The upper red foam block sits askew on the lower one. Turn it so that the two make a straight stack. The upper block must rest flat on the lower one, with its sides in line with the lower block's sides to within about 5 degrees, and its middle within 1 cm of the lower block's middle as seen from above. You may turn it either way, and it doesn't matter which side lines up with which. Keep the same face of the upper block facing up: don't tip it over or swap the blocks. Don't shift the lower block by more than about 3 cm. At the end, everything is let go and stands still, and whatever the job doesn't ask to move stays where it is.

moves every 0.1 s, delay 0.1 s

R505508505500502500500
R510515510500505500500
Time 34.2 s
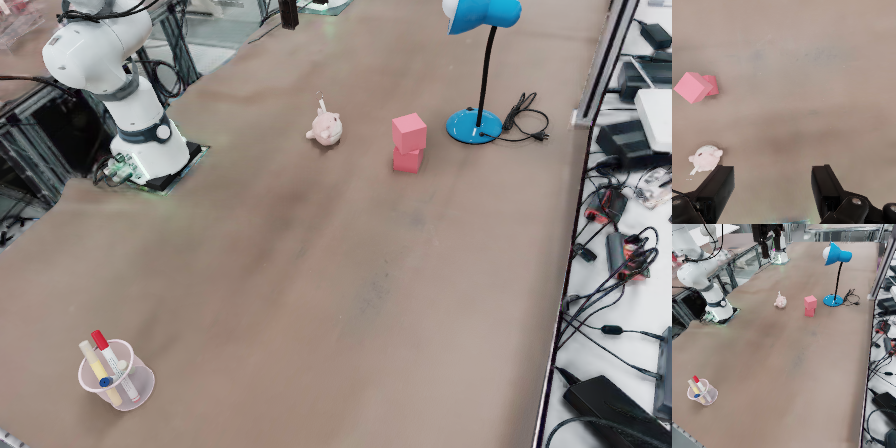C548 R481575420497600500451499413064e378518471

R517525517500508499500
R523533523500510499500
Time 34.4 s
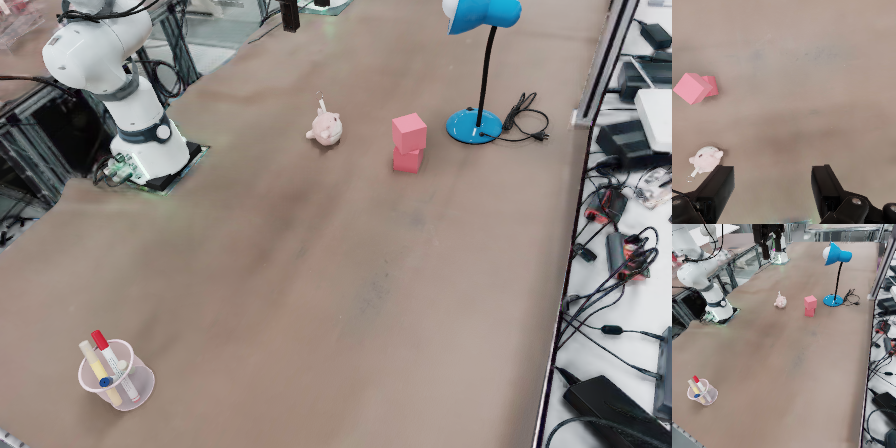C548 R482577421497600500449498414064e378518471

R523533524500509499500
R523534526500510499500
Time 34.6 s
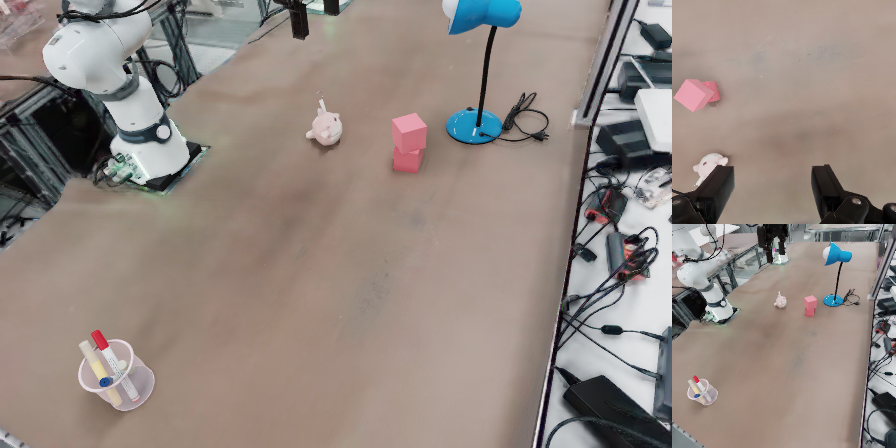C548 R485582424497600500445498416064e379519471

R524533526500511499500
R524534526500512498500
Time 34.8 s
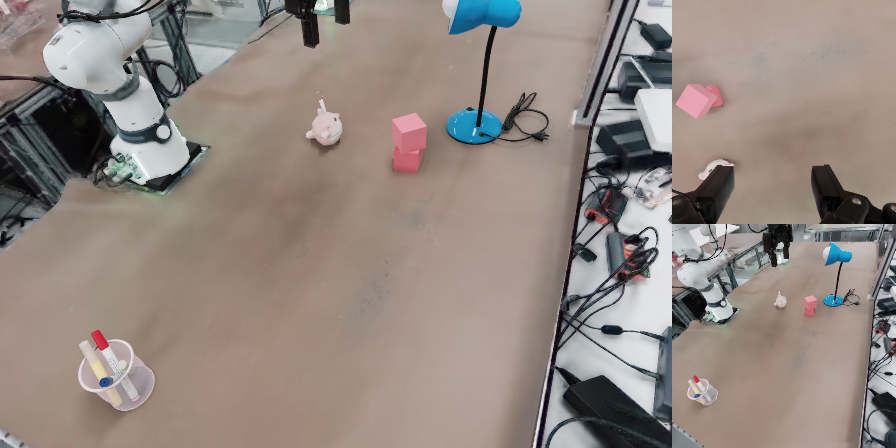C548 R488587427497600499442498419064e380519471

R518525520501509498500
R518525520501509499500
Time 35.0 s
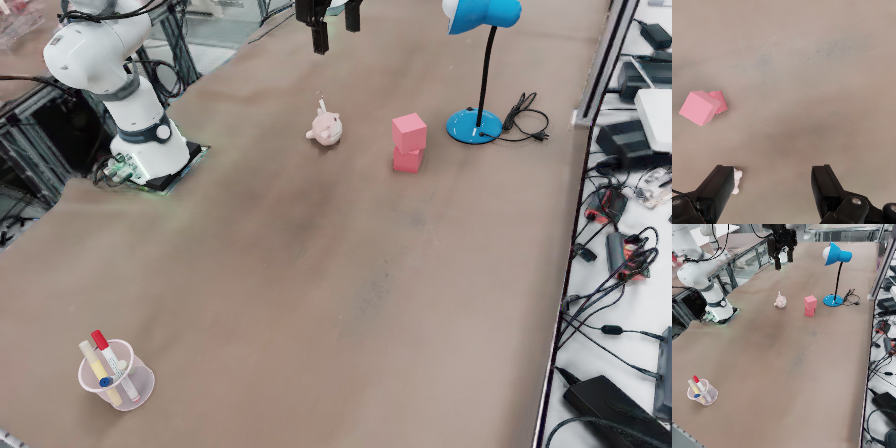C548 R491592431497600499438497422064e382519471

R519526521501510499500
R523530525501511498500
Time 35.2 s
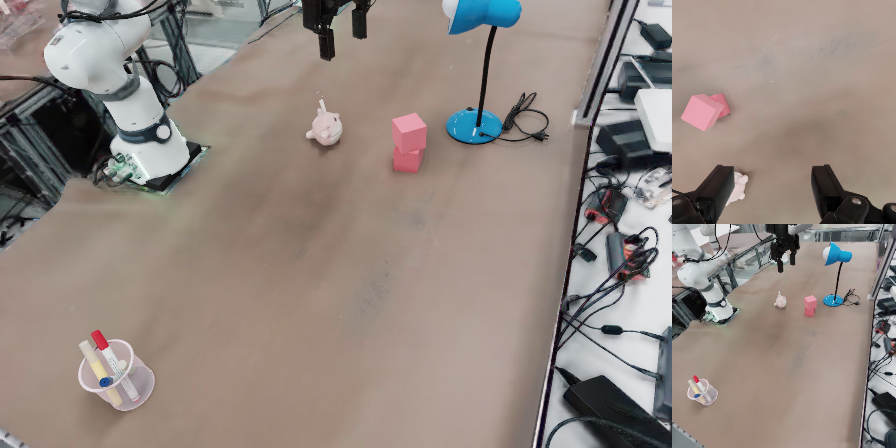C548 R493596433497600499435497424064e383519471

R520525522501508498500
R520527523501509498500
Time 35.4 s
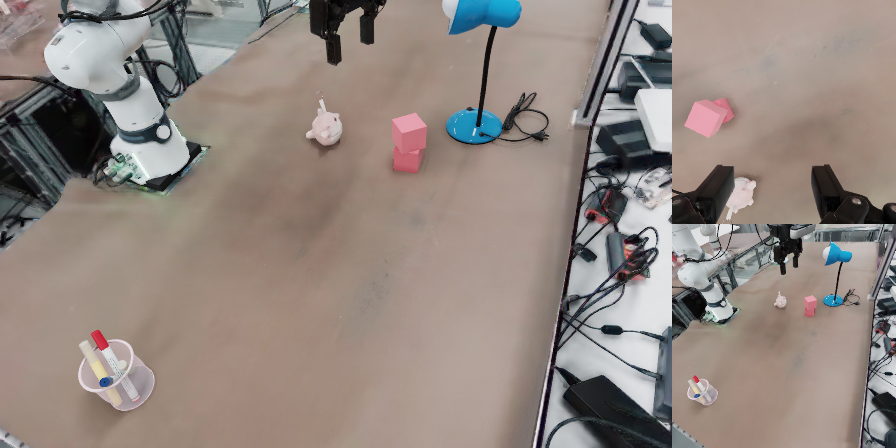C548 R496600436497600499431497428064e385520471

R521528523501510498500
R523532525501511498500
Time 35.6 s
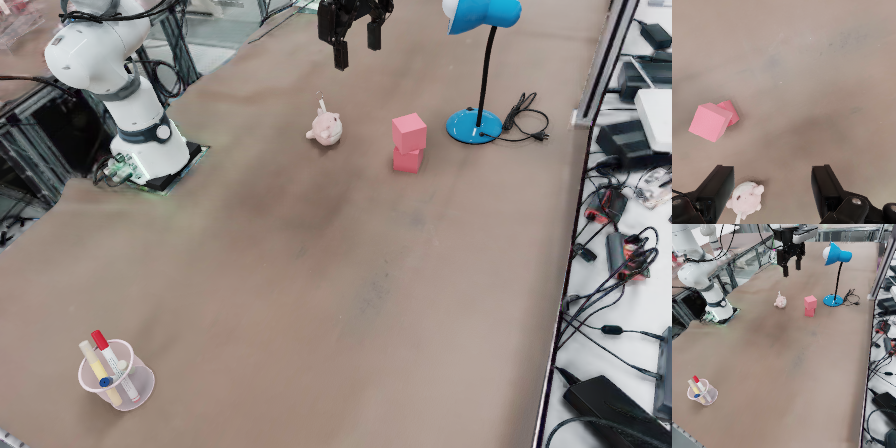C548 R499605438498600499428497430064e387520471

R518525521501509499500
R519527522501509499500
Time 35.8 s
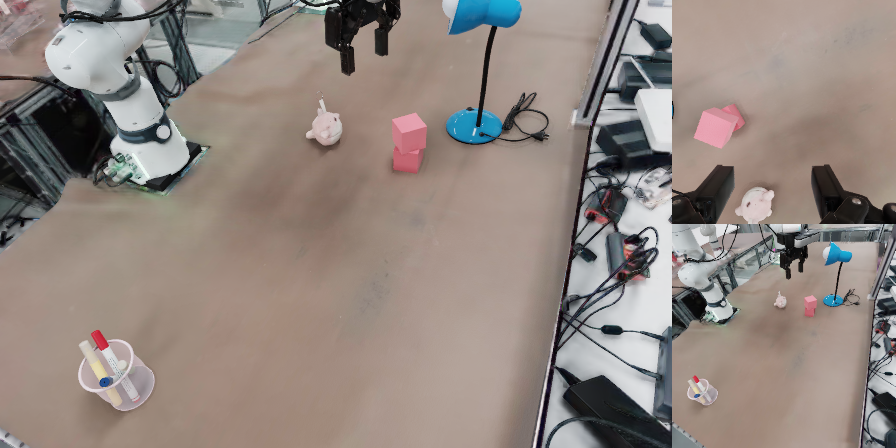C548 R502609441498600498425498434064e389521471

R520528521501510499500
R523532523501511498500
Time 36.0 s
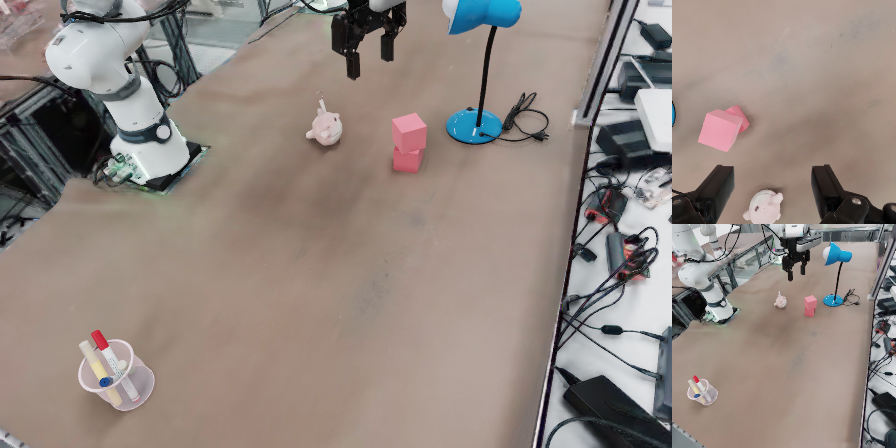C548 R504613444498600499423498437064e391522471

R518525519501509499500
R519527520501509499500
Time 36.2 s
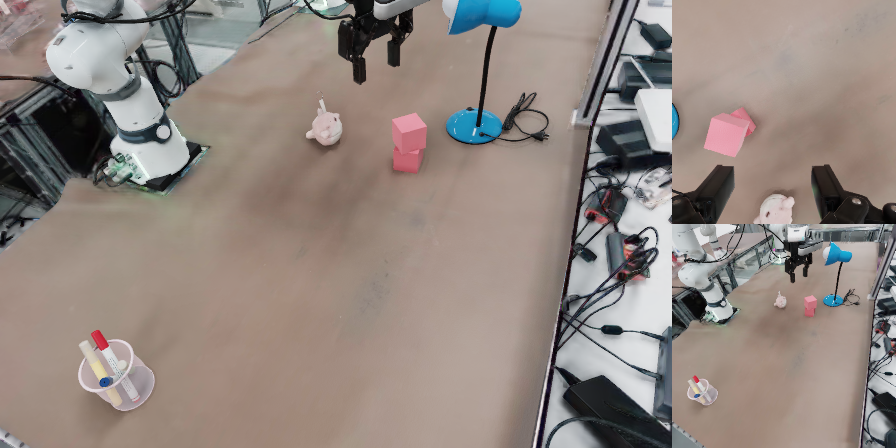C548 R507618447499600499420498441064e394523471

R520529521501510499500
R523532523500511498500
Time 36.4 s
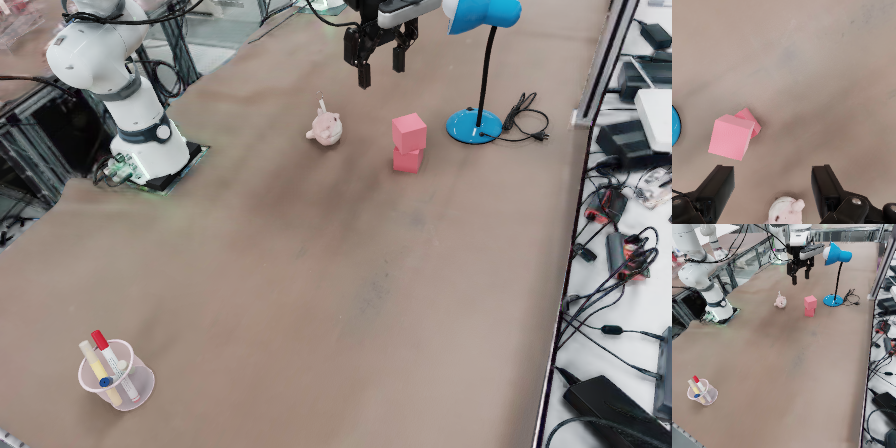C548 R510622450498600499417498444064e396524471

R519525519500509499500
R519528519500509499500
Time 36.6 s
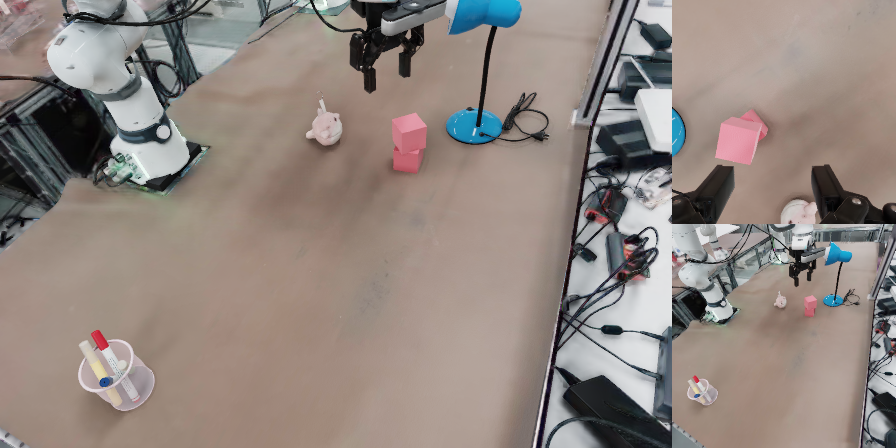C548 R512627453499600499415499448064e399525471

R520529518500509499500
R522532519500510499500
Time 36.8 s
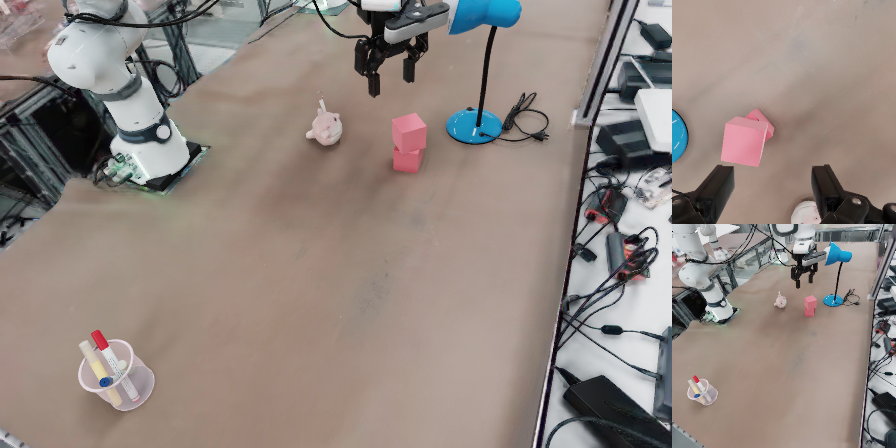C548 R514632456499600499413499452064e402527471

R519525515500508499500
R518524514499508499500
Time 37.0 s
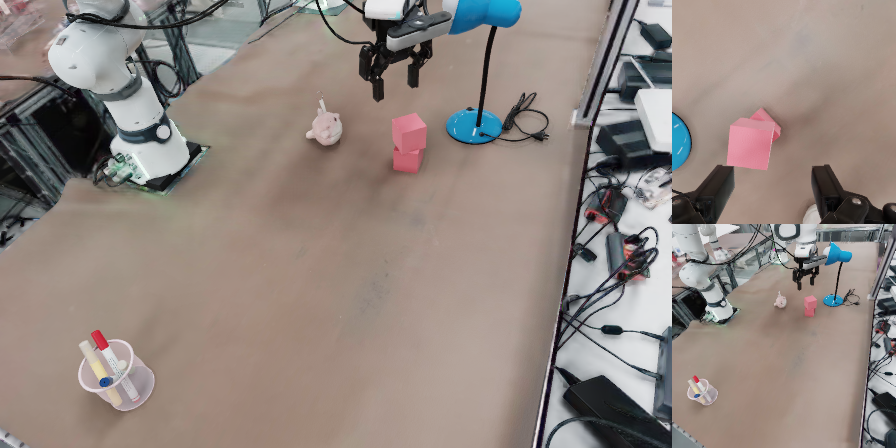C548 R517637458499600500410499456064e404528471

R518521511499507499500
R517518510499507499500
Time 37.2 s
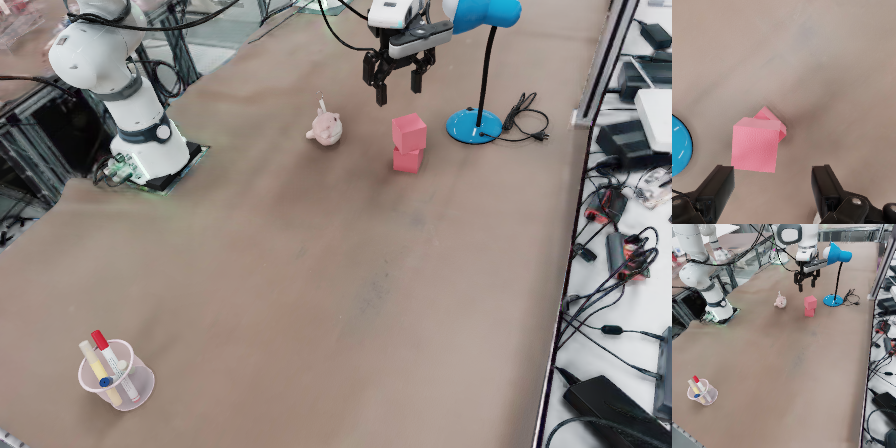C548 R518641460499600500409499459064e407530471

R515516508499506499500
R514513506499505499500
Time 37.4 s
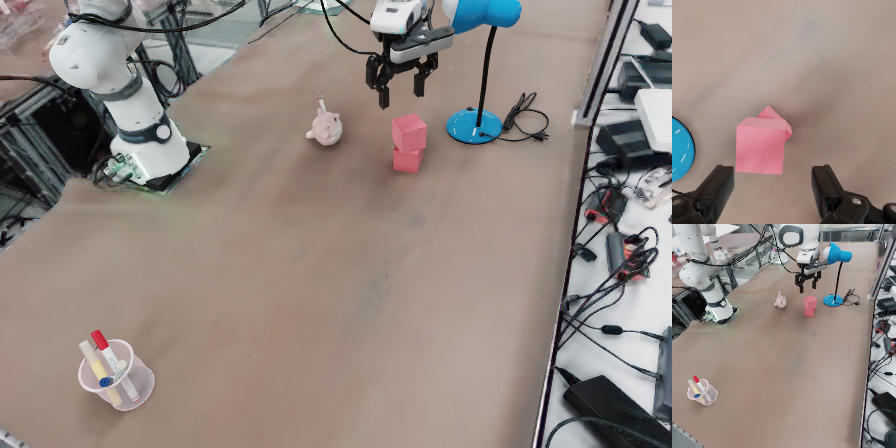C548 R520644462500600500408500462064e409531472

R512510504499504499500
R510508502499504499500
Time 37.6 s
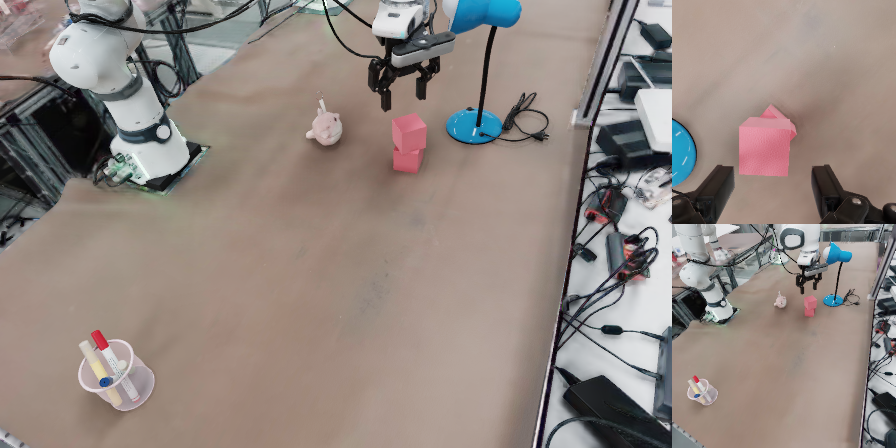C548 R521647463500600500407500464064e411532472

R509507502498504499500
R509507502498504499500
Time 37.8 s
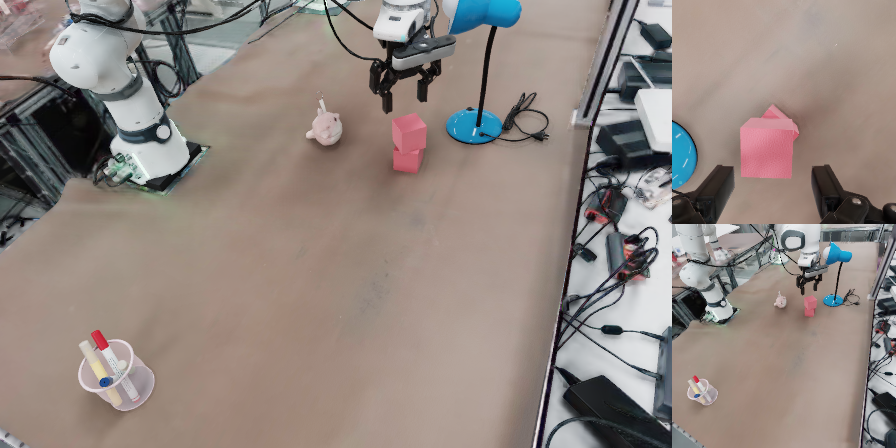C548 R522648464500600500406500465064e411532472

R509507502498503499500
R508508501498503499500
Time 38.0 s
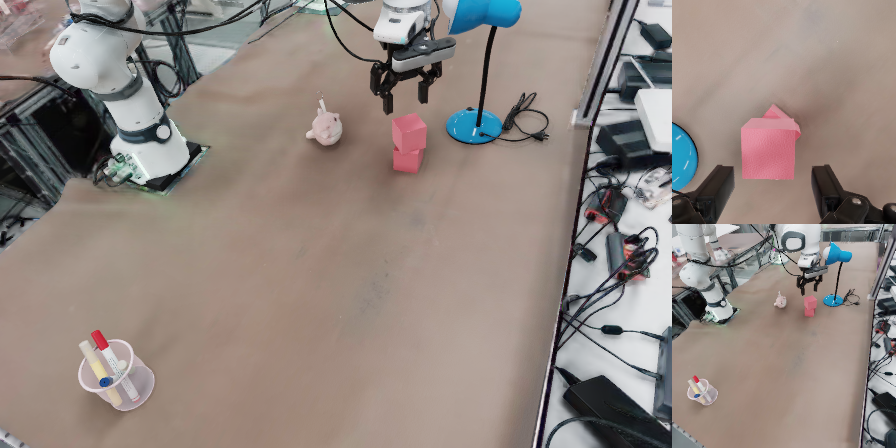C548 R522649464500600500406500467064e412533472

R507505499
R506502498
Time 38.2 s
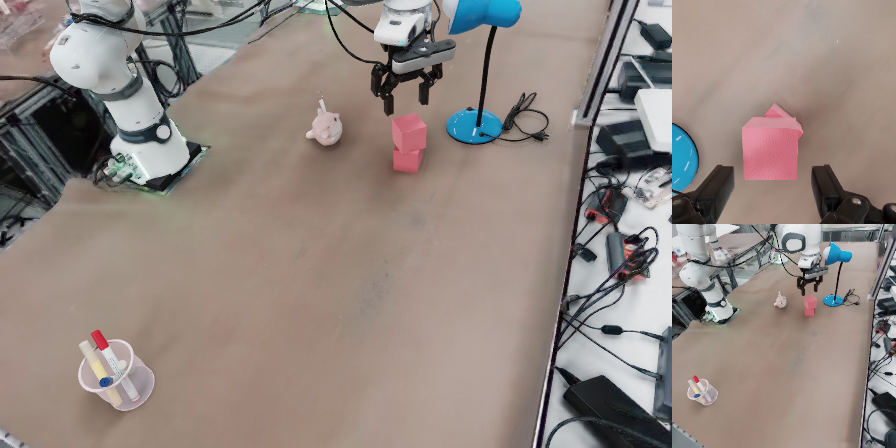C548 R522651465500600500405500467064e413533472

R506500498
R506498498
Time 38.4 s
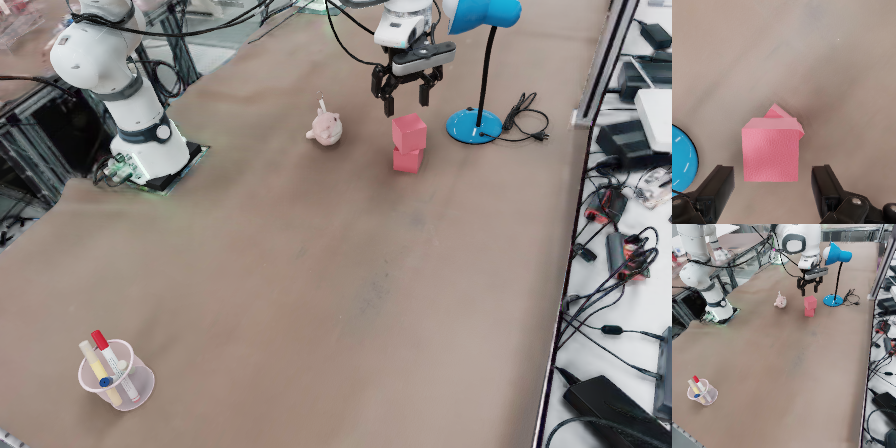C548 R523651465500600500405500468064e413534472

R505498497
R504499497
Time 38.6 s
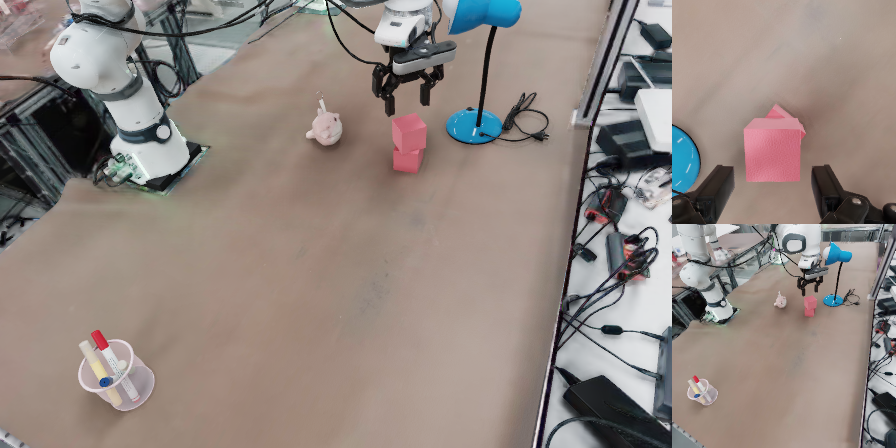C548 R523651465501600500405501469064e413534472

R502501498
R501501499
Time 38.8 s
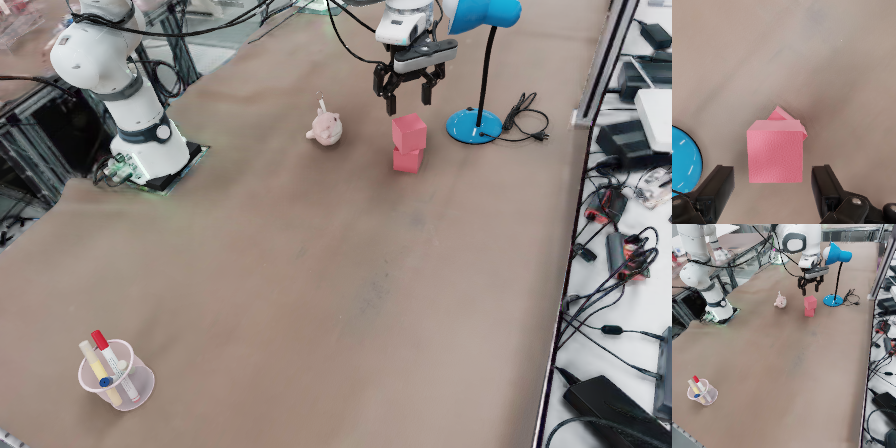C548 R524651464501600499405501469064e413534472

R500501499
hold
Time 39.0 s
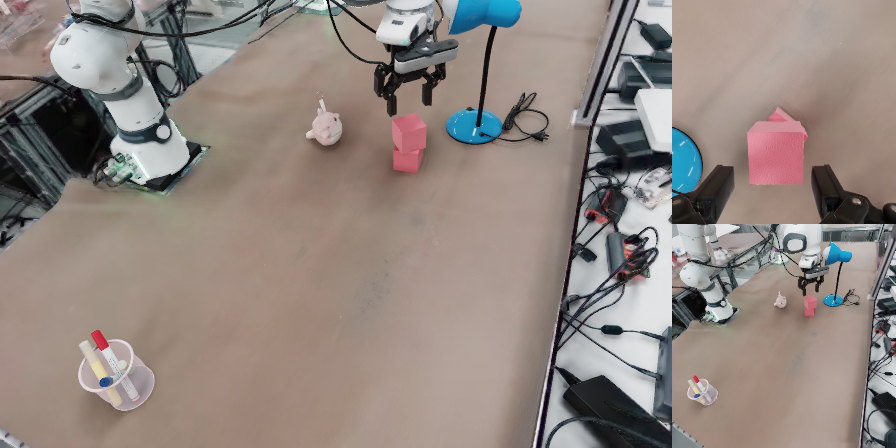C548 R524651464501600499405500469064e414534472

hold
hold
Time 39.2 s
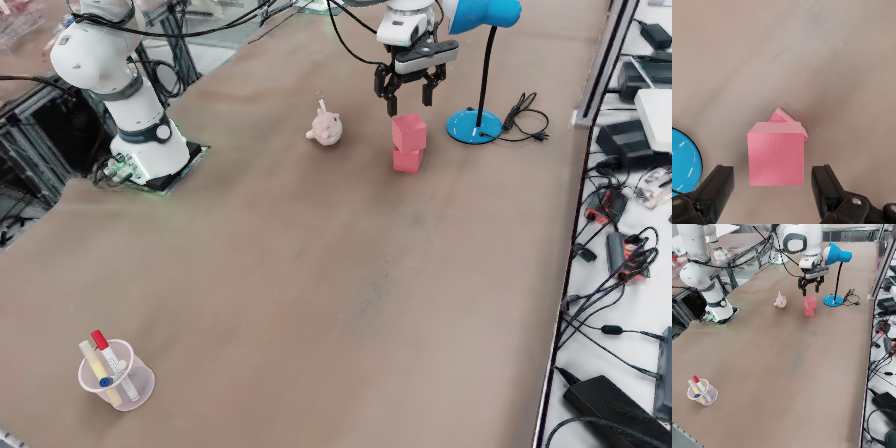C548 R524651464501600498405500469064e414534472

hold
R499507500
R499514500
R499521500
R499527500
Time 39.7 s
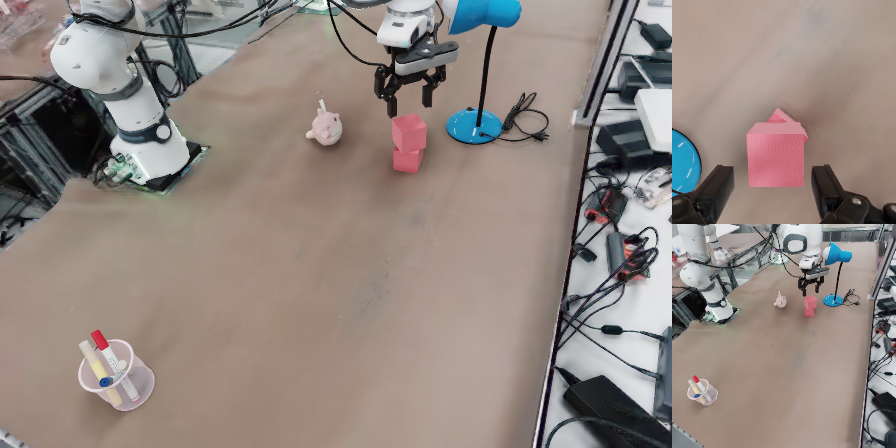C548 R524653464501600498405500469064e415535472

R499528500
R498526500
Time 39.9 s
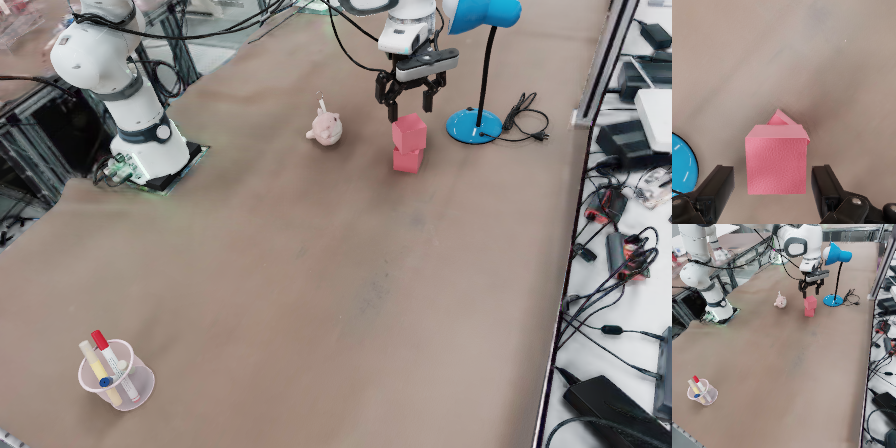C548 R525656464500600499405500469064e416536472

R497522500
R497514500
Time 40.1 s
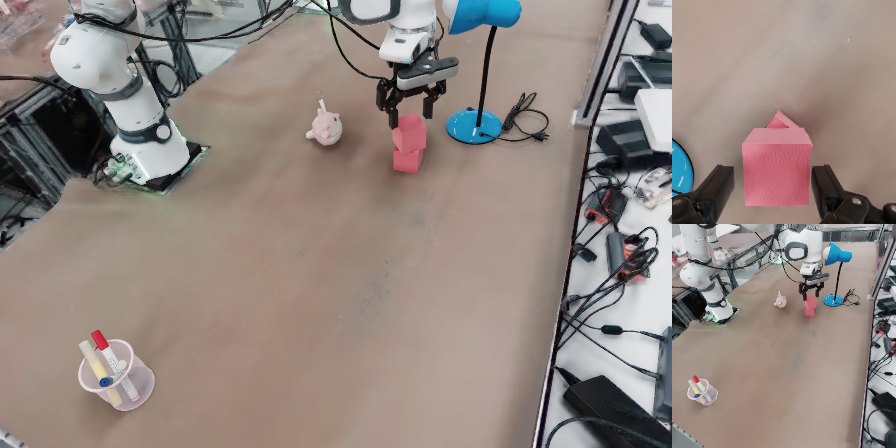C548 R525660464500600499405500469064e418537471

R497510500
R496509500
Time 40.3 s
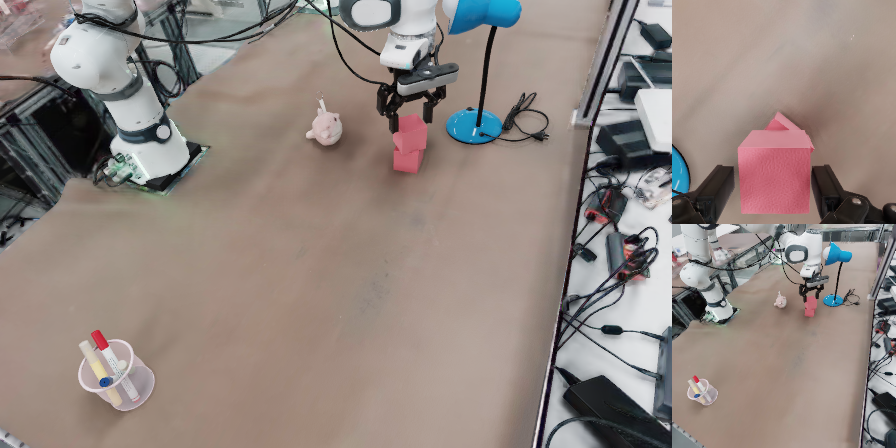C548 R525663464500600499405500469064e419538471

R496509500
R496510500
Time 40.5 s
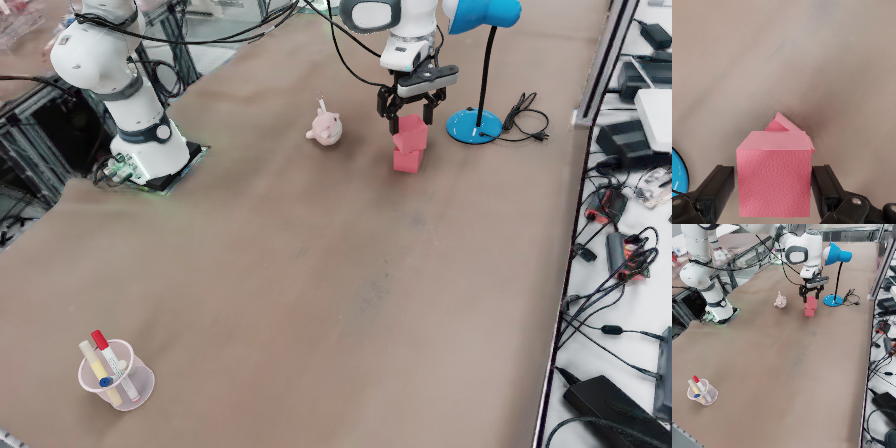C548 R525664464500600499405500469064e419539471

R496511500
R496510500
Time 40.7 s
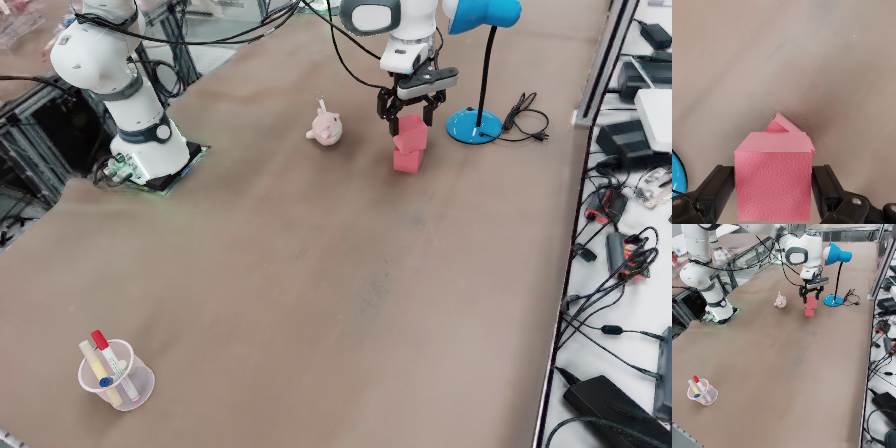C548 R525665464500600499405500469064e420539471

R496507501
R496504501
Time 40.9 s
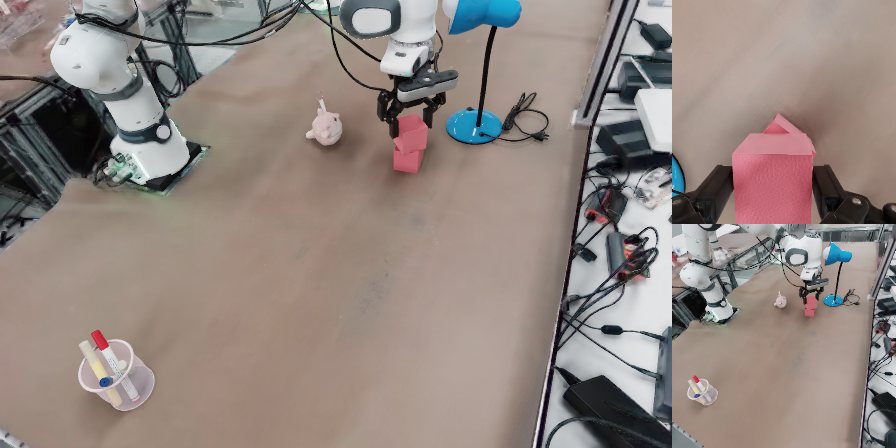C548 R525666464500600499405500469064e420540471

R496502500
R496500500
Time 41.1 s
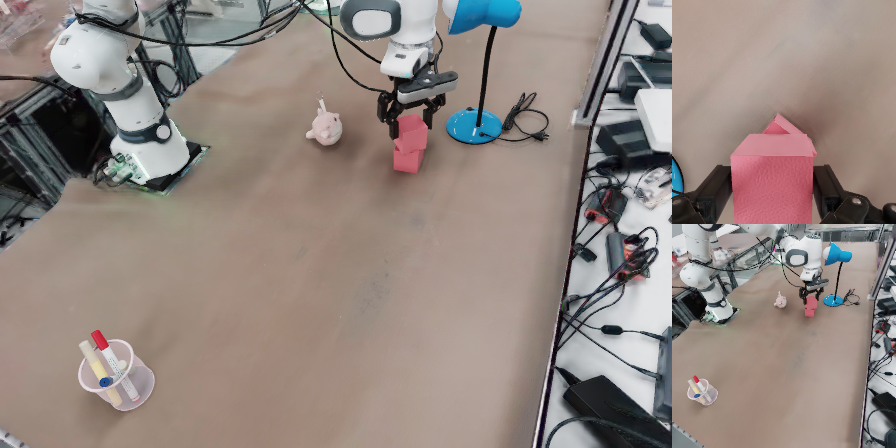C548 R525667464500600499405500468064e420540471

R496500500
R496500500
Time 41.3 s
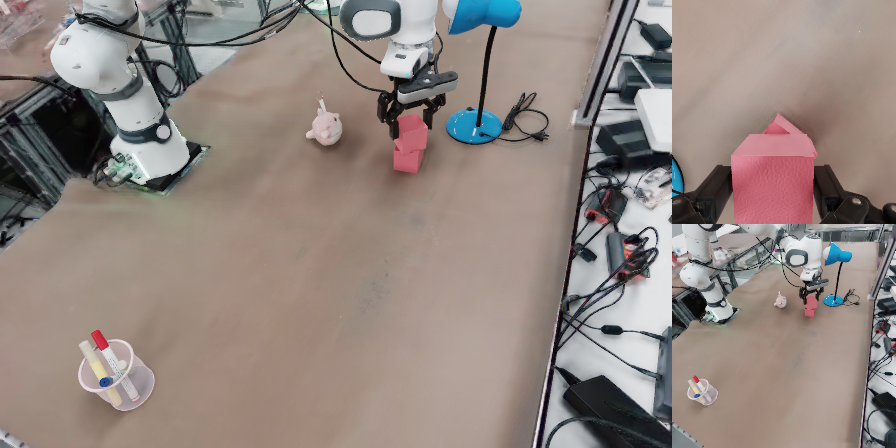C548 R525667464500600499405500468064e420540471

R496499500
R497498500
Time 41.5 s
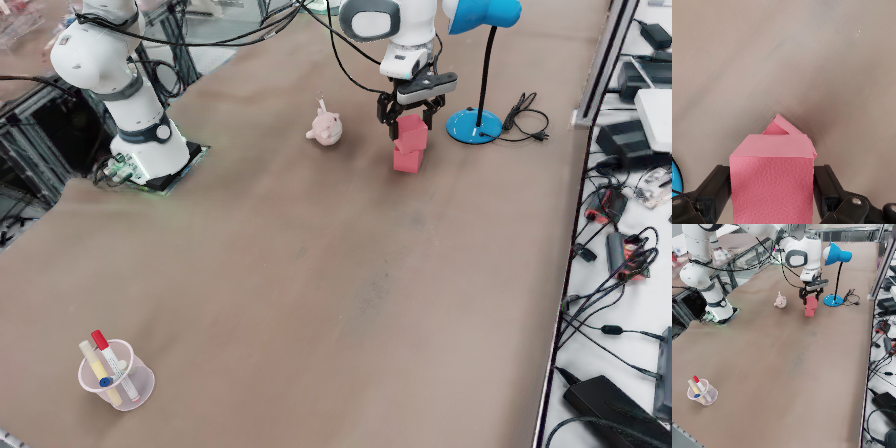C548 R525668464501600499405500469064e420540471

R497497500
R498496500
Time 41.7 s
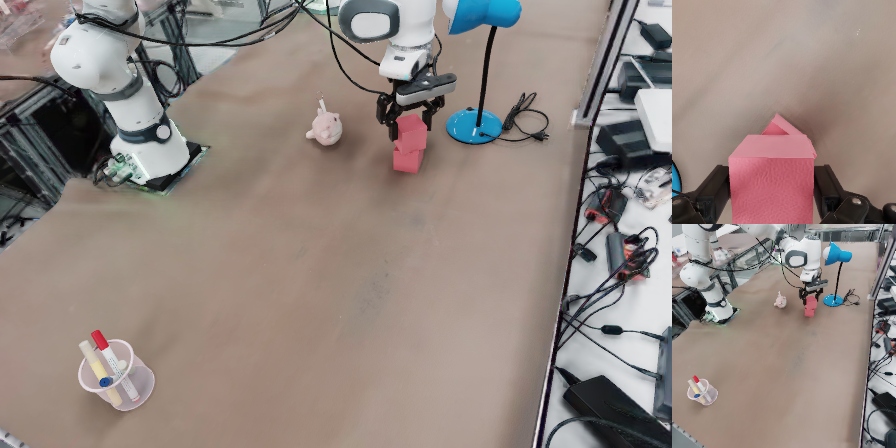C548 R524668464501600499405500469064e420540471

R498496500
R498497500
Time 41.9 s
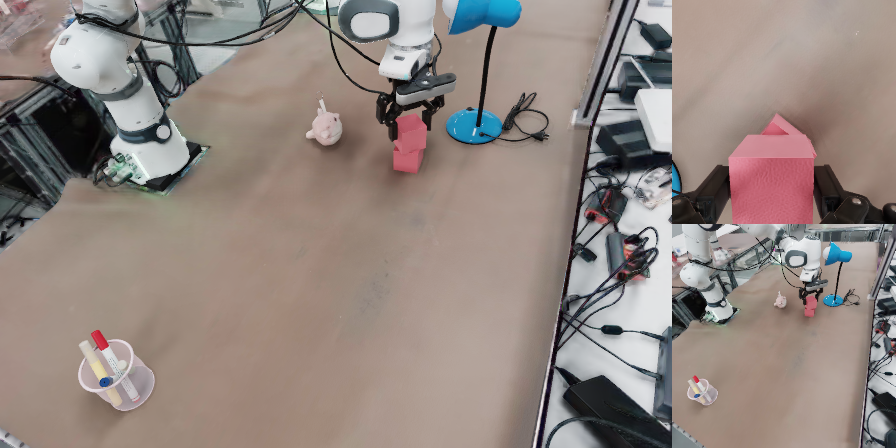C548 R524668464501600499405500469064e420540471

R498498500
hold
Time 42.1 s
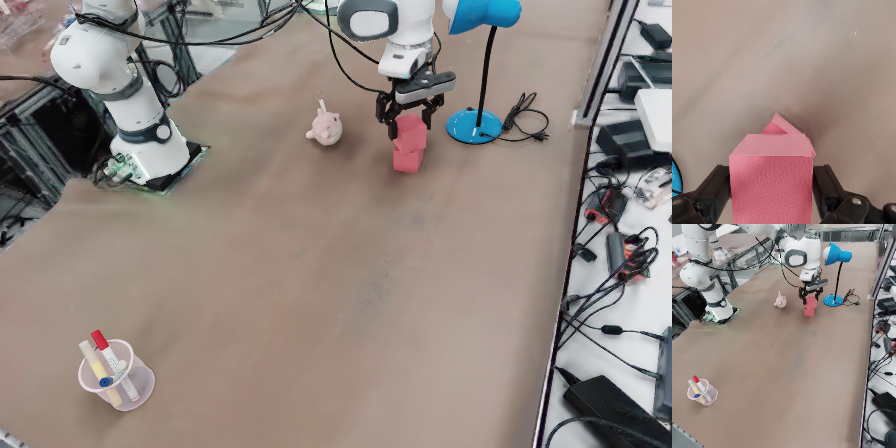C548 R524667464501600498405500469064e420539471

hold
hold
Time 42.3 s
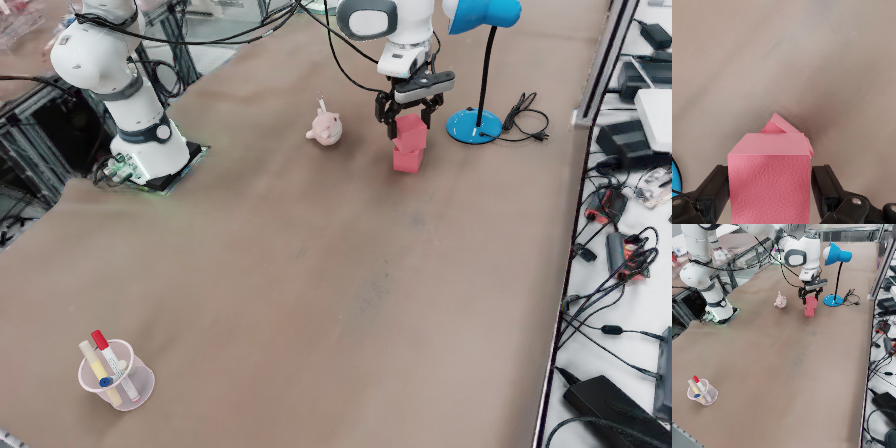C548 R524667464501600498405500469064e419539471

hold
hold
R501501500500500500460
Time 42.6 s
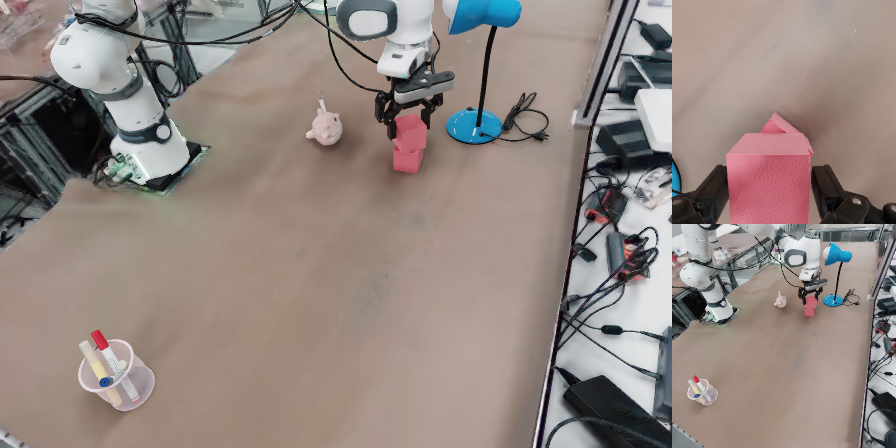C548 R524667464501600498405500469064e419539471

R501501500500500500460
R501501500500500500460
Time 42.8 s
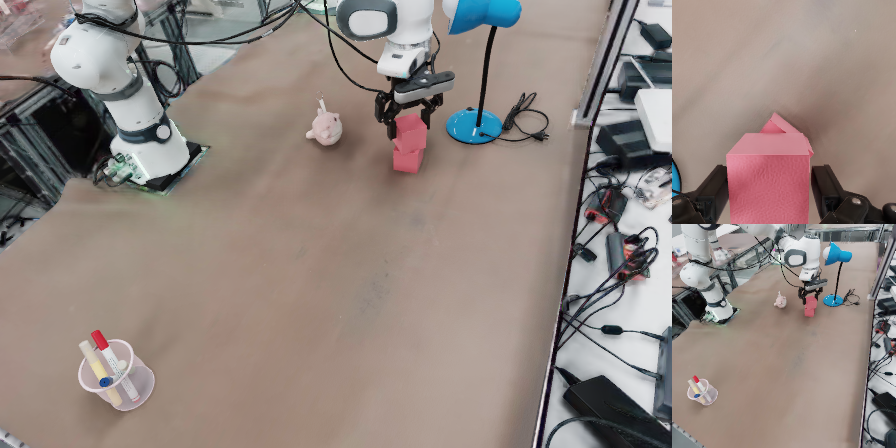C548 R524667464501600498405500469059e419539471

R501501500500500500460
R501501500500500500460
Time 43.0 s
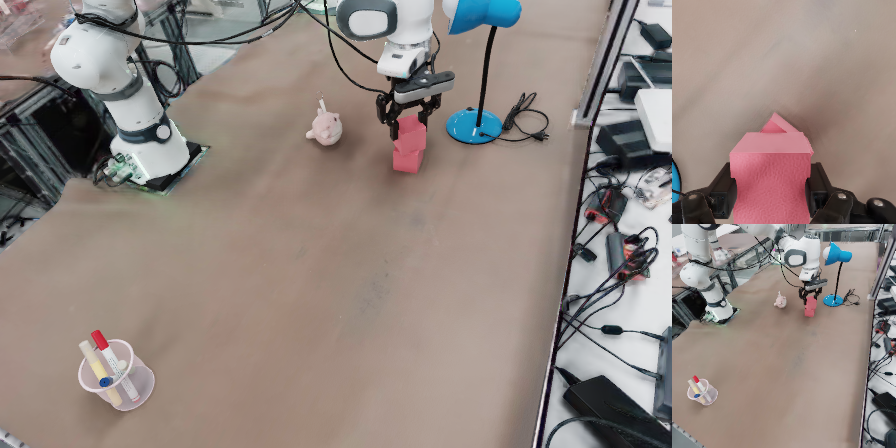C548 R524667464501600498405500469051e419539471

R501501500500500500460
R501501500500500500460
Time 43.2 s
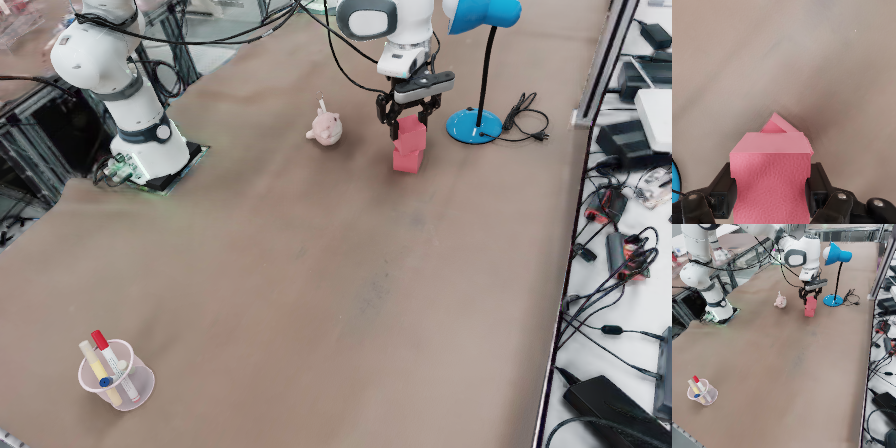C548 R524667464501600498405500469051e419539471

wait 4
R501497500
R501493500
R501491500
R501488500
R500489500
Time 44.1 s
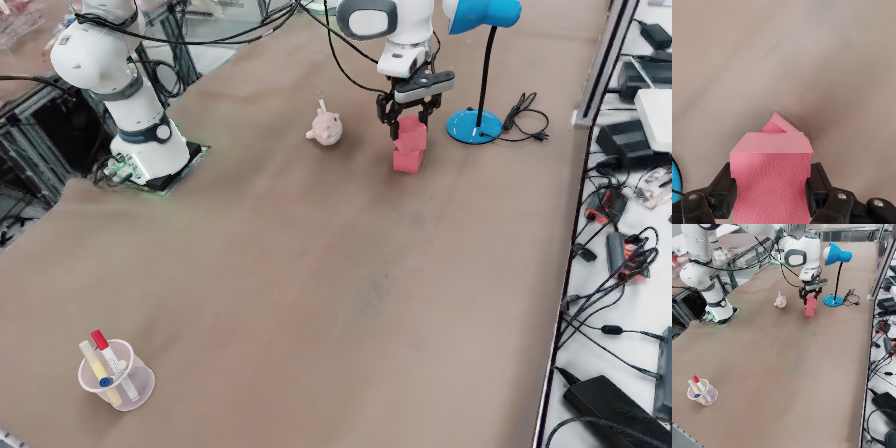C548 R524666464501600498405501469051e419539471

R499490500
R498492500
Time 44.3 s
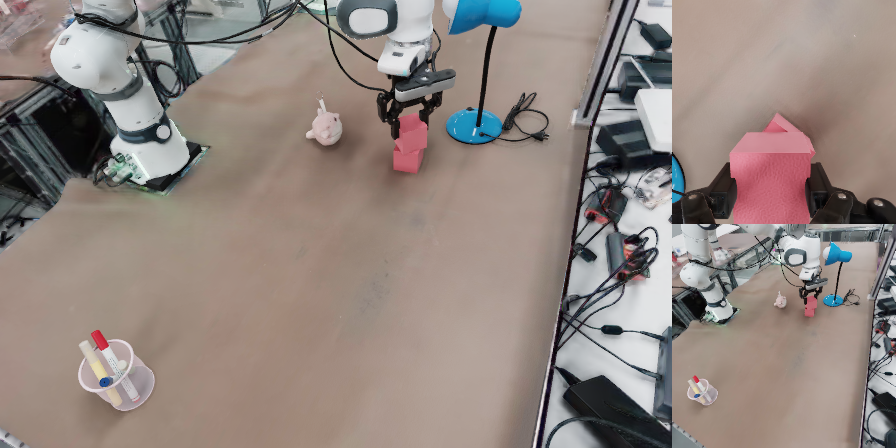C548 R524666464502600498405501469051e419539471

R498494500
R498494501
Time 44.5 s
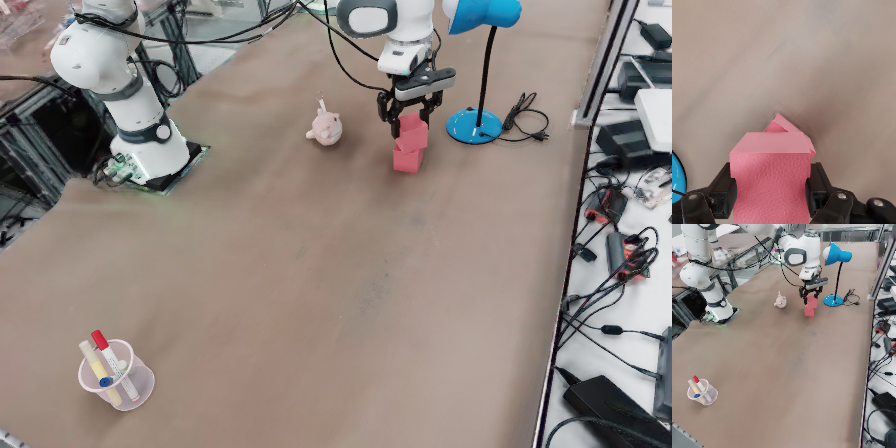C548 R524665464502600498405501469051e419538471

R498495501
R499496501
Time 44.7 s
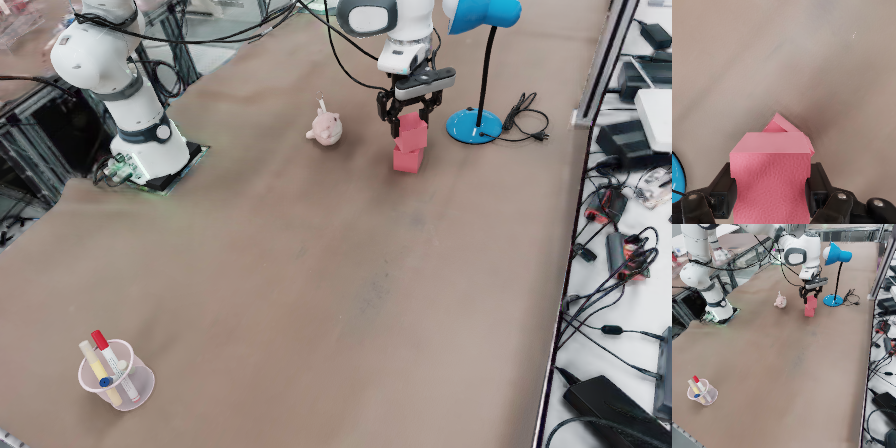C548 R524665464501600498405501469051e419538471

R499498500
hold
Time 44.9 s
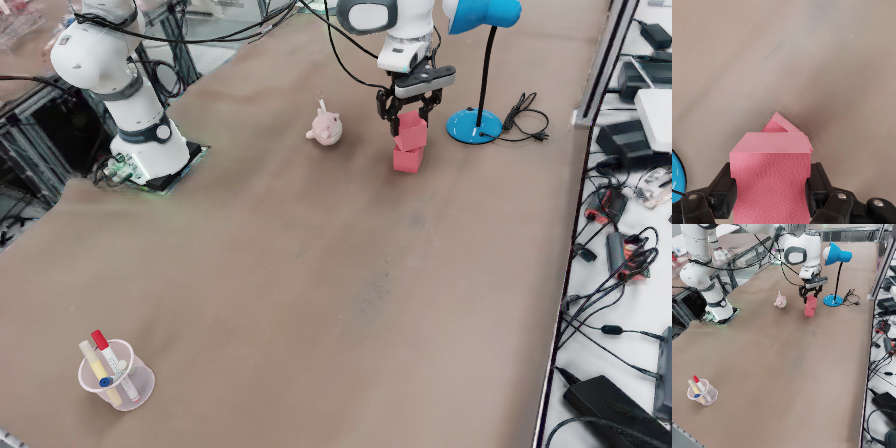C548 R524664464501600498405500469051e418538472

hold
hold
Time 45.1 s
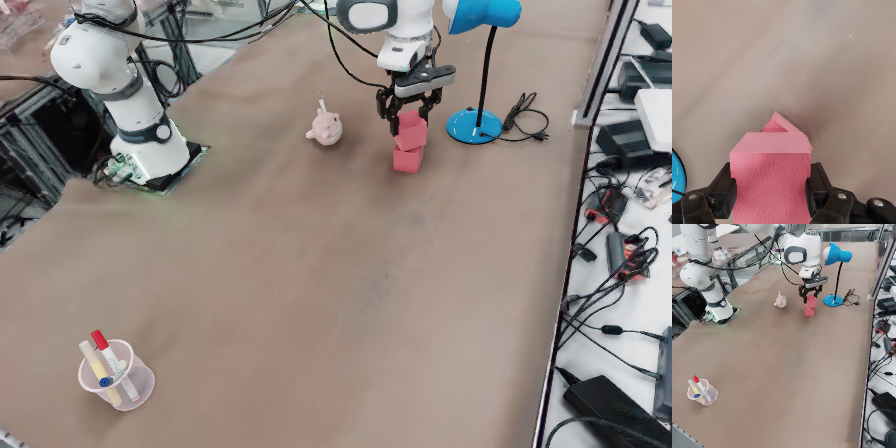C548 R524664464501600498405500469051e418538472

hold
R500501500501506500490
R500501500501511500490
R500501500501517500490
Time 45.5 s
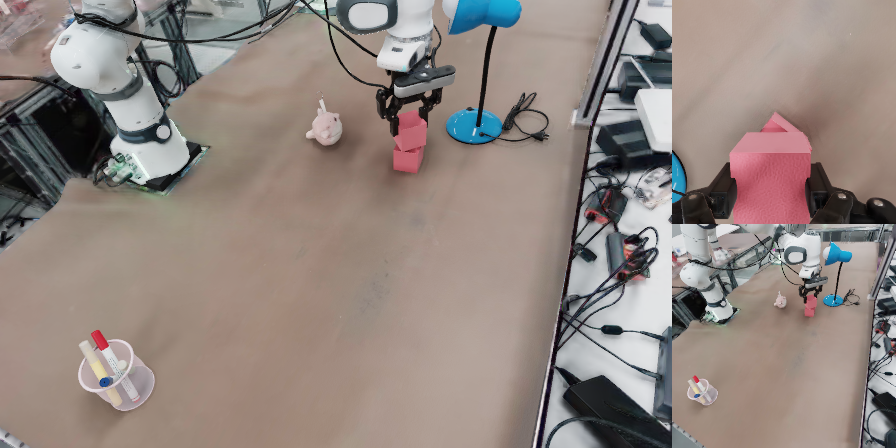C548 R524664464501600498404500471051e418538472

R501501501501521500490
R501501502501523500490
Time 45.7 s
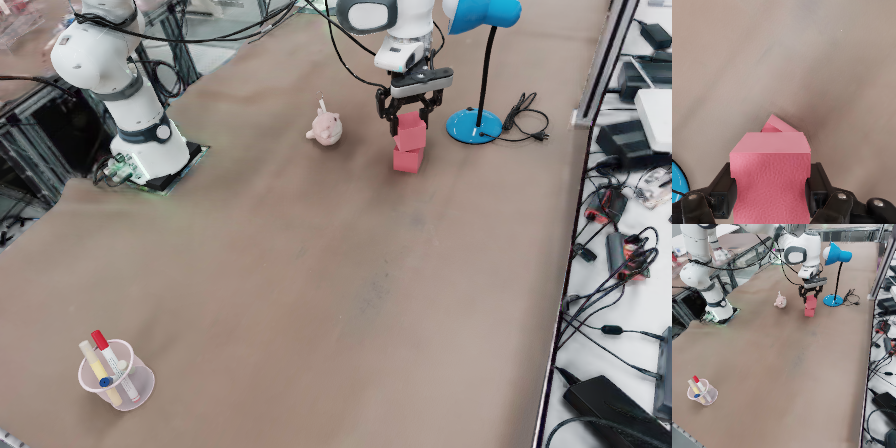C548 R524664463501600498402500480051e418538472

R501501504502524500490
R501501504502524500490
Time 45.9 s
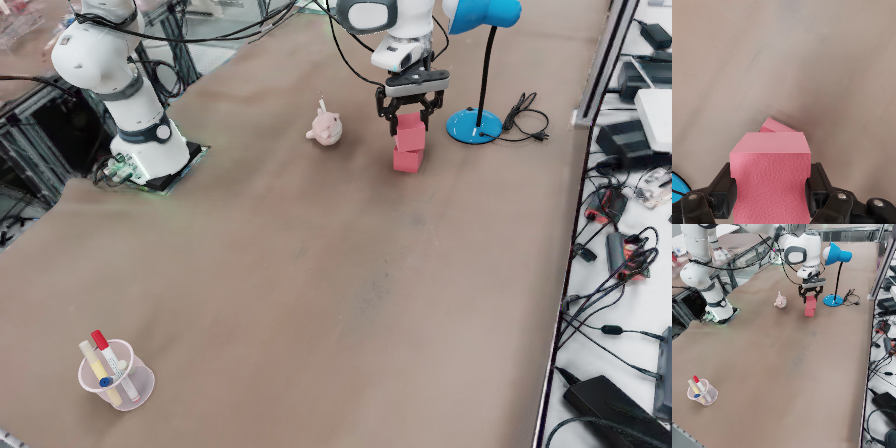C548 R524664463500600497400500491051e418538472

R501501505503524500490
R502501506503524500490
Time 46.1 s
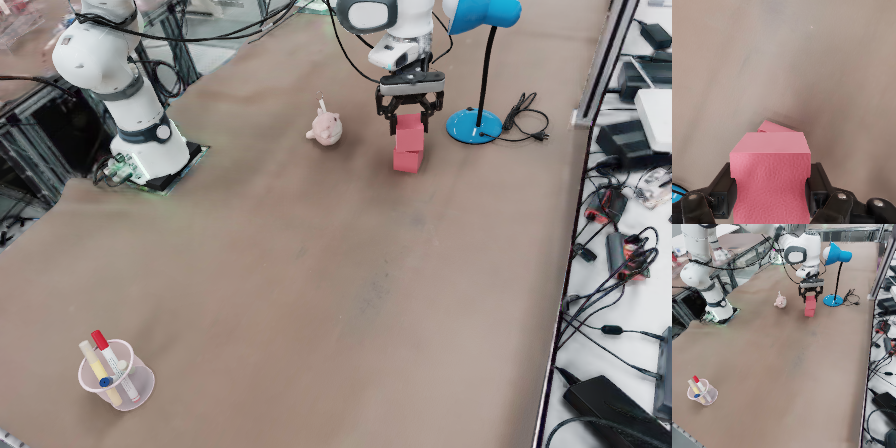C548 R524664462500600496400500503051e418538473

R502500506503525499490
R502502506503523499490
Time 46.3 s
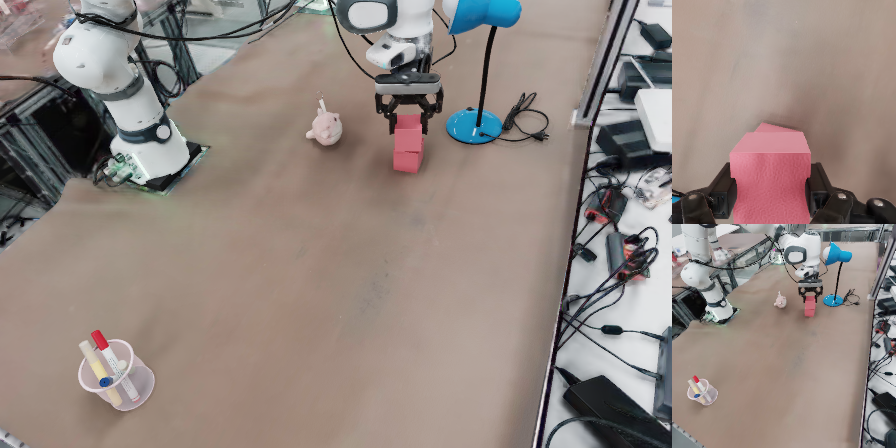C548 R524664462499600495401500515051e418538474

R502503507504521499490
R502506507504514499490
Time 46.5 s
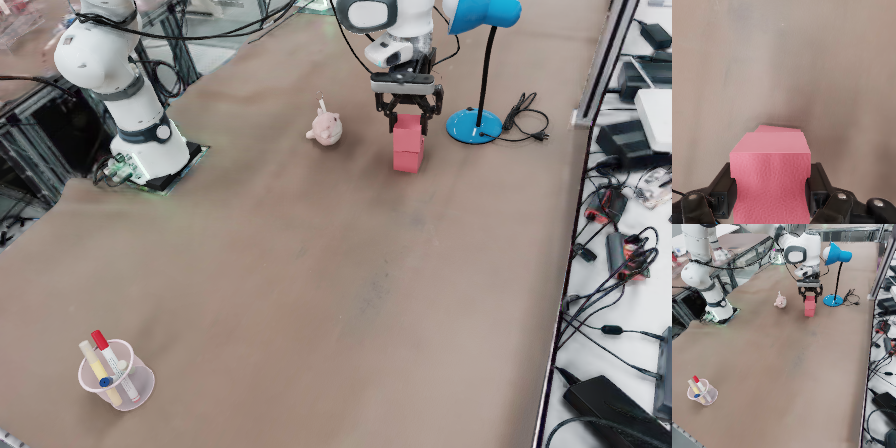C548 R524664462499600495404501527051e419538474

R502508506504508499490
R502508506504504500490
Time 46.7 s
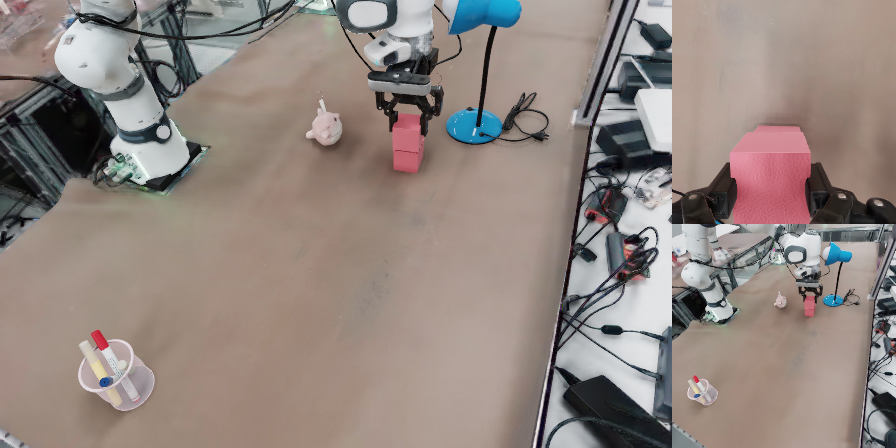C548 R524664462499600496406501533051e419538475

R502508506503503500490
R502508506503502500490
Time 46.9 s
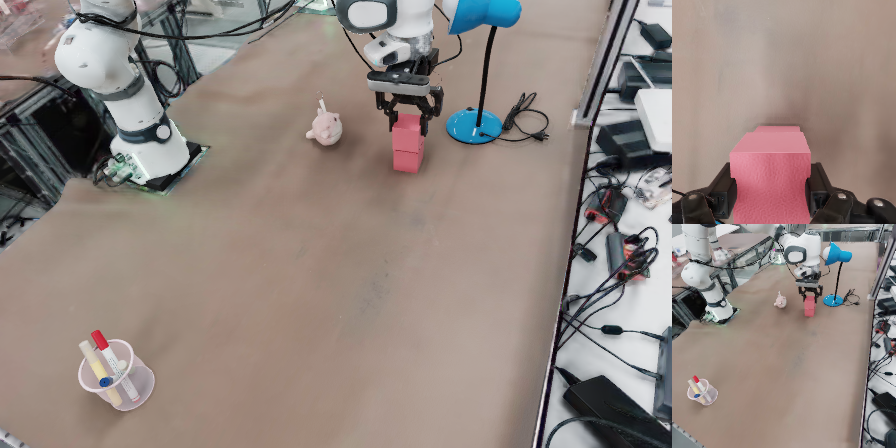C548 R524664462499600496406501534051e419538475

R502508506503502499490
R502508506503501499490
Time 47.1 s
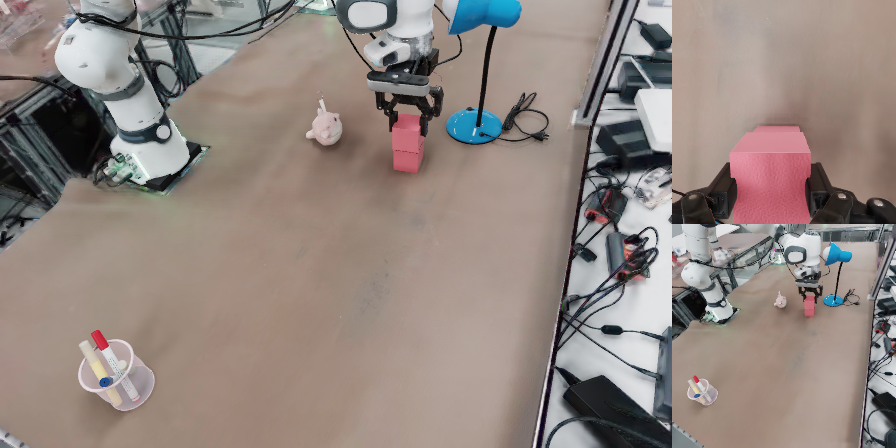C548 R524664462499600496406501535051e419538475

R503508506503501499490
R503507505503501499490
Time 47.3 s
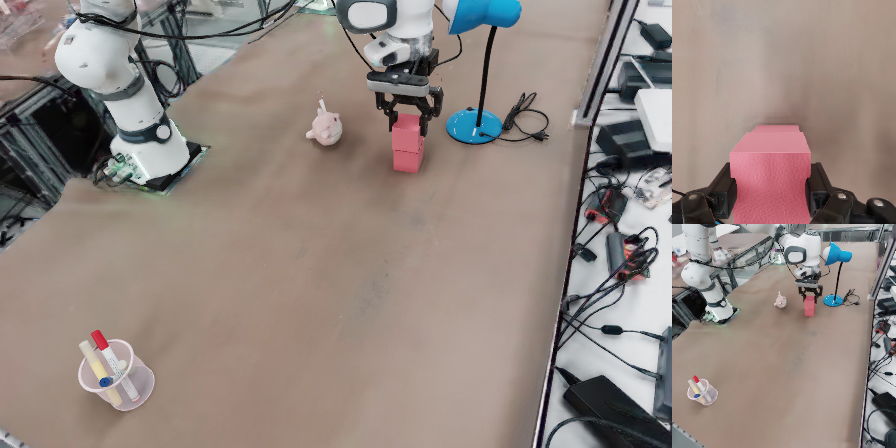C548 R523664463499600496407500536051e419538475

R503505503
R503503501
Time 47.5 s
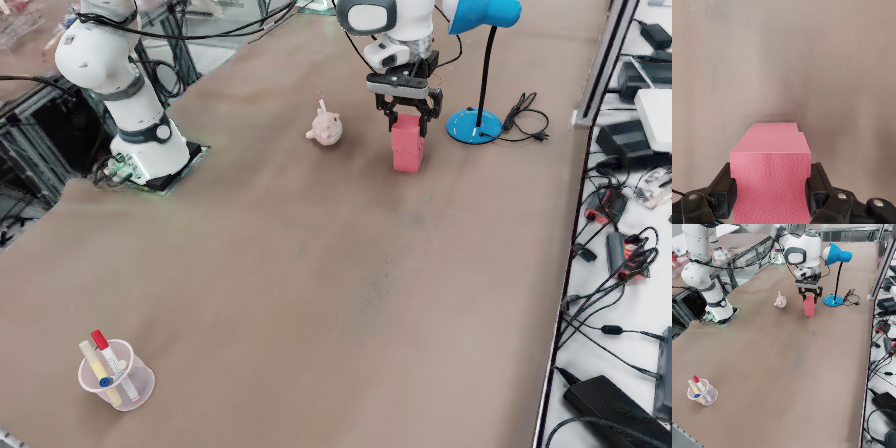C548 R523665464499600498407500537051e419538475

R503500500
R502499500
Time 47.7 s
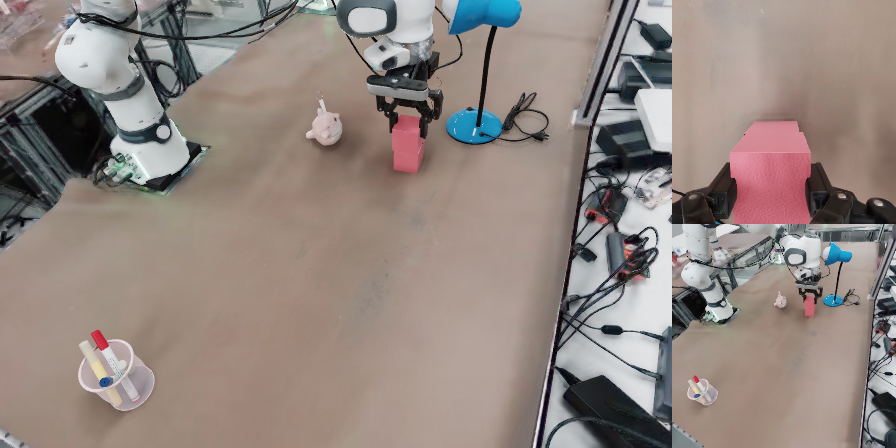C548 R524666464499600498407500537051e420539475

hold
R500499500500499500514
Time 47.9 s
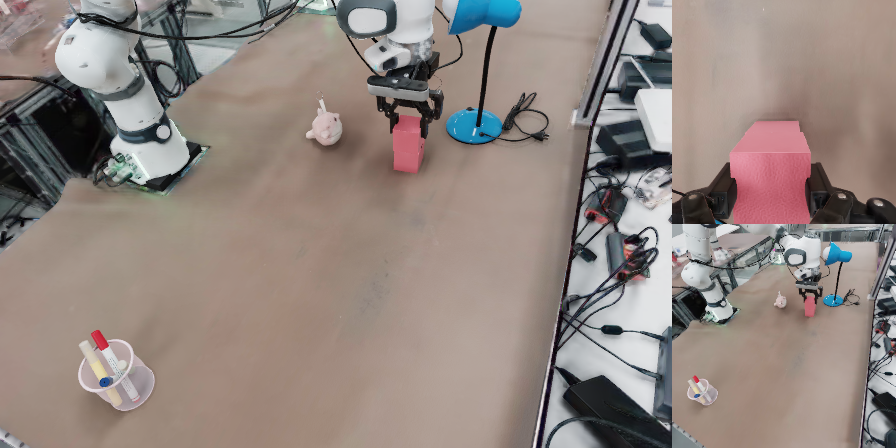C548 R524666464500600499407500536051e420539475

R500499500500500500513
R500499500500500500513
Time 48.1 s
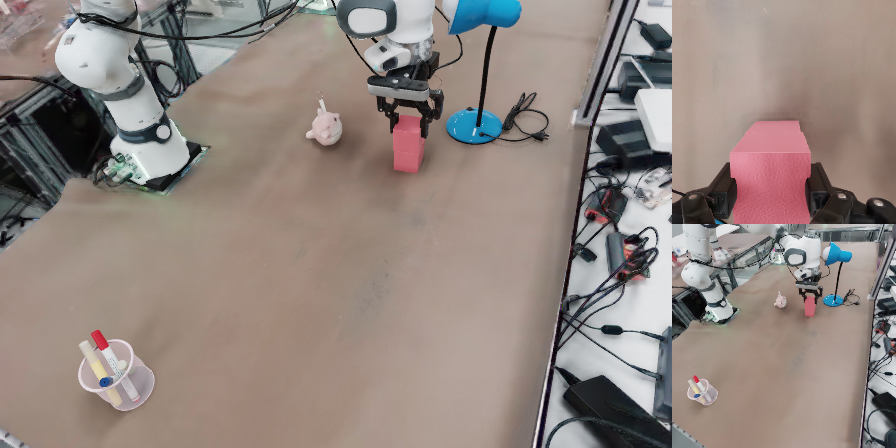C548 R524666464500600499407500536052e420539475

R500499500500500500511
hold
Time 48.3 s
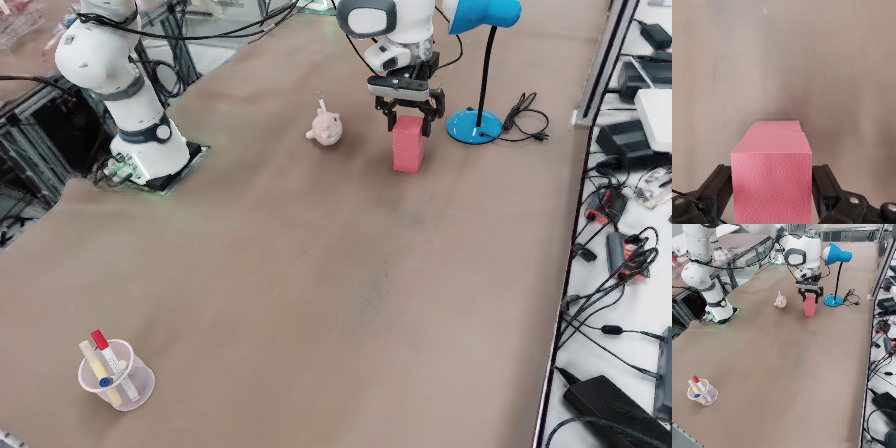C548 R524666464500600499407500536063e420539475

hold
hold
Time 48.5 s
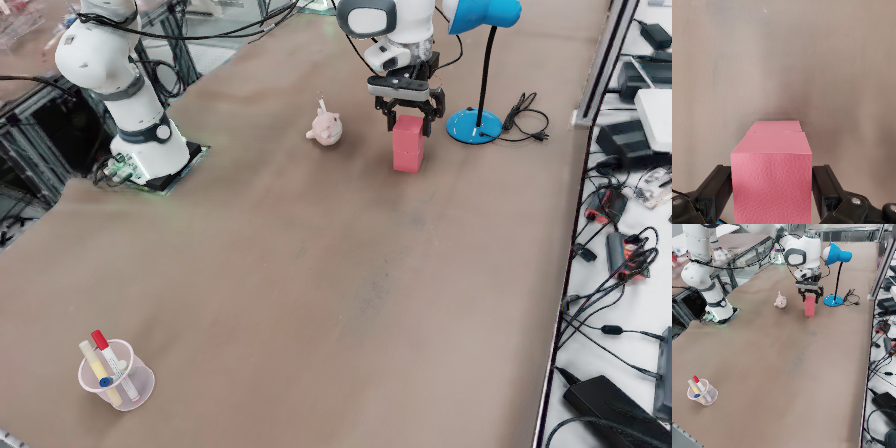C548 R524666464500600499407500536064e420539475

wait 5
R500490500
R500481500
R499466500
R496453500
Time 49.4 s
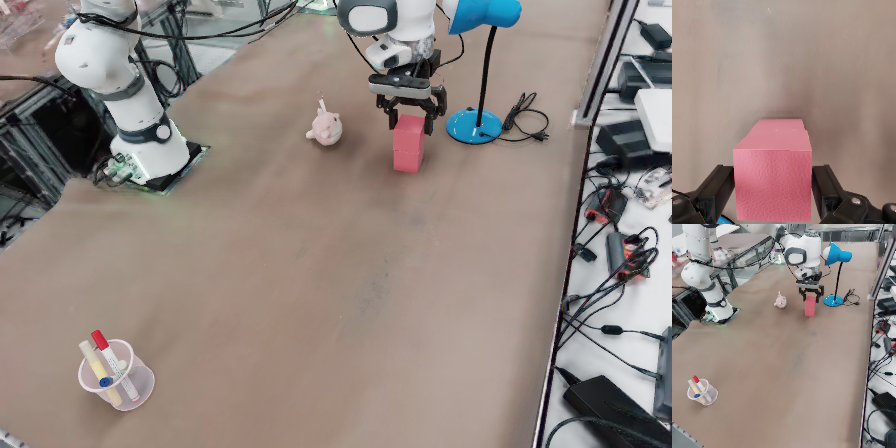C548 R525664464501600499407501536064e419538475

R494446500
R493445500
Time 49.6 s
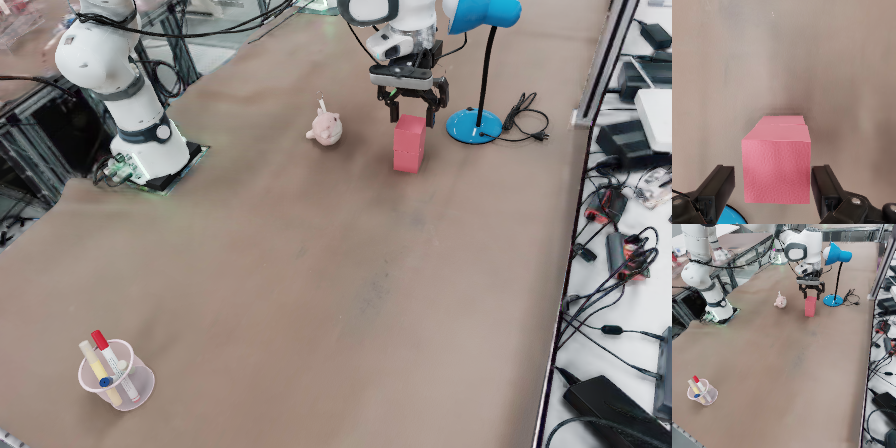C548 R526658464501600499407501536064e417537475

R492462499
R492479499
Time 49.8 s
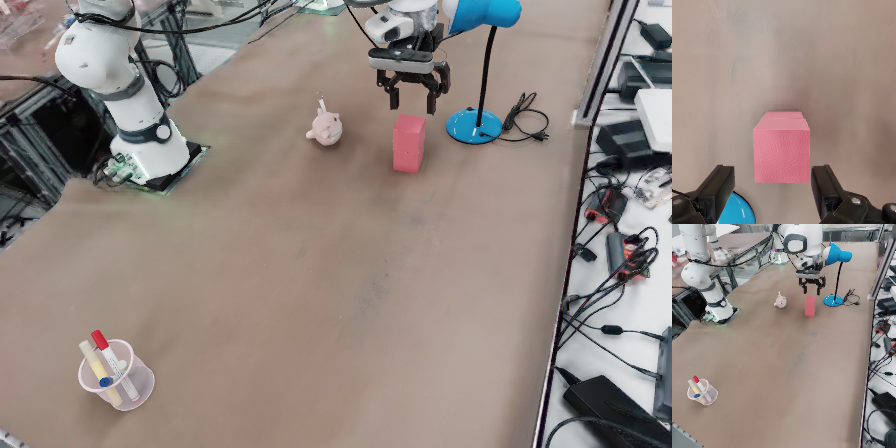C548 R526650464501600499407502536064e414534475

R493494499
R494502499
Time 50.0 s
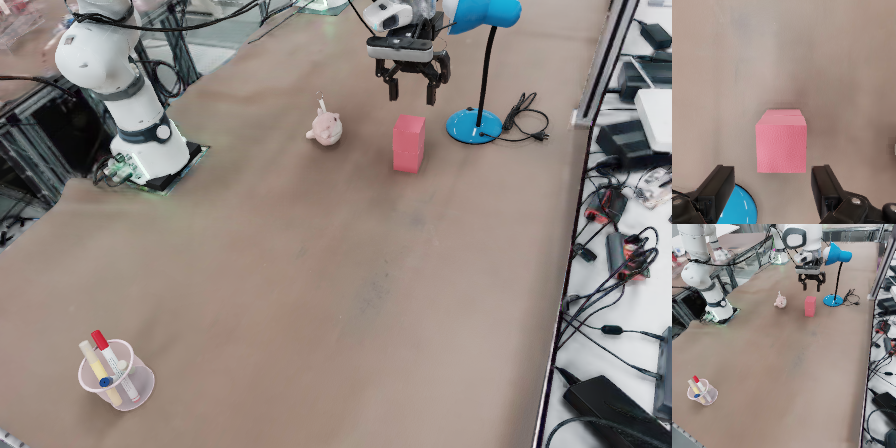C548 R526646464502600499407502536064e412533475

R494503498
R494503498
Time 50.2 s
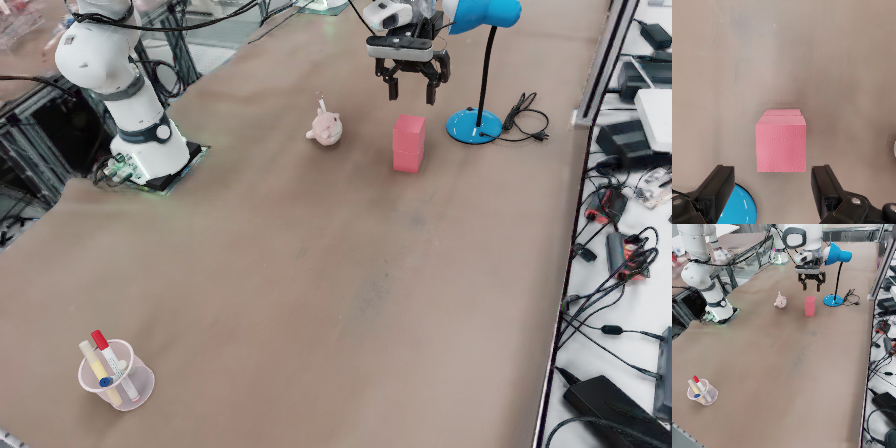C548 R526645464501600499407502536064e412533475

R495503498
R497502498
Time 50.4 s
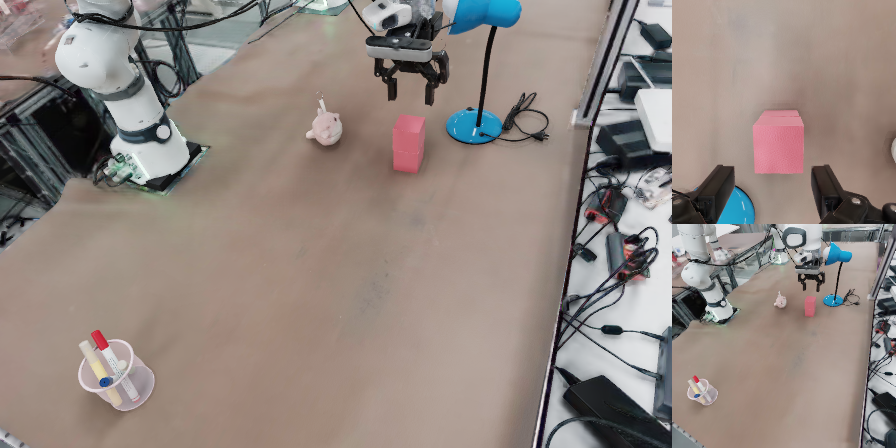C548 R525646464501600499407501536064e412533475

R498502499
hold
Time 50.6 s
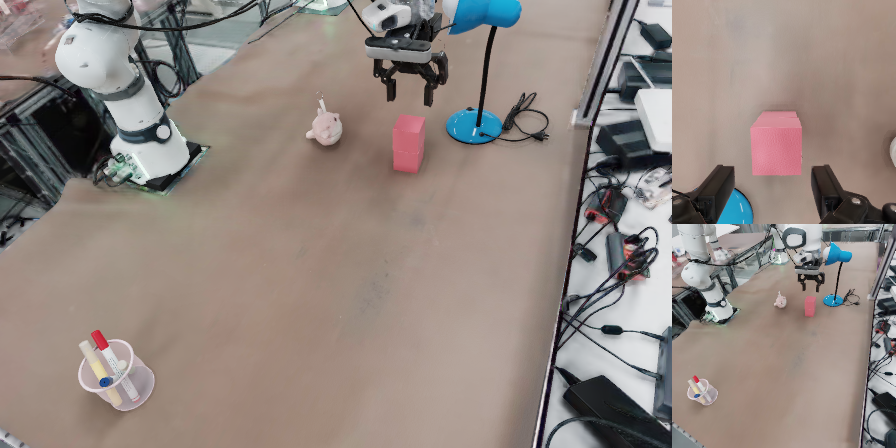C548 R524646464500600499407500536064e412533475

hold
hold
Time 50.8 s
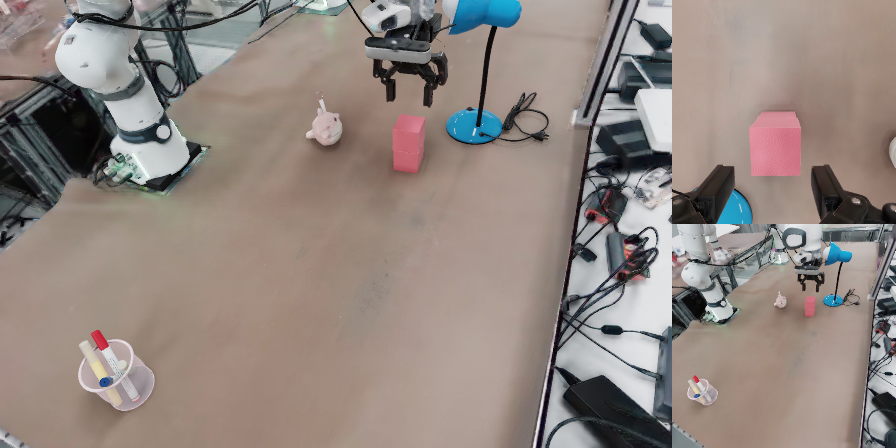C548 R524646464500600499407500536064e412533475

hold
R501499498
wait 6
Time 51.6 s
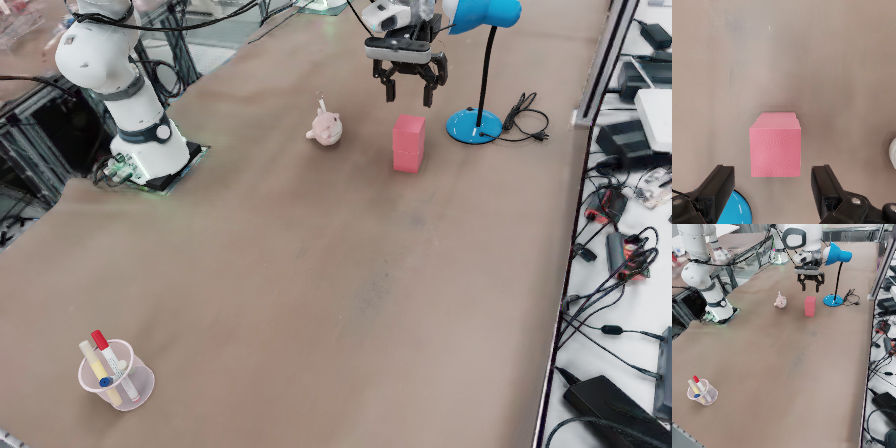C548 R524646464500600499407500536064e412533475

hold
hold
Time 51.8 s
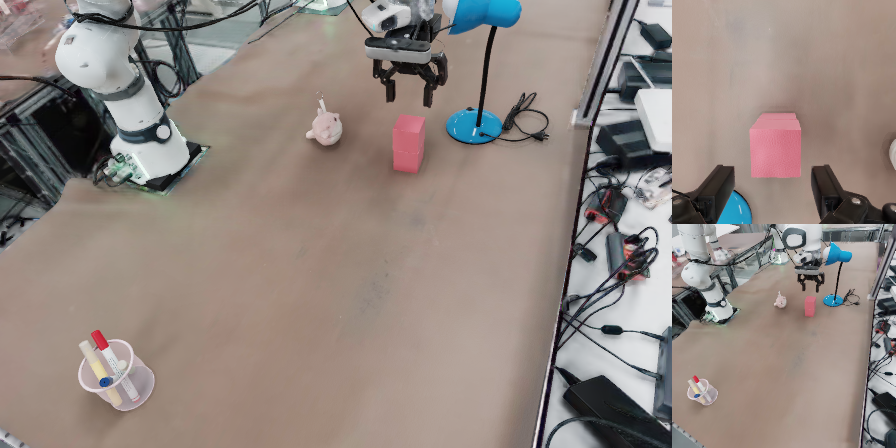C548 R524646464500600499407500536064e412533475

hold
hold
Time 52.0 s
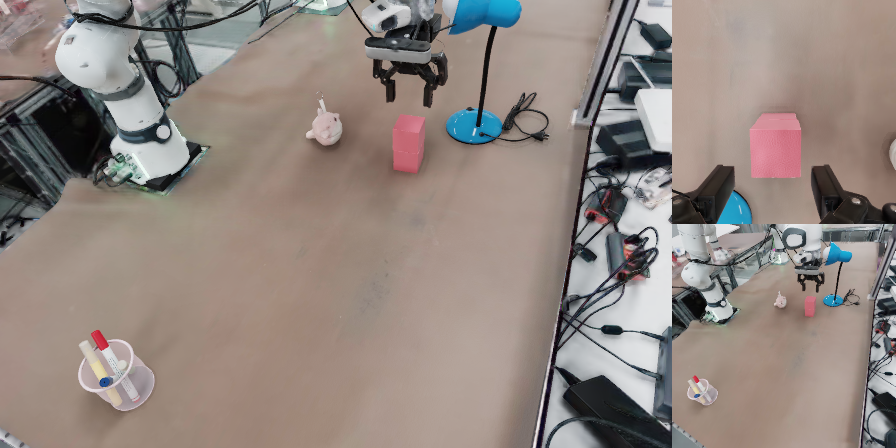C548 R524646464500600499407500536064e412533475

hold
hold
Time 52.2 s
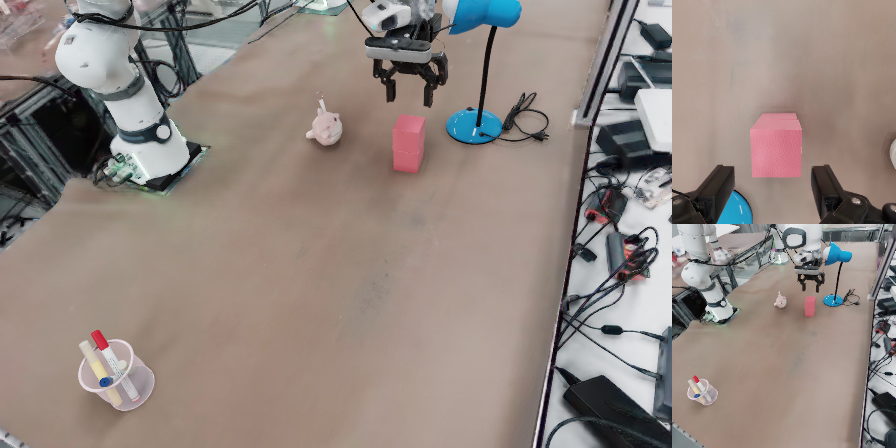C548 R524646464500600499407500536064e412533475

hold
hold
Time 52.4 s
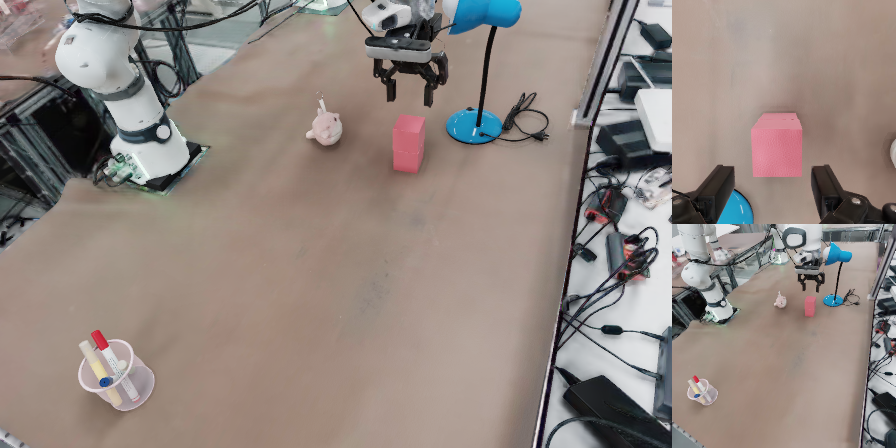C548 R524646464500600499407500536064e412533475

done
